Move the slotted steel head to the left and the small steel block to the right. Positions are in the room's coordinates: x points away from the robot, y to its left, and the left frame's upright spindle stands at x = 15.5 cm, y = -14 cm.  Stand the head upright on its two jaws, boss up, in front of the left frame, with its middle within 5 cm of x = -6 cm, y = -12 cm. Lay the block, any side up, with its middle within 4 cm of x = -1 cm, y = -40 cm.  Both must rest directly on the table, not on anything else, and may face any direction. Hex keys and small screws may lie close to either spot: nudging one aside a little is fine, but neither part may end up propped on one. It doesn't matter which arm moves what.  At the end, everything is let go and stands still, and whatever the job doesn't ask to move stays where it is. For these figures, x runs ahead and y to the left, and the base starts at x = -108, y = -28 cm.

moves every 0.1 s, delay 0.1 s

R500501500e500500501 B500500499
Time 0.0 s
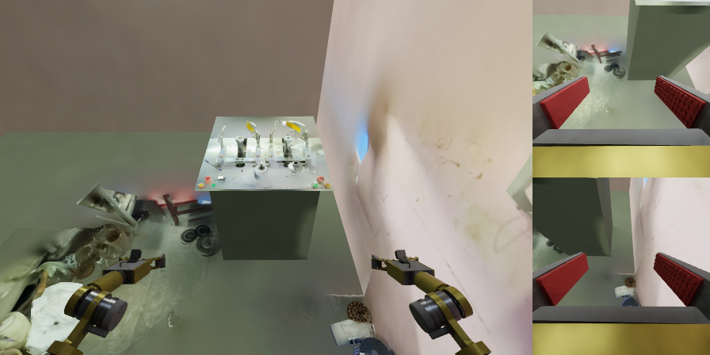C541 R606705377502567574600496501085e610646236 L396705378500567574600500500085e391646237 E500541

R503501501498502501500e500500505
R505501500495504502500e499500510
R505501499494506503500e499500514
R504501498492506504500e499499517
R503501495490507505500e498499521
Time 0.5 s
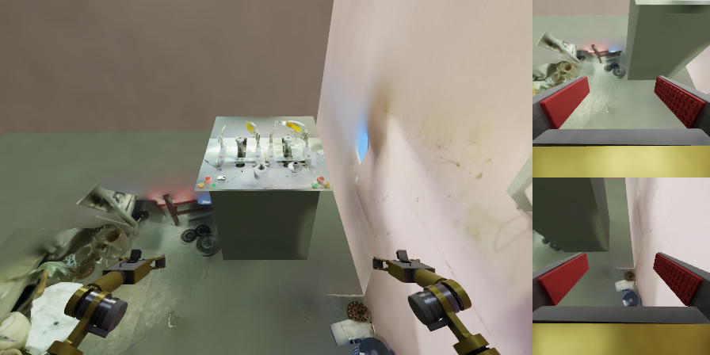C541 R608707375505574567600498495084e610646240 L396705378500568574600500500085e391646237 E500541

R502499493489508505500e498498523
R500498490488507505500e498497525
R497495488487507505500e498496527
R495492484486507505500e497495528
R493488481486506505500e497494528
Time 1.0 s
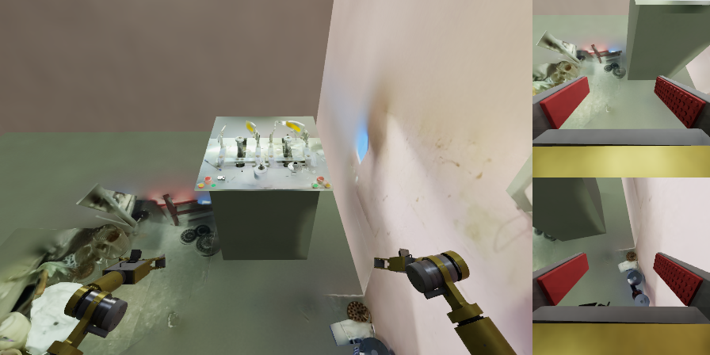C541 R608707368505588547598503482084e609644252 L396705378500568574600500500085e391646237 E500541

R492485479486506505500e497493528
R491483478486505504500e497492528
R491480477486503503500e498491527
R492478477487503503500e498491526
R494477478488503502500e498491523
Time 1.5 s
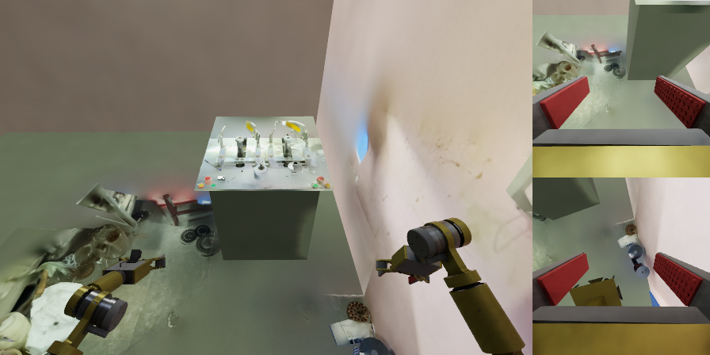C541 R603700353502598520596503473084e607641266 L396705378500568574600500500085e391646237 E500541

R495478479489501501500e498491520
R496479482491501501500e498492517
R497482486493501501500e499493513
R498486490495501501500e499495510
R499491495e499497506
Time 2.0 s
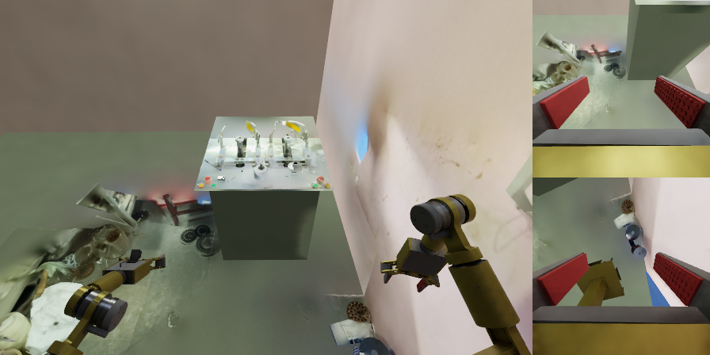C541 R601690342501600501596499471084e606637275 L396705378500567574600500500085e391646237 E500541

R500496500e500499503
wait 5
B505502501
B510503503
B514504504
B517505505
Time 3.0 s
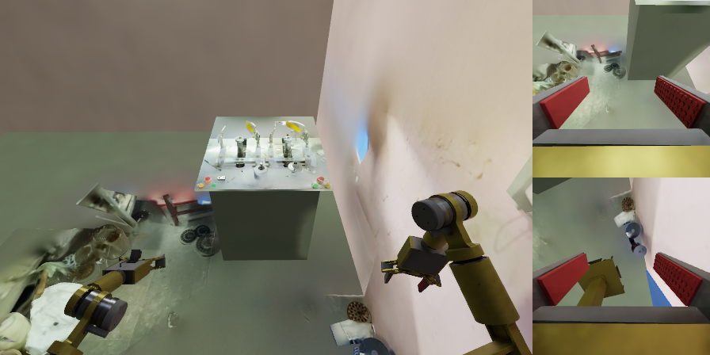C541 R602689342500600500596500472084e608637277 L397706376499567574600500501085e394647235 E500541

B518506505
B518506505
B519506505
B519506506
B519506506
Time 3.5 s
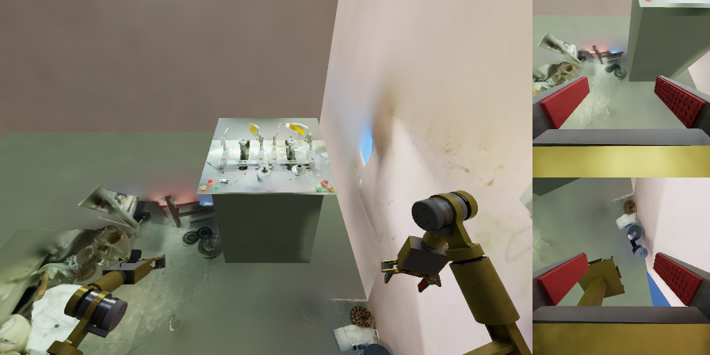C541 R600687345500600500596500471084e606635280 L396704381500567574600500500085e391645239 E500541

B518506506
B518505506
B518505506
B518505506
B519506505
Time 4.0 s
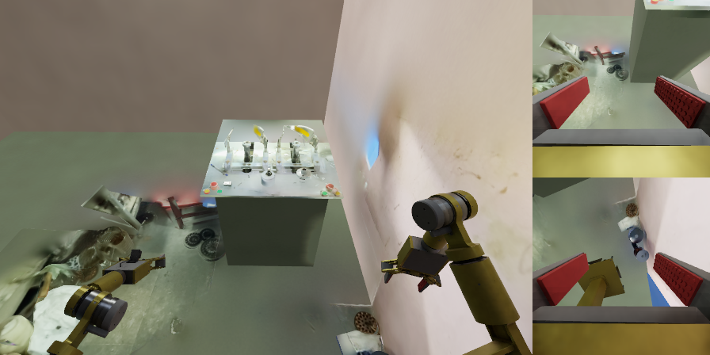C541 R606688340500600500596500471084e612636274 L401705376500567574600500500085e397646234 E500541

B519506505
B519506505
B518506506
B518506506
B518506506
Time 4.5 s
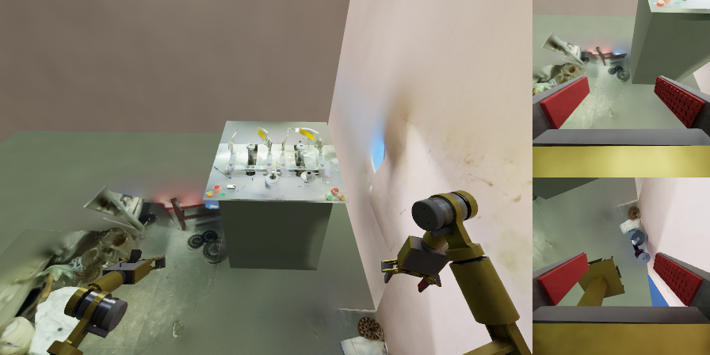C541 R602687344500600500596500471084e608635278 L397704381500567574600500500085e392645239 E500541

B518506506
B519506506
B519505506
B519505506
B518505505
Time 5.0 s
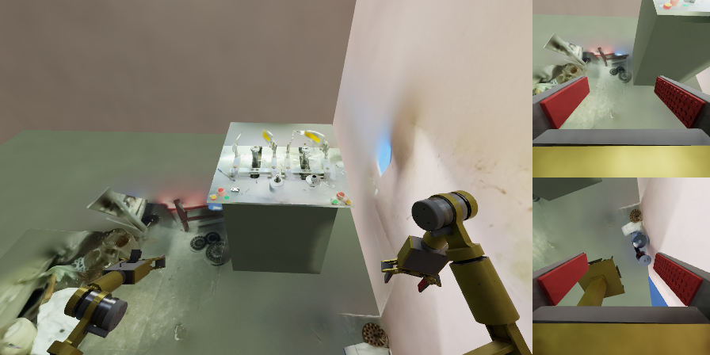C541 R602688341500600500596500471084e608636276 L397705377500567574600500500085e393646236 E500541

B518506505
B518506505
B518506506
B519506506
B519506506
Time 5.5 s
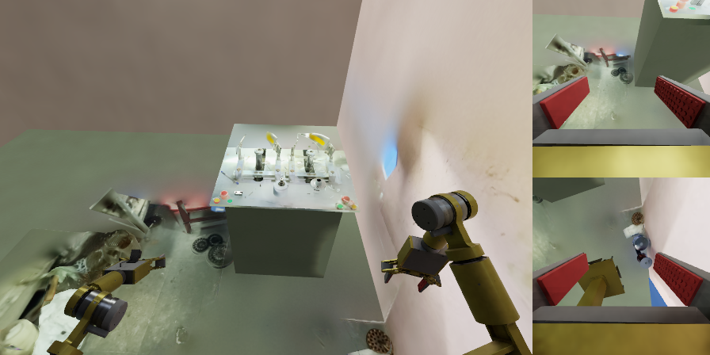C541 R600687343500600500596500470084e605635277 L395704380500567574600500500085e390645238 E500541

B519506506
B518506506
B518506506
B518505506
B518505505
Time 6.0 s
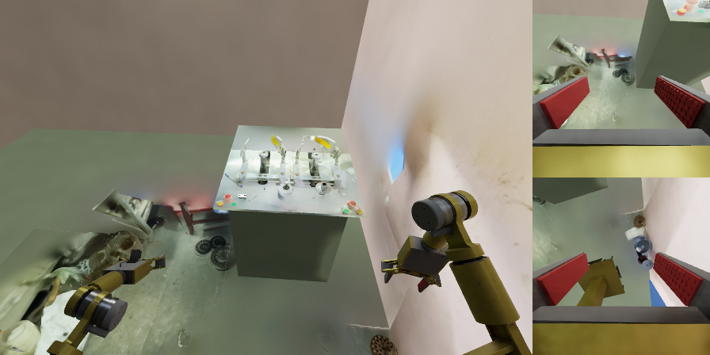C540 R599686341500600500596500471084e605635276 L394703378500567574600500500085e390644236 E500541

B519505505
B519506505
B519506506
B518506506
B518506506
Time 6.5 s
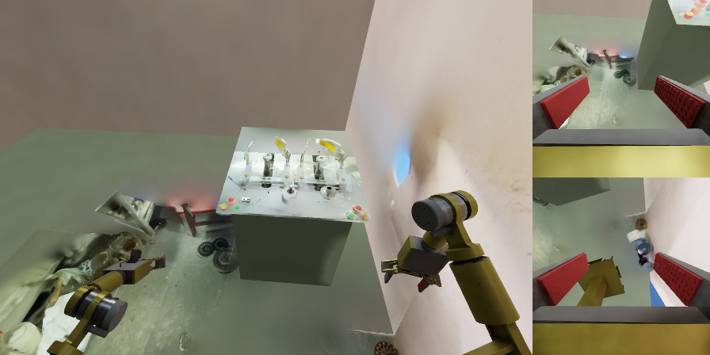C541 R601688343500600500596500472084e607636278 L396704378499567574600500501085e392646236 E500541

B518506506
B518506506
B519505506
B519505506
B519505505
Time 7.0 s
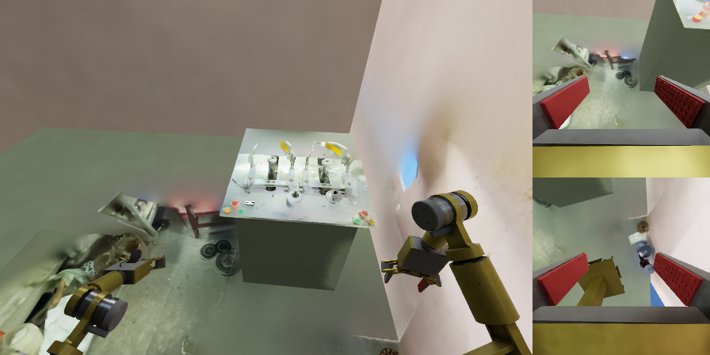C541 R601688341500600500596500470084e606636276 L396705378500567574600500500085e391646237 E500541

B518506505
B518506506
B518506506
B518506506
B519506506
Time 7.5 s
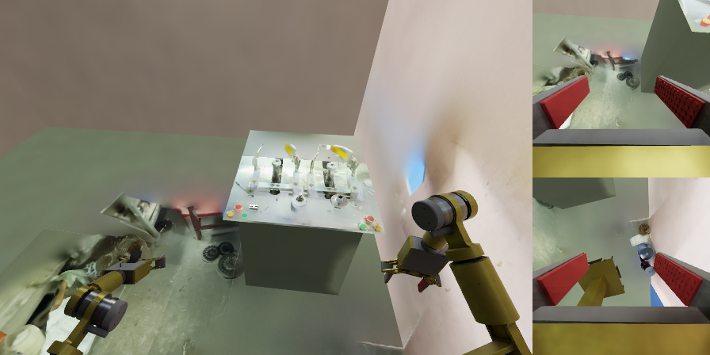C541 R600687343500600500596500471084e606635278 L395704379500567574600500500085e391645238 E500541

B519506505
B519505506
B519505506
B518505506
B518506506
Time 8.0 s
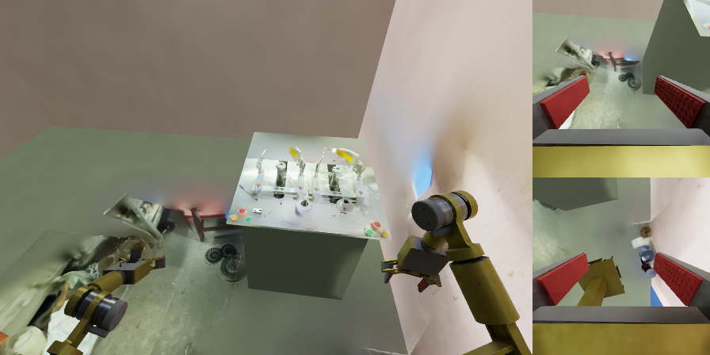C541 R601690341500600500596500471084e606639276 L396707378500567574600500500085e391648236 E500541

B518506506
B518506505
B519506505
B519506506
B519506506
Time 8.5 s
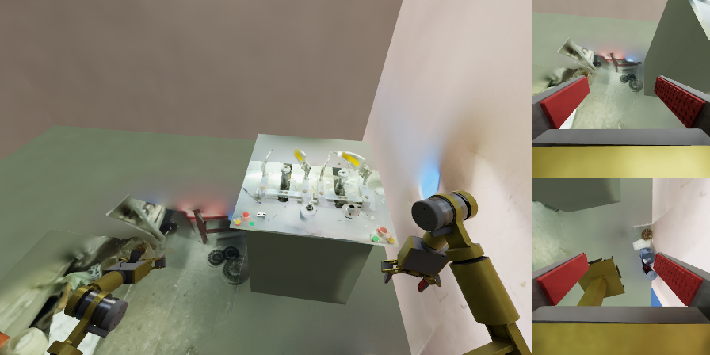C541 R600687342500600500596500471084e605635276 L395704378500567574600500500085e390645236 E500541

B519505506
B518505506
B518505506
B518506505
B518506505
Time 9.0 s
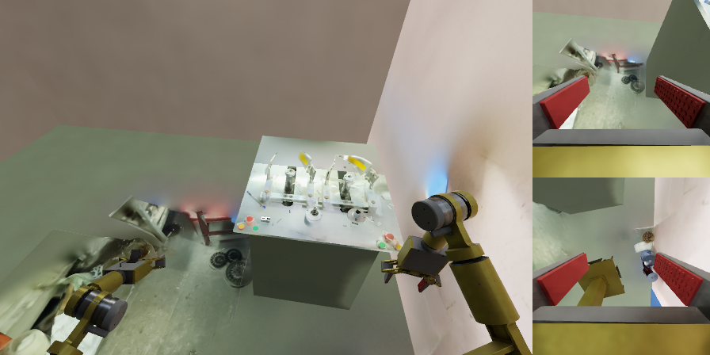C540 R600687341500600500596500471084e606635276 L395703377499567574600500500085e391645235 E500541

B519506506
B519506506
B519505506
B519505506
B518505506
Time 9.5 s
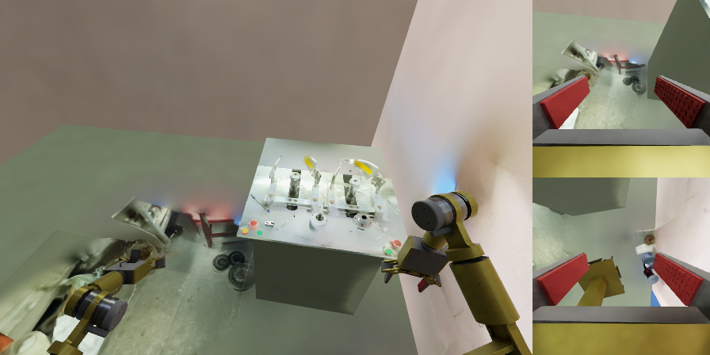C541 R603689345500600500596500471084e609637279 L399706381500567574600500500085e394647239 E500541

B518506506
B518506506
B518506505
B519506505
B519506506
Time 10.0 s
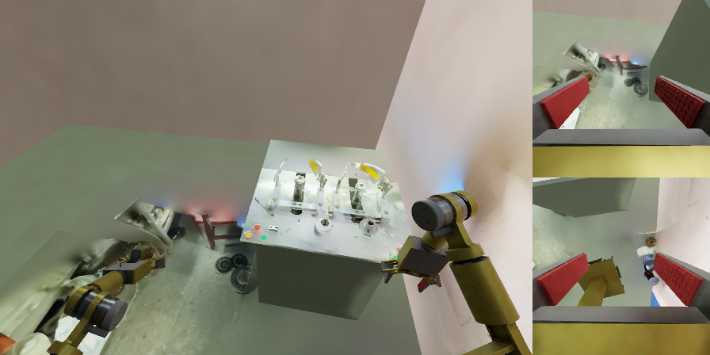C541 R601687343500600500596500471084e607635277 L396704378499567574600500500085e392645237 E500541

B519506506
B519505506
B518505506
B518505506
B518506505
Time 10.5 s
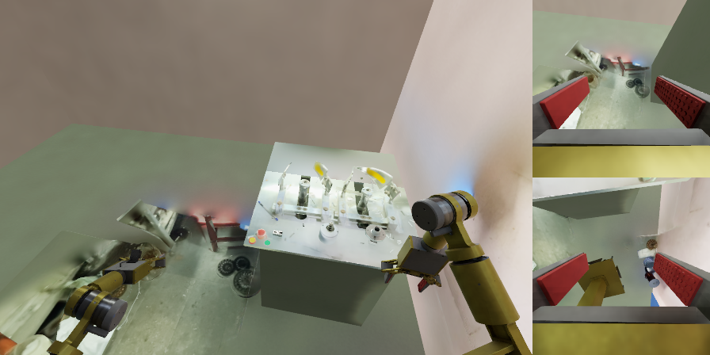C541 R602687343500600500596500472084e608635277 L397704377499567574600500501085e393645236 E500541

B519506505
B519506506
B519506506
B519505506
B518505506
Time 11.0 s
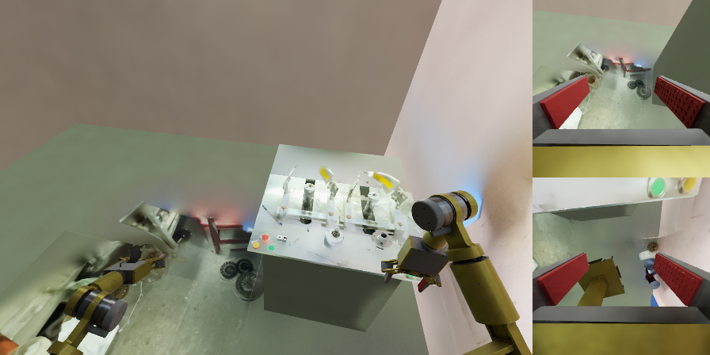C541 R598686337500600500595500469084e603634272 L395703378501567574600500498085e387644236 E500541

B518505506
B518506506
B518506505
B519506505
B519505506
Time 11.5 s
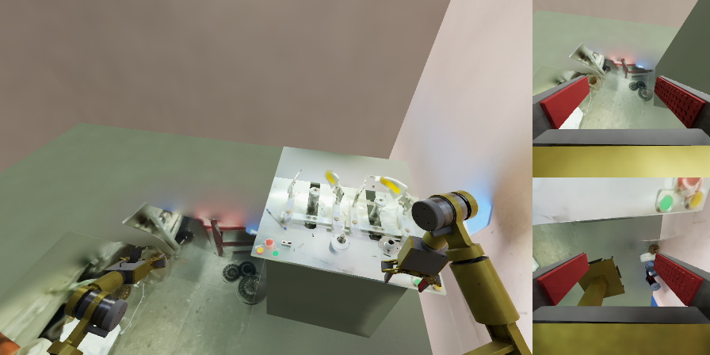C541 R602684344500600500596500471084e607633278 L397701381500567574600500500085e392642239 E500541

B519505506
B519505506
B518506506
B518506505
B518506505
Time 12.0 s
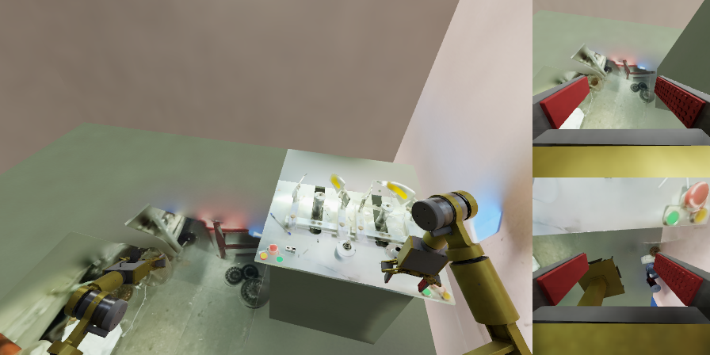C541 R601687340500600500595500470084e606635274 L397704379501567574600500499085e391645237 E500541

B519506505
B519505506
B519505506
B519505506
B518506506
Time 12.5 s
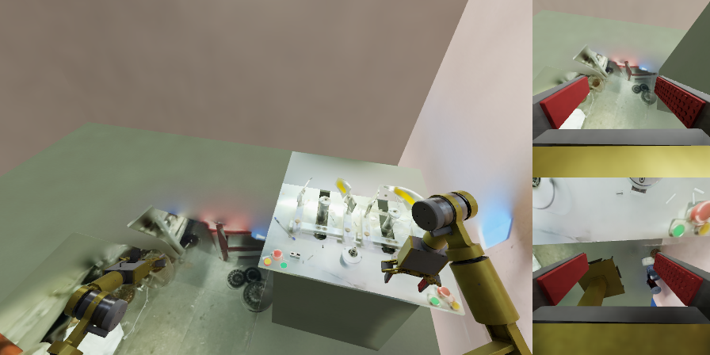C541 R605686342500600500596500470084e610635276 L400703379500567574600500500085e395644238 E500541

B518506506
B518506506
B519505506
B519505505
B519505505
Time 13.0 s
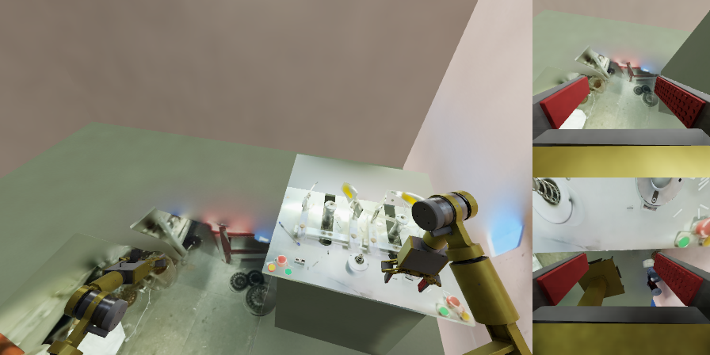C541 R601692338500600500595500470084e606640273 L397708376500567574600500499085e391650235 E500541

B519506506
B518506506
B518506506
B518506506
B519505506
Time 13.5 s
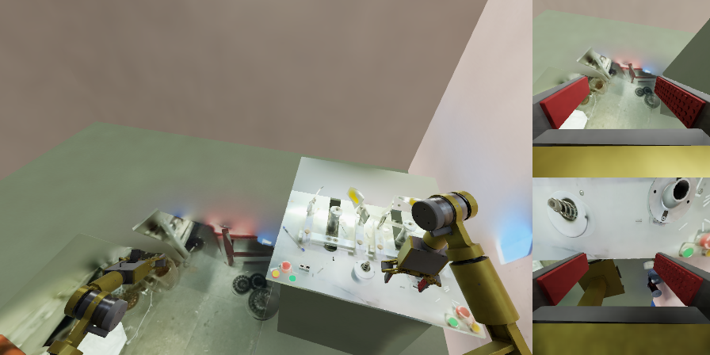C541 R601689340500600500596500471084e607637275 L396705375499567574600500500085e392647234 E500541

B519505506
B519505505
B519505506
B514504504
B509503502
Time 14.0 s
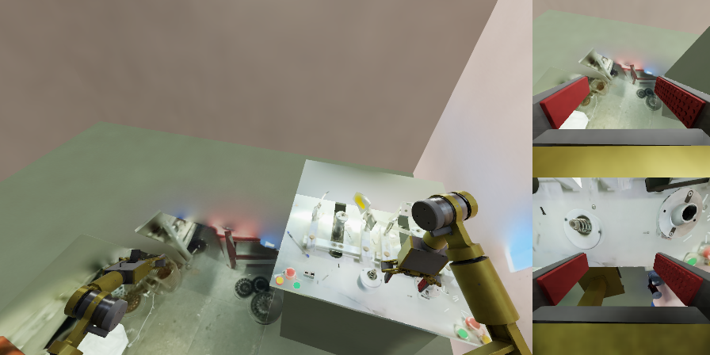C541 R602687343500600500596500471084e608635277 L397704379500567574600500500085e393645237 E500541

hold
hold
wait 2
R518504502499503499500e514498501
R560511507499511499500e544492501
R593509510500517500500e565485499
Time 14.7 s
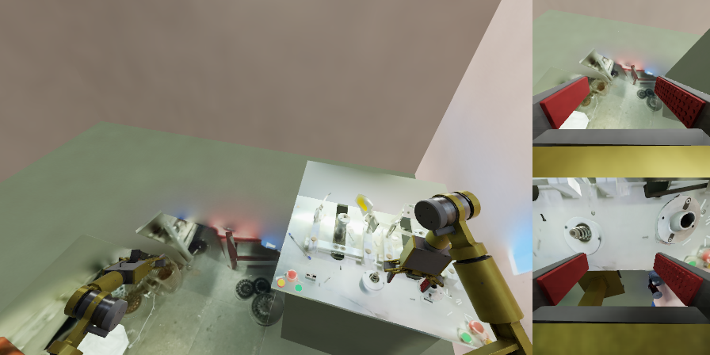C541 R608689343500600500594500467084e612634277 L397704378500567574600500500085e393645237 E500541

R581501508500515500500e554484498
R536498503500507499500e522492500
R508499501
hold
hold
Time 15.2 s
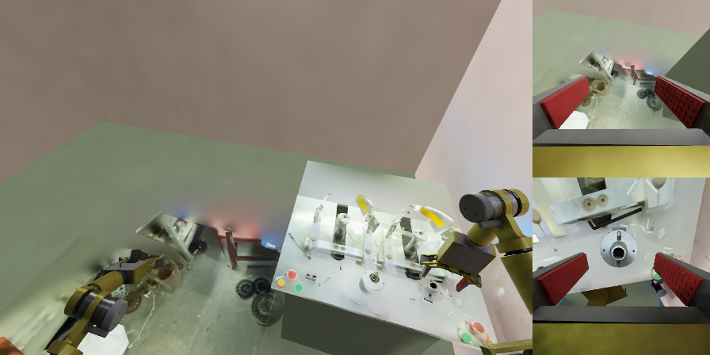C541 R633690346501600500588499452084e629630276 L397704378500567574600500500085e393645237 E500541

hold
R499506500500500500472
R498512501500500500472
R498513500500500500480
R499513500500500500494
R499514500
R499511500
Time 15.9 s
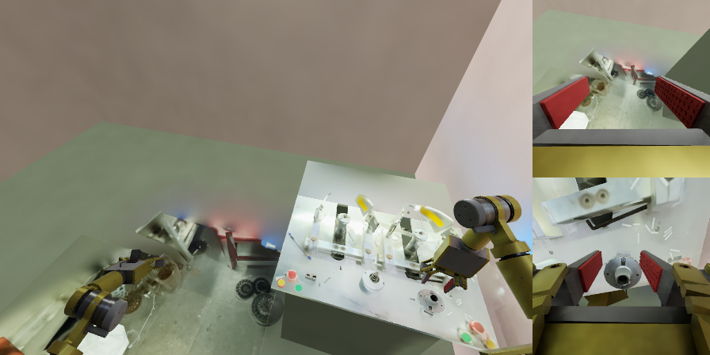C541 R632695346500600500587500451053e629631275 L397704378500567574600500500085e393645237 E500541

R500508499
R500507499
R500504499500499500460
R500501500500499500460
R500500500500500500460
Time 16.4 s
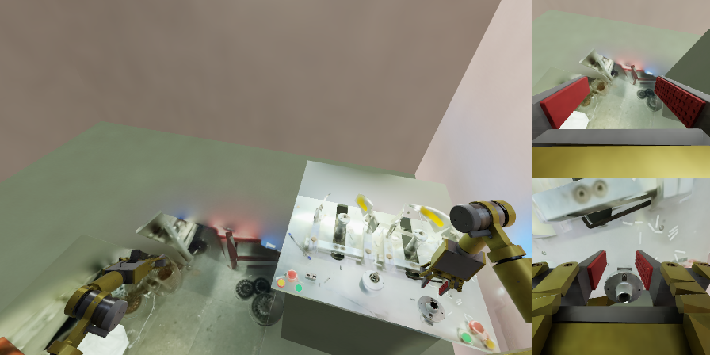C541 R632699346500600500588500452031e628631274 L397704378500567574600500500085e393645237 E500541

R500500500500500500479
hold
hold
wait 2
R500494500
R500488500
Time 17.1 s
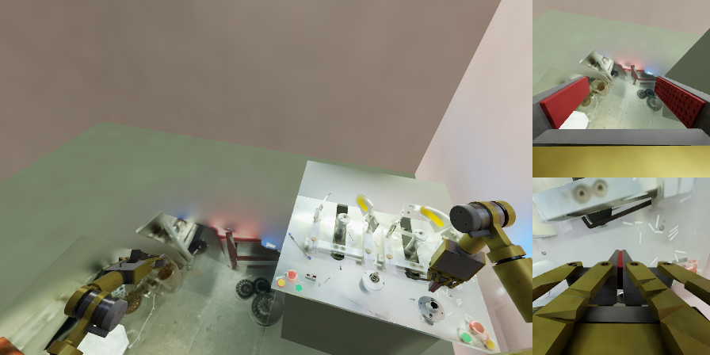C541 R632699346500600500588499452000e628631274 L397704378500567574600500500085e393645237 E500541

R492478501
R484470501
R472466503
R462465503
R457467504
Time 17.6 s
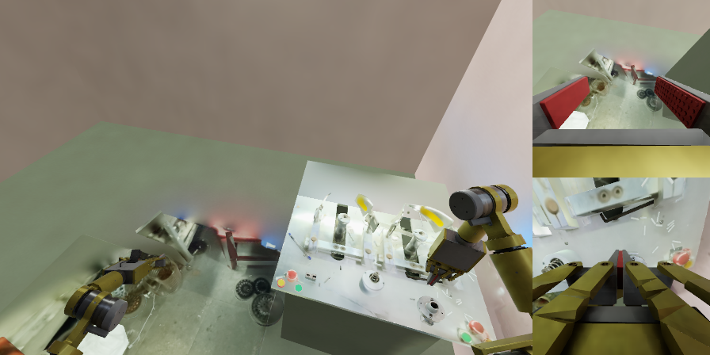C541 R623685346501600499588499452000e624630279 L397704378500567574600500500085e393645237 E500541

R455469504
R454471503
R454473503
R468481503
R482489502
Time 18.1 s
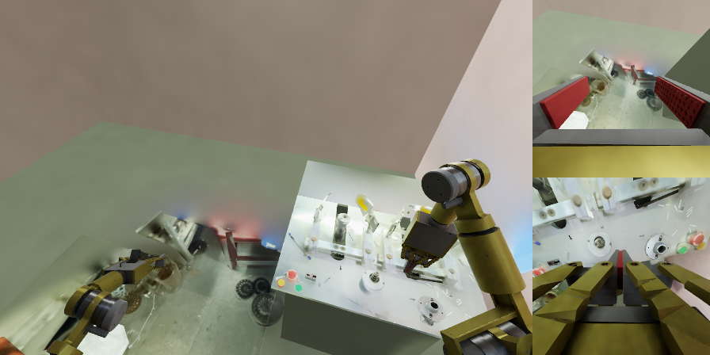C541 R601670347501600500588499452000e610627288 L397704378500567574600500500085e393645237 E500541

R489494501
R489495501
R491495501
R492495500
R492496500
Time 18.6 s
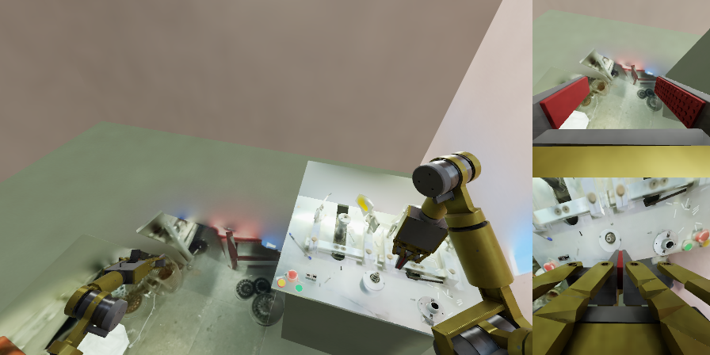C541 R595666347500600500588500452000e606626291 L397704378500567574600500500085e393645237 E500541

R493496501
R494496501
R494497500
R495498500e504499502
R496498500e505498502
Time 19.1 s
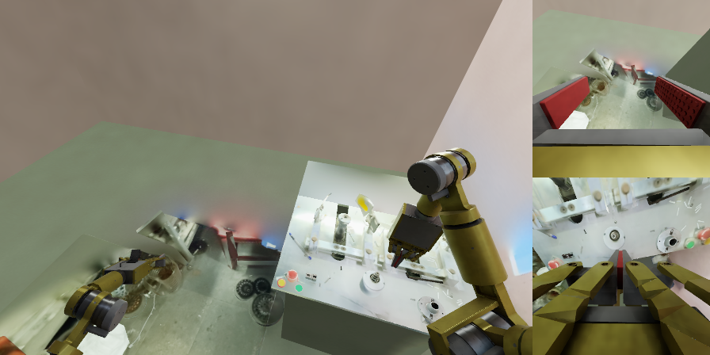C541 R591664347500600500588500452000e604625292 L397704378500567574600500500085e393645237 E500541

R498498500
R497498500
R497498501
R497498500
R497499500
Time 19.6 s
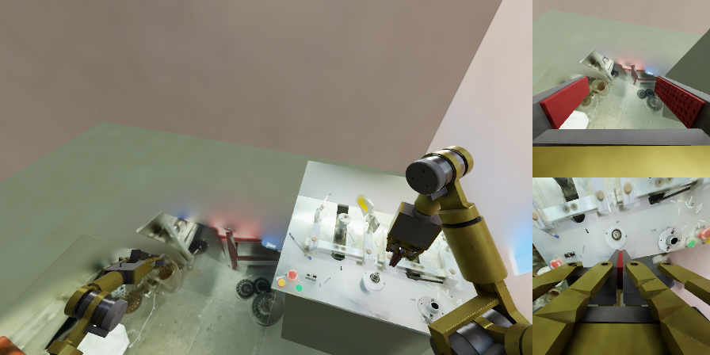C541 R590663347500600500588500452000e604624293 L397704378500567574600500500085e393645237 E500541

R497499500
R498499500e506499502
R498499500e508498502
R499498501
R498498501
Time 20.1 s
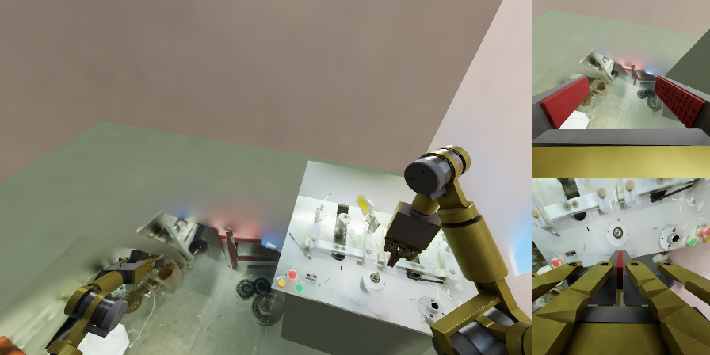C541 R589663347500600500588499452000e605624294 L397704378500567574600500500085e393645237 E500541

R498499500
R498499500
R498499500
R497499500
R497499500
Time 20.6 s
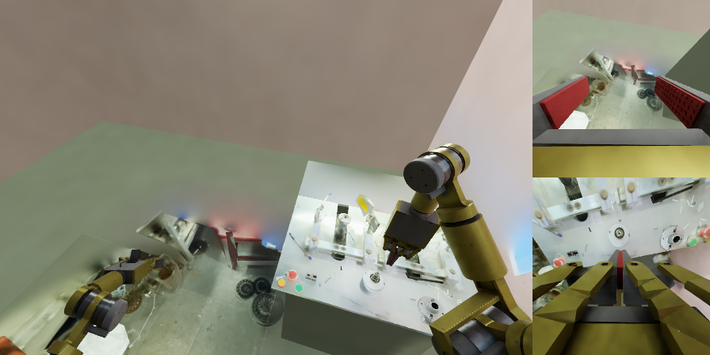C541 R588662348500600500588500452000e605623294 L397704378500567574600500500085e393645237 E500541

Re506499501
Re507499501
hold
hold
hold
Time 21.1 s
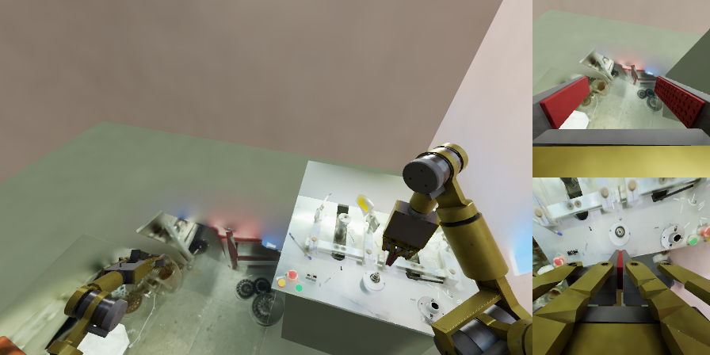C541 R587662347500600500588499452000e606623295 L397704378500567574600500500085e393645237 E500541

R501501500500500500533
R502502499500500500533
R502502499500500500529
R502502499500500500510
R502502499
R502502499
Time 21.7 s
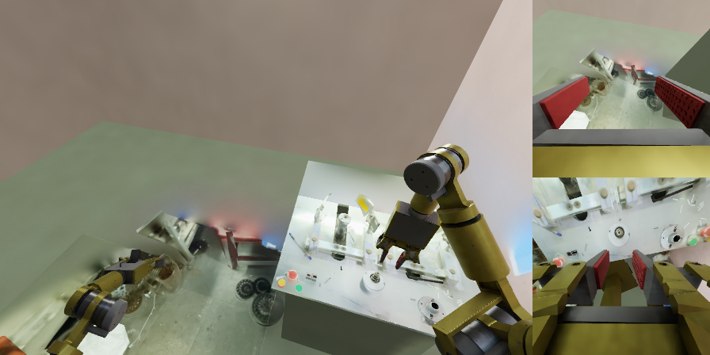C541 R588662347501600500588499452033e606623294 L397704378500567574600500500085e393645237 E500541

hold
R501501500500500500519
R502502500500500500519
R502502499500500500514
R502502499
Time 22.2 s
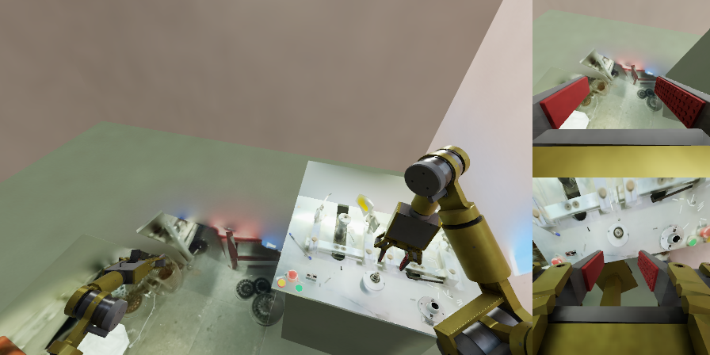C541 R588663347501600500588499452050e607623294 L397704378500567574600500500085e393645237 E500541

R502502499
R502502499
R501501499
R501501500
Re506500500
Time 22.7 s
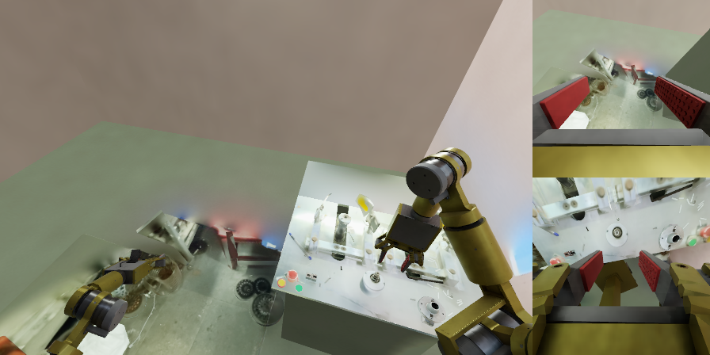C541 R589664347501600500588500452051e608624293 L397704378500567574600500500085e393645237 E500541

hold
hold
hold
hold
R509511496500500501500e509506492
R534535486499501502500e527518471
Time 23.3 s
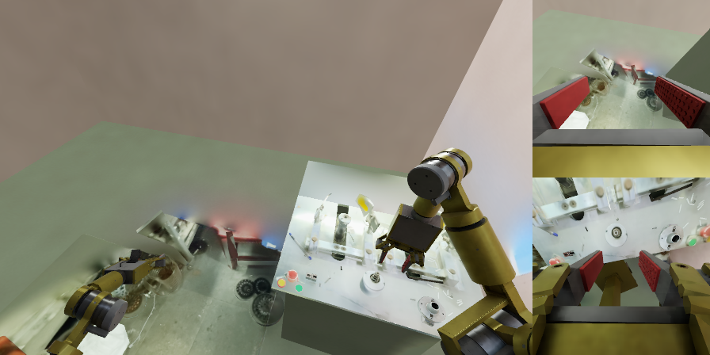C541 R590665346500600500588500452051e611625290 L397704378500567574600500500085e393645237 E500541

R564557472498502502500e546527448
R582561462e554524435
R582548462500500497500e550514438
R556526473500499496500e532505459
R524510488e514501483
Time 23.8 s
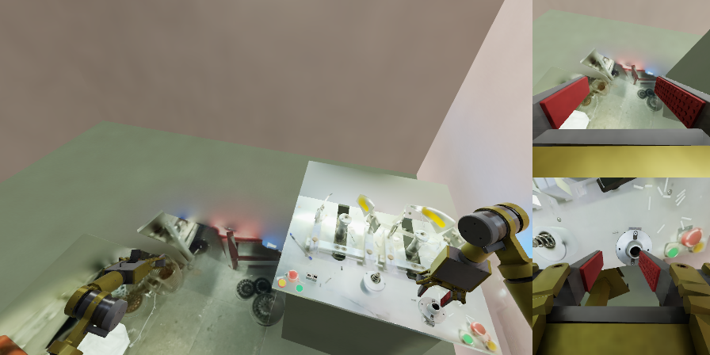C541 R623689332500600499588500452051e631634267 L398704379500567574600500500085e393645237 E500541

R505502498
hold
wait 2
R499506501
R497512502
R497511501501500500500
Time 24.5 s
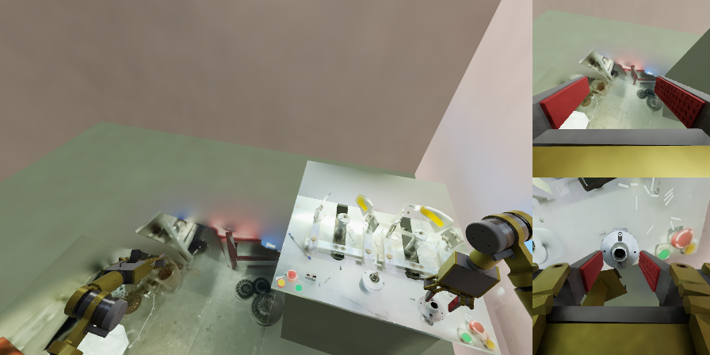C541 R626692331500600500588500452051e634634263 L397704378500567574600500500085e393645237 E500541

R499511500
R500514500
R499510500
R499506499
R500506500
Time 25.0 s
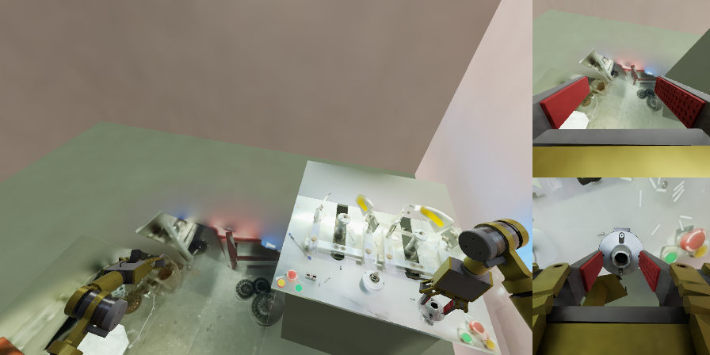C541 R625697331501600501588500452051e633635261 L397704378500567574600500500085e393645237 E500541

R500504500500500500460e494502500
R500501499500500500460e494502500
R499500500500500501460
R500500500500500500476
R500500500500500500476
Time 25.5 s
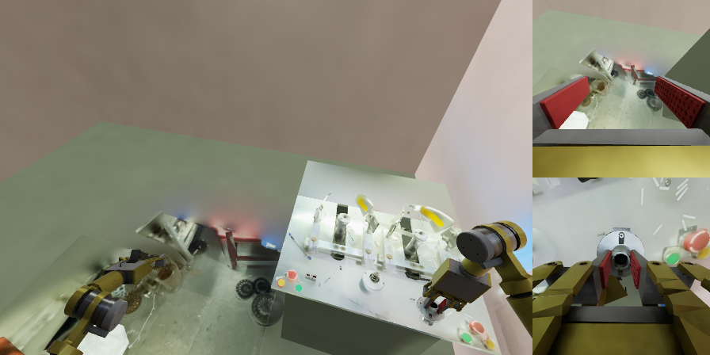C541 R625698332500600501588500453025e632636261 L397704378500567574600500500085e393645237 E500541

R500500500500500500476
R501494500
R500488500
R500478501
R500470501
R500467502
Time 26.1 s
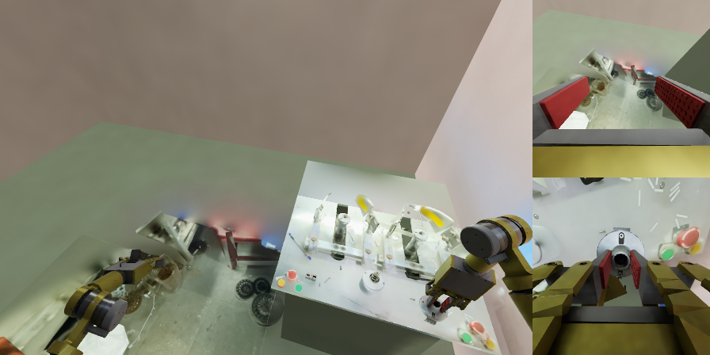C541 R625692331500600500588500453025e631635263 L397704378500567574600500500085e393645237 E500541

R500467502
R500475502
R500483502e492498511
R500491501e492500506
R498498501
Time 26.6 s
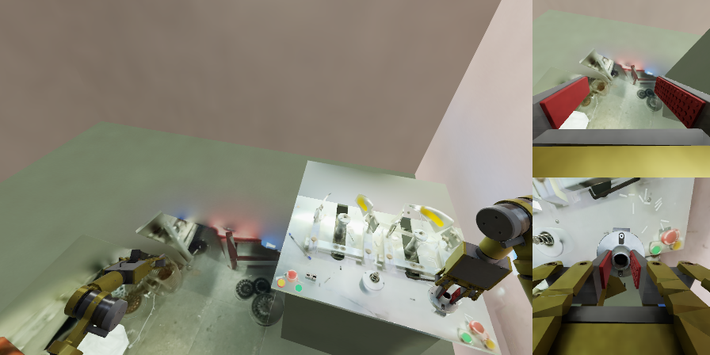C541 R625679331501600500588499453025e630633269 L397704378500567574600500500085e393645237 E500541

hold
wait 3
R487500504499501501490e492500507
R453498513498501502490e473499522
R419490522498500502490e452496536
R402479526e439489543
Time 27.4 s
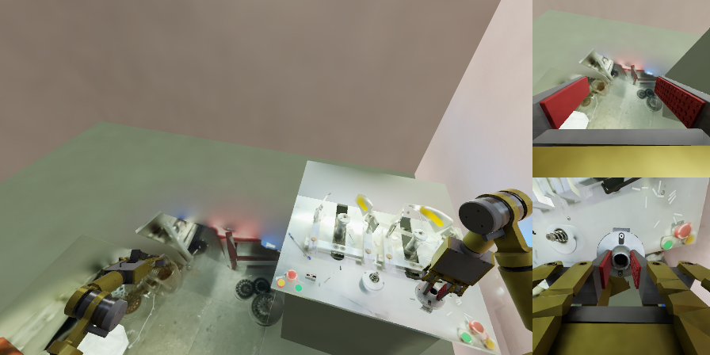C541 R612678334499600498587500450025e623633275 L397704378500567574600500500085e393645237 E500541

R410471525502498499490e441484539
R440476517503498498490e460486525
R475489506e484493510
R495498501
hold
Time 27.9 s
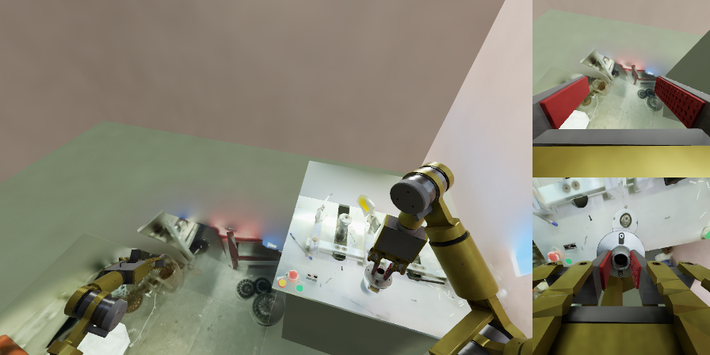C541 R581669342500600500588500452025e602628288 L397704378500567574600500500085e393645237 E500541

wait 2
R493506503e497500500
R475523509e488501499
R456541514499500500490e479502497
R448550512e474502497
R452546508e476501496
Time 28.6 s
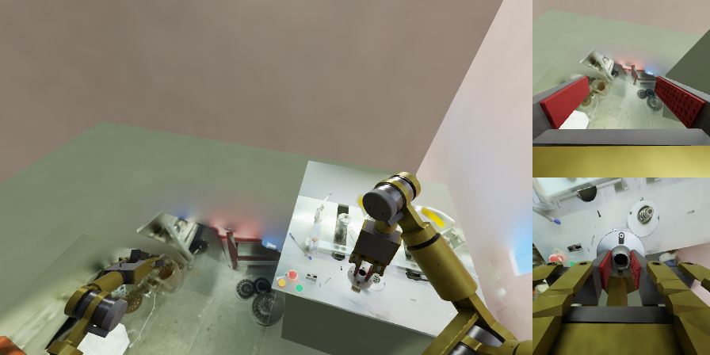C541 R569681347500600500587500452025e597629288 L397704378500567574600500500085e393645237 E500541

R468531504e484501497
R488513500e493501498
R498502500
hold
hold
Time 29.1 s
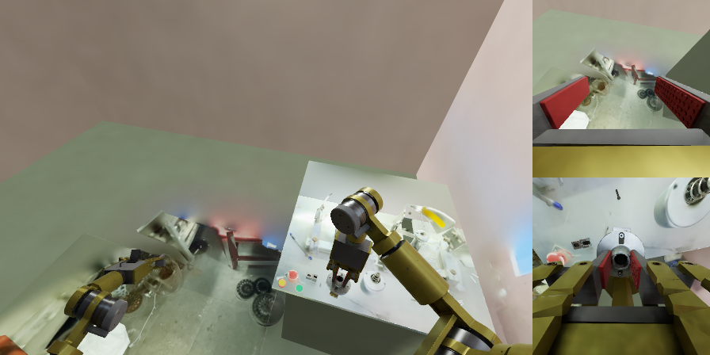C541 R558692349501600499588499452025e591629287 L397704378500567574600500500085e393645237 E500541

hold
R500506499501499500490
R500512499
R499514498
R500509499e515500503
R500505499e518498506
R503505501
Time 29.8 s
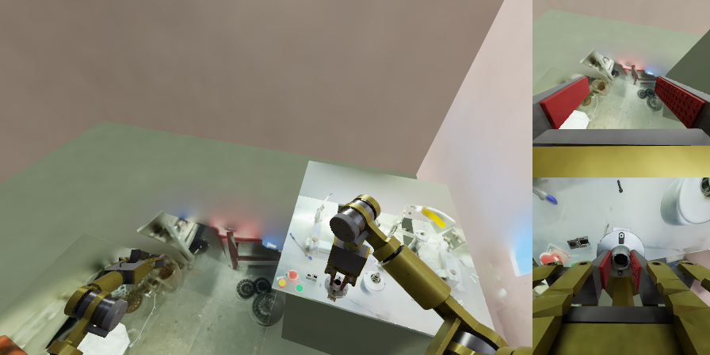C541 R557697348500600500588500452025e594630286 L397704378500567574600500500085e393645237 E500541

R502504501
R500502500
R500501500500500500526
R500501500500500500526e507499503
R500500500500500500524e507499503
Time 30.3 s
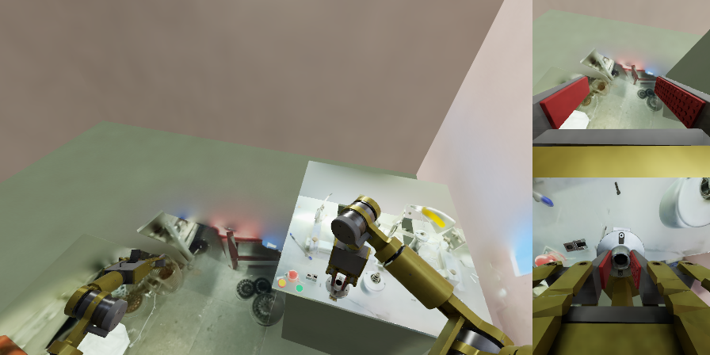C541 R558698349500600500588500452034e596629287 L397704378500567574600500500085e393645237 E500541

R501500500500500500508
hold
hold
hold
R500491500
R500482500
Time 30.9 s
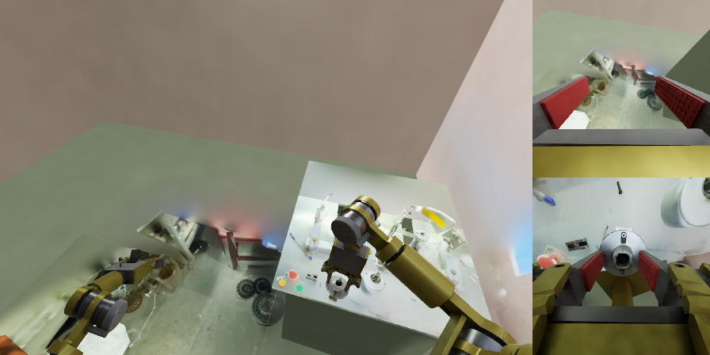C541 R558697349500600500588500453049e597629288 L397704378500567574600500500085e393645237 E500541

R500480501
R499482500
R499484500e508493509
R500486500e510493510
R502492501
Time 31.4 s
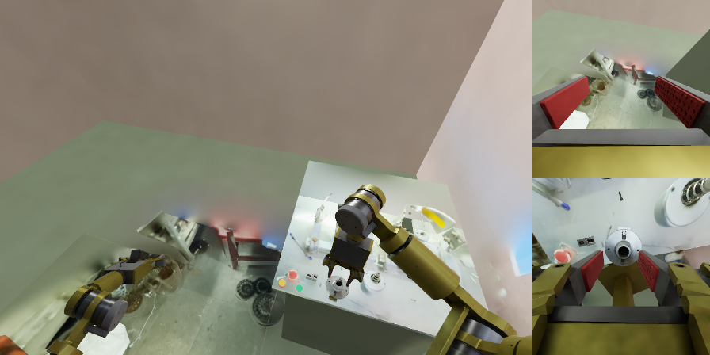C541 R557688349500600500588500452049e598626291 L397704378500567574600500500085e393645237 E500541

R500498501
hold
hold
R499500500500501500500e500500500
R498501501500504500500e499499501
R496502503500508500500e498498502
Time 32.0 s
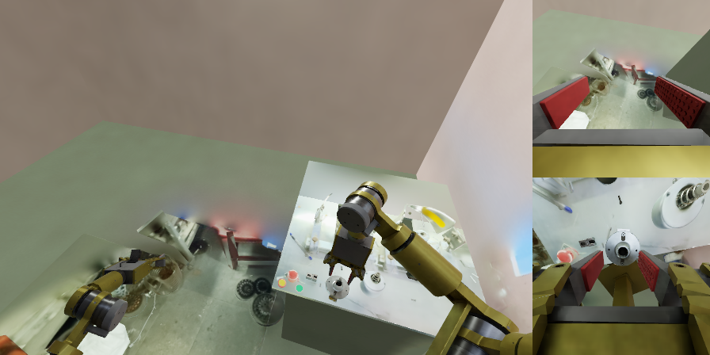C541 R557687349500600500587500451049e599625292 L397704378500567574600500500085e393645237 E500541

R494504504500512500500e496497503
R492504506500515500500e494497504
R490505507500517500500e493495505
R489505507500519500500e493495505
R489505507500521500500e492494506
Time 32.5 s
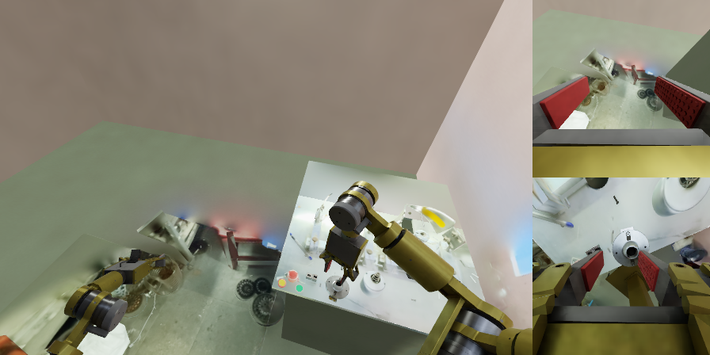C541 R554689352500600500571500429049e596624294 L397704378500567574600500500085e393645237 E500541

R488506508500523500500e491493506
R488506509499524500500e491493506
R488506508499524500500e491492506
R488506508500524500500e492493505
R489506508500524500500e492494505
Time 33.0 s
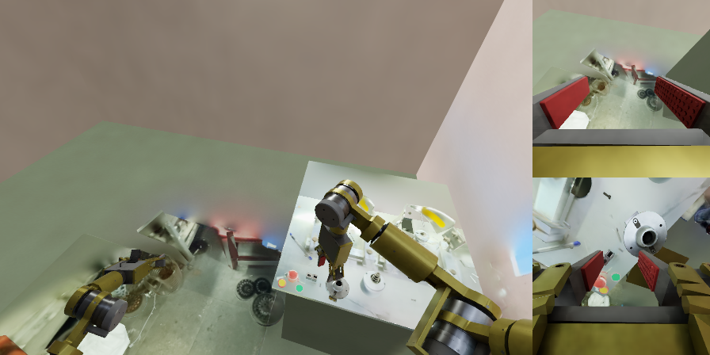C541 R548692356500600500532500405049e592620297 L397704378500567574600500500085e393645237 E500541

R489505507500524500500e492493505
R490505506500522500500e493494504
R492505506500520500500e493494504
R492504505500518500500e493494504
R493503504500516500500e494495503
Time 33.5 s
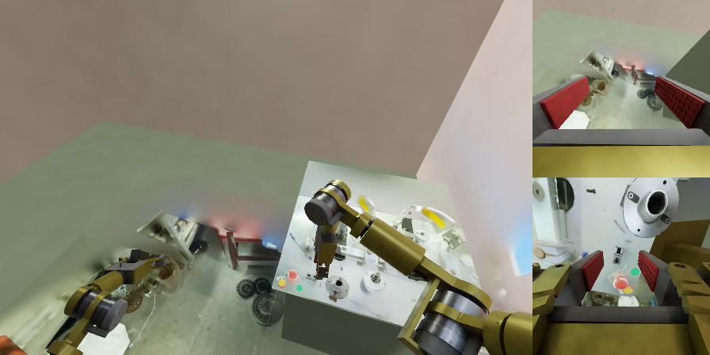C541 R543695360500600500490500401049e588616300 L397704378500567574600500500085e393645237 E500541

R495503504500513500500e496496503
R497502503500509500500e497497502
R498501501500505500500e498499501
Re499500500
hold
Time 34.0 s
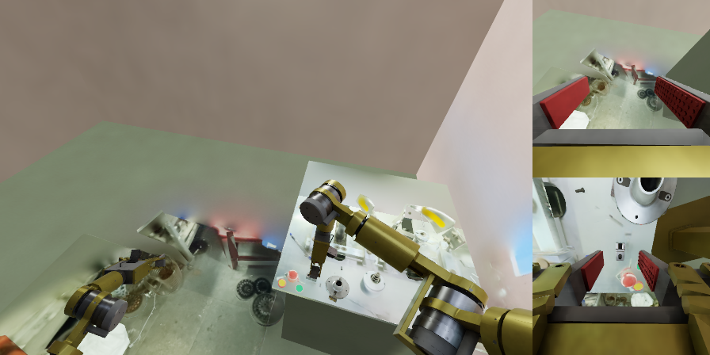C541 R541696361500600500473500404049e586615301 L397704378500567574600500500085e393645237 E500541

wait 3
R500506501500501499496
R499512501
R498514501
R498514501501501500500e507496505
R499508500e510496507
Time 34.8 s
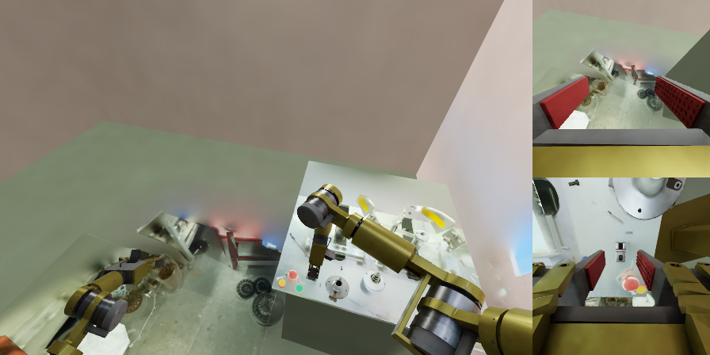C541 R539701361500600500471500404045e585614301 L397704378500567574600500500085e393645237 E500541

R504508501
R501512501
R500514500
R500512500e502495505
R500510500e503494505
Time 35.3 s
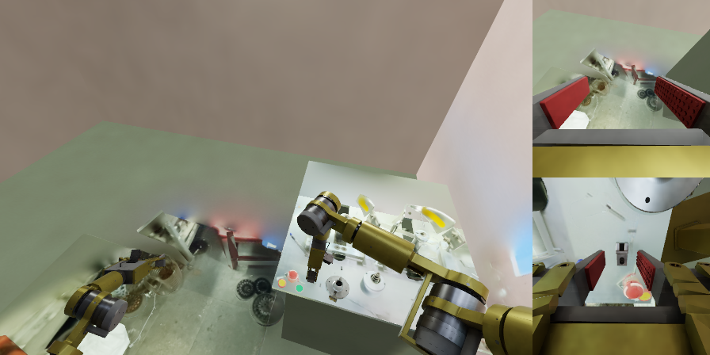C541 R539707362500600500471500404045e587613302 L397704378500567574600500500085e393645237 E500541

R503509501
R501506500500500500478
R500502500500500500478
R500500500500500500479
hold
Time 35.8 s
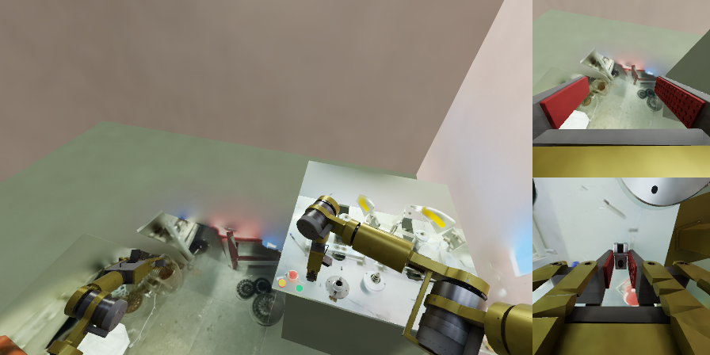C541 R539710362500600501471501404019e587612303 L397704378500567574600500500085e393645237 E500541

hold
hold
R500491500
R500482500
R500468500
R499457501e509489510
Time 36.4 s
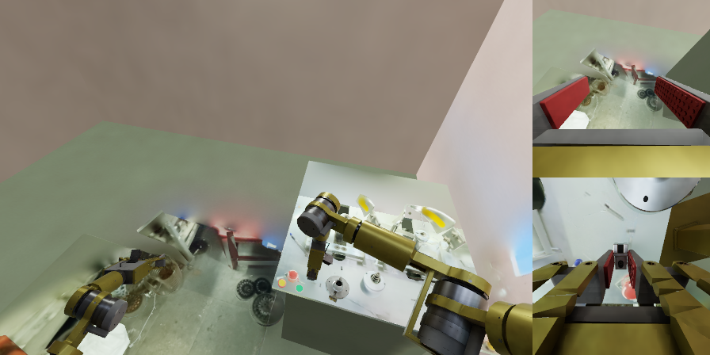C541 R539704361501600500471501404019e588612304 L397704378500567574600500500085e393645237 E500541

R499467502e507489509
R501481502
R500493500
hold
hold
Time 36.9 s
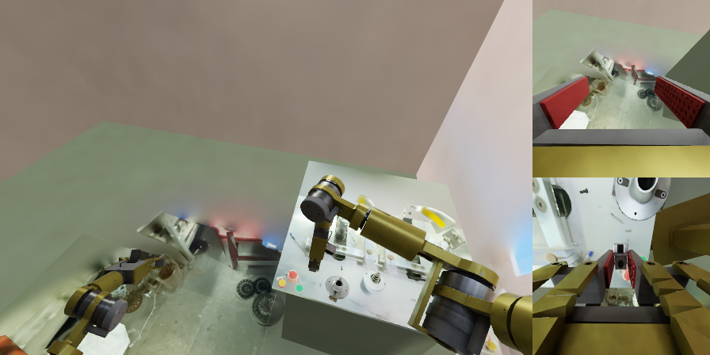C541 R539692362500600501471501404019e592609306 L397704378500567574600500500085e393645237 E500541

hold
R507500501499499500500e504500501
R527499501498496500500e520504499
R553496502498492501500e540509496
R574491503498489502500e556510492
R586486501499488501500e563508488
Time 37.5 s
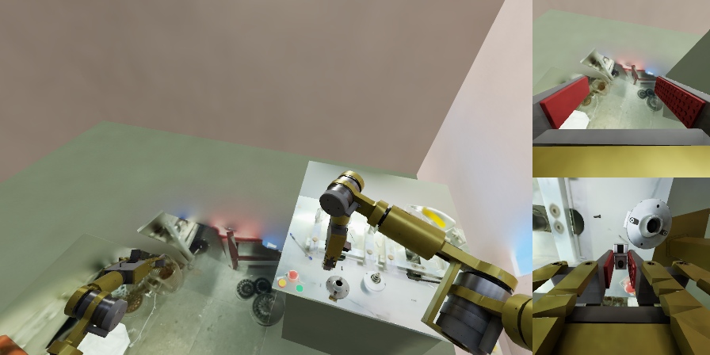C541 R555691362500600498481498402019e602611305 L397704378500567574600500500085e393645237 E500541

R589481499501487500500e564504485
R582478497502487499500e558500483
R568479497502490499500e546497485
R542485498502494499500e528498490
R516494499e511499496
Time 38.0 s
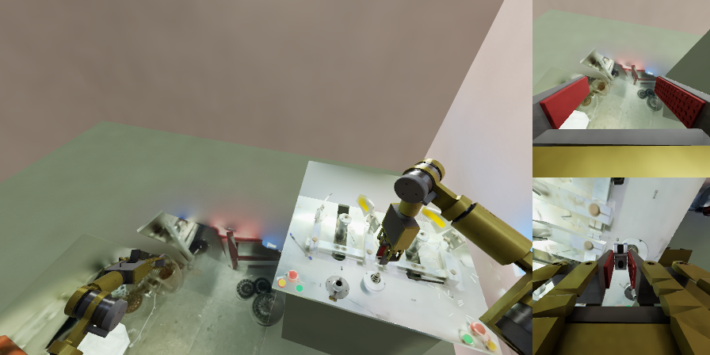C541 R594681361500600500503500400019e629612299 L397704378500567574600500500085e393645237 E500541

R502499499
hold
hold
hold
R508509497500498500500e506503495
R528528489499495501500e519510480
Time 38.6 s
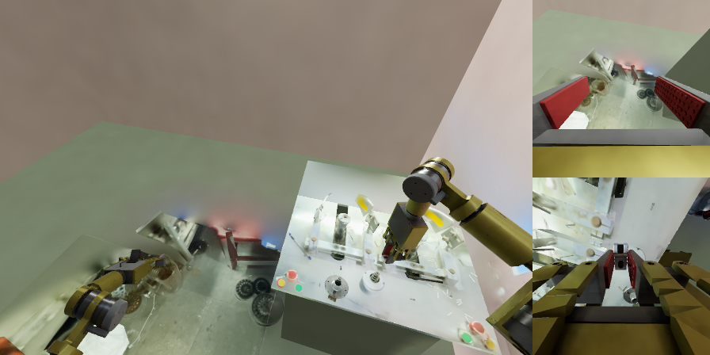C541 R597680361500600500505500400019e634612296 L397704378500567574600500500085e393645237 E500541

R553546479499491501500e533515464
R567551473499490500500e540514455
R566545471500491498500e536508458
R546527480500493498500e524504471
R520511490500497499500e509501488
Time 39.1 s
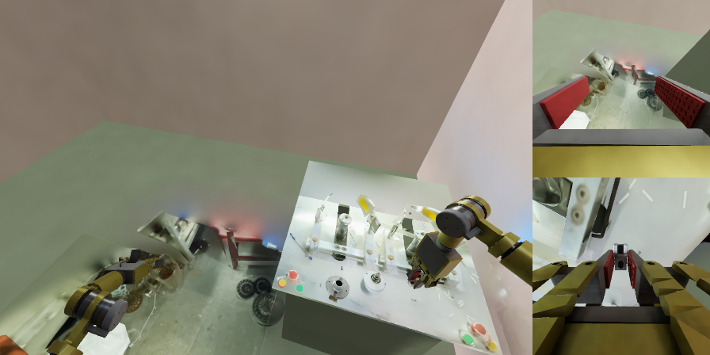C541 R623701350500600499522499402019e648617280 L398704379500567574600500500085e393645237 E500541

R504502498
R500500499
hold
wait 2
R499506502
R499511504
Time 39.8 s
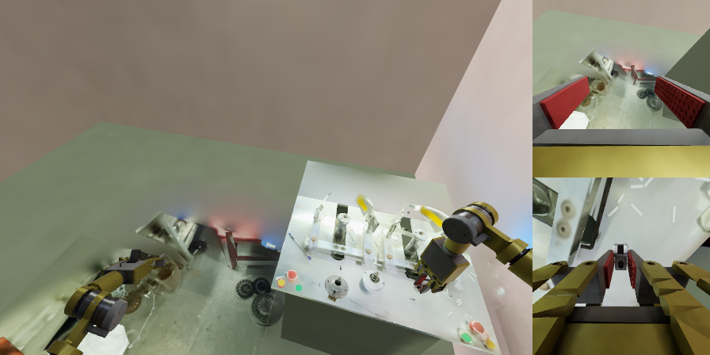C541 R626703349501600500523500403019e650618277 L397704378500567574600500500085e393645237 E500541

R498513504
R498511503
R499508501
R500507500
R500504500499500500516
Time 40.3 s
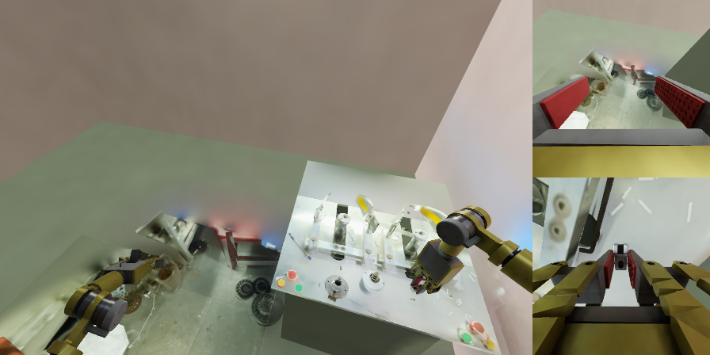C541 R626708351500600500523500403019e648619278 L397704378500567574600500500085e393645237 E500541

R500501500499500500516
R499500500500500500513
hold
hold
hold
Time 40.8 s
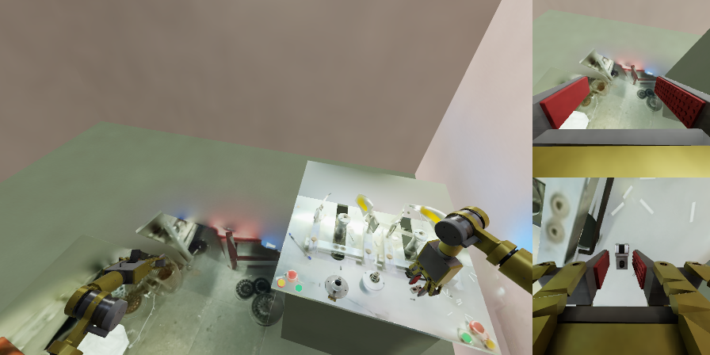C541 R626709351501600500523500403033e648619279 L397704378500567574600500500085e393645237 E500541

hold
R500491500
R500482500
R500473501500500500519
R500467501500500500519
R500464502501500500514
R501465502
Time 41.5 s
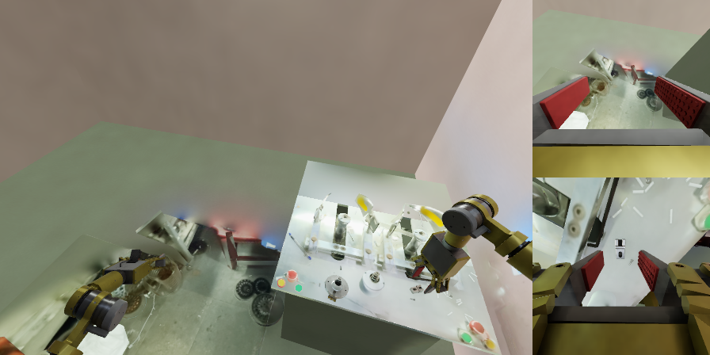C541 R625697350501600499524499403050e650616280 L397704378500567574600500500085e393645237 E500541

R501474501
R500483501
R500492501
R500497501
hold
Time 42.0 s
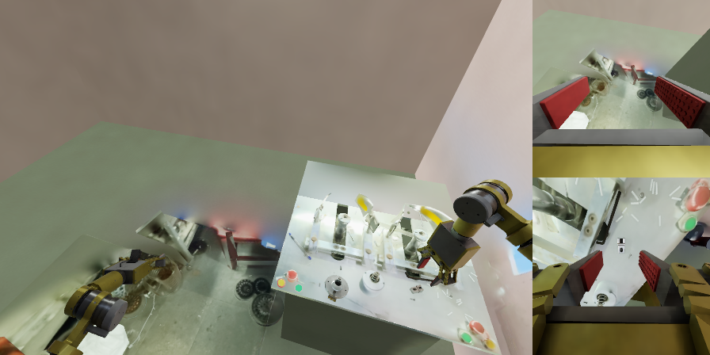C541 R625687350501600500524499403051e651613282 L397704378500567574600500500085e393645237 E500541

hold
hold
hold
hold
hold
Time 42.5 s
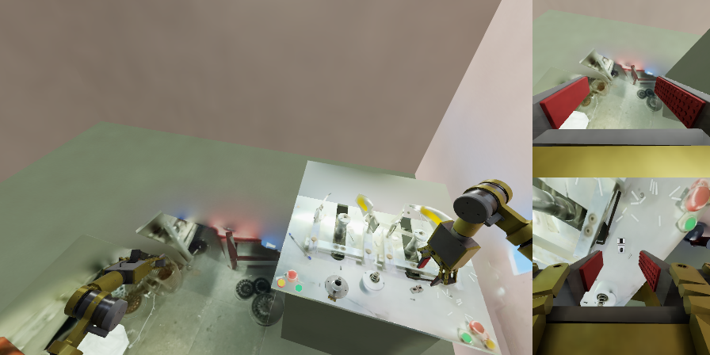C541 R625687350501600500524499403051e651613282 L397704378500567574600500500085e393645237 E500541

hold
hold
hold
hold
hold
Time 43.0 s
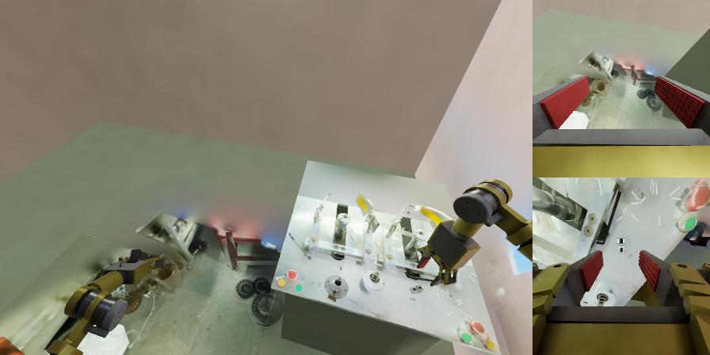C541 R625687350501600500523499403051e651613282 L397704378500567574600500500085e393645237 E500541

hold
hold
hold
hold
hold
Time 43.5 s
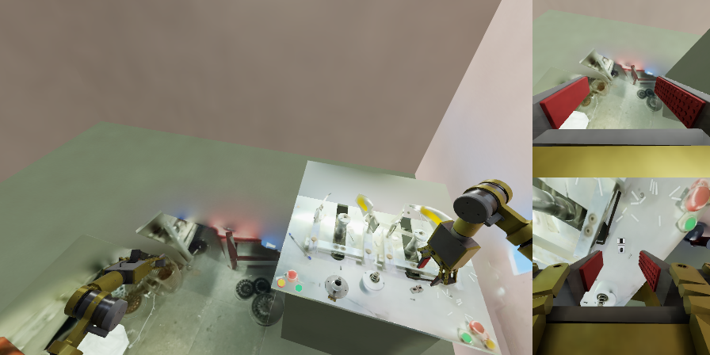C541 R625687350501600500523499403051e651613282 L397704378500567574600500500085e393645237 E500541

done
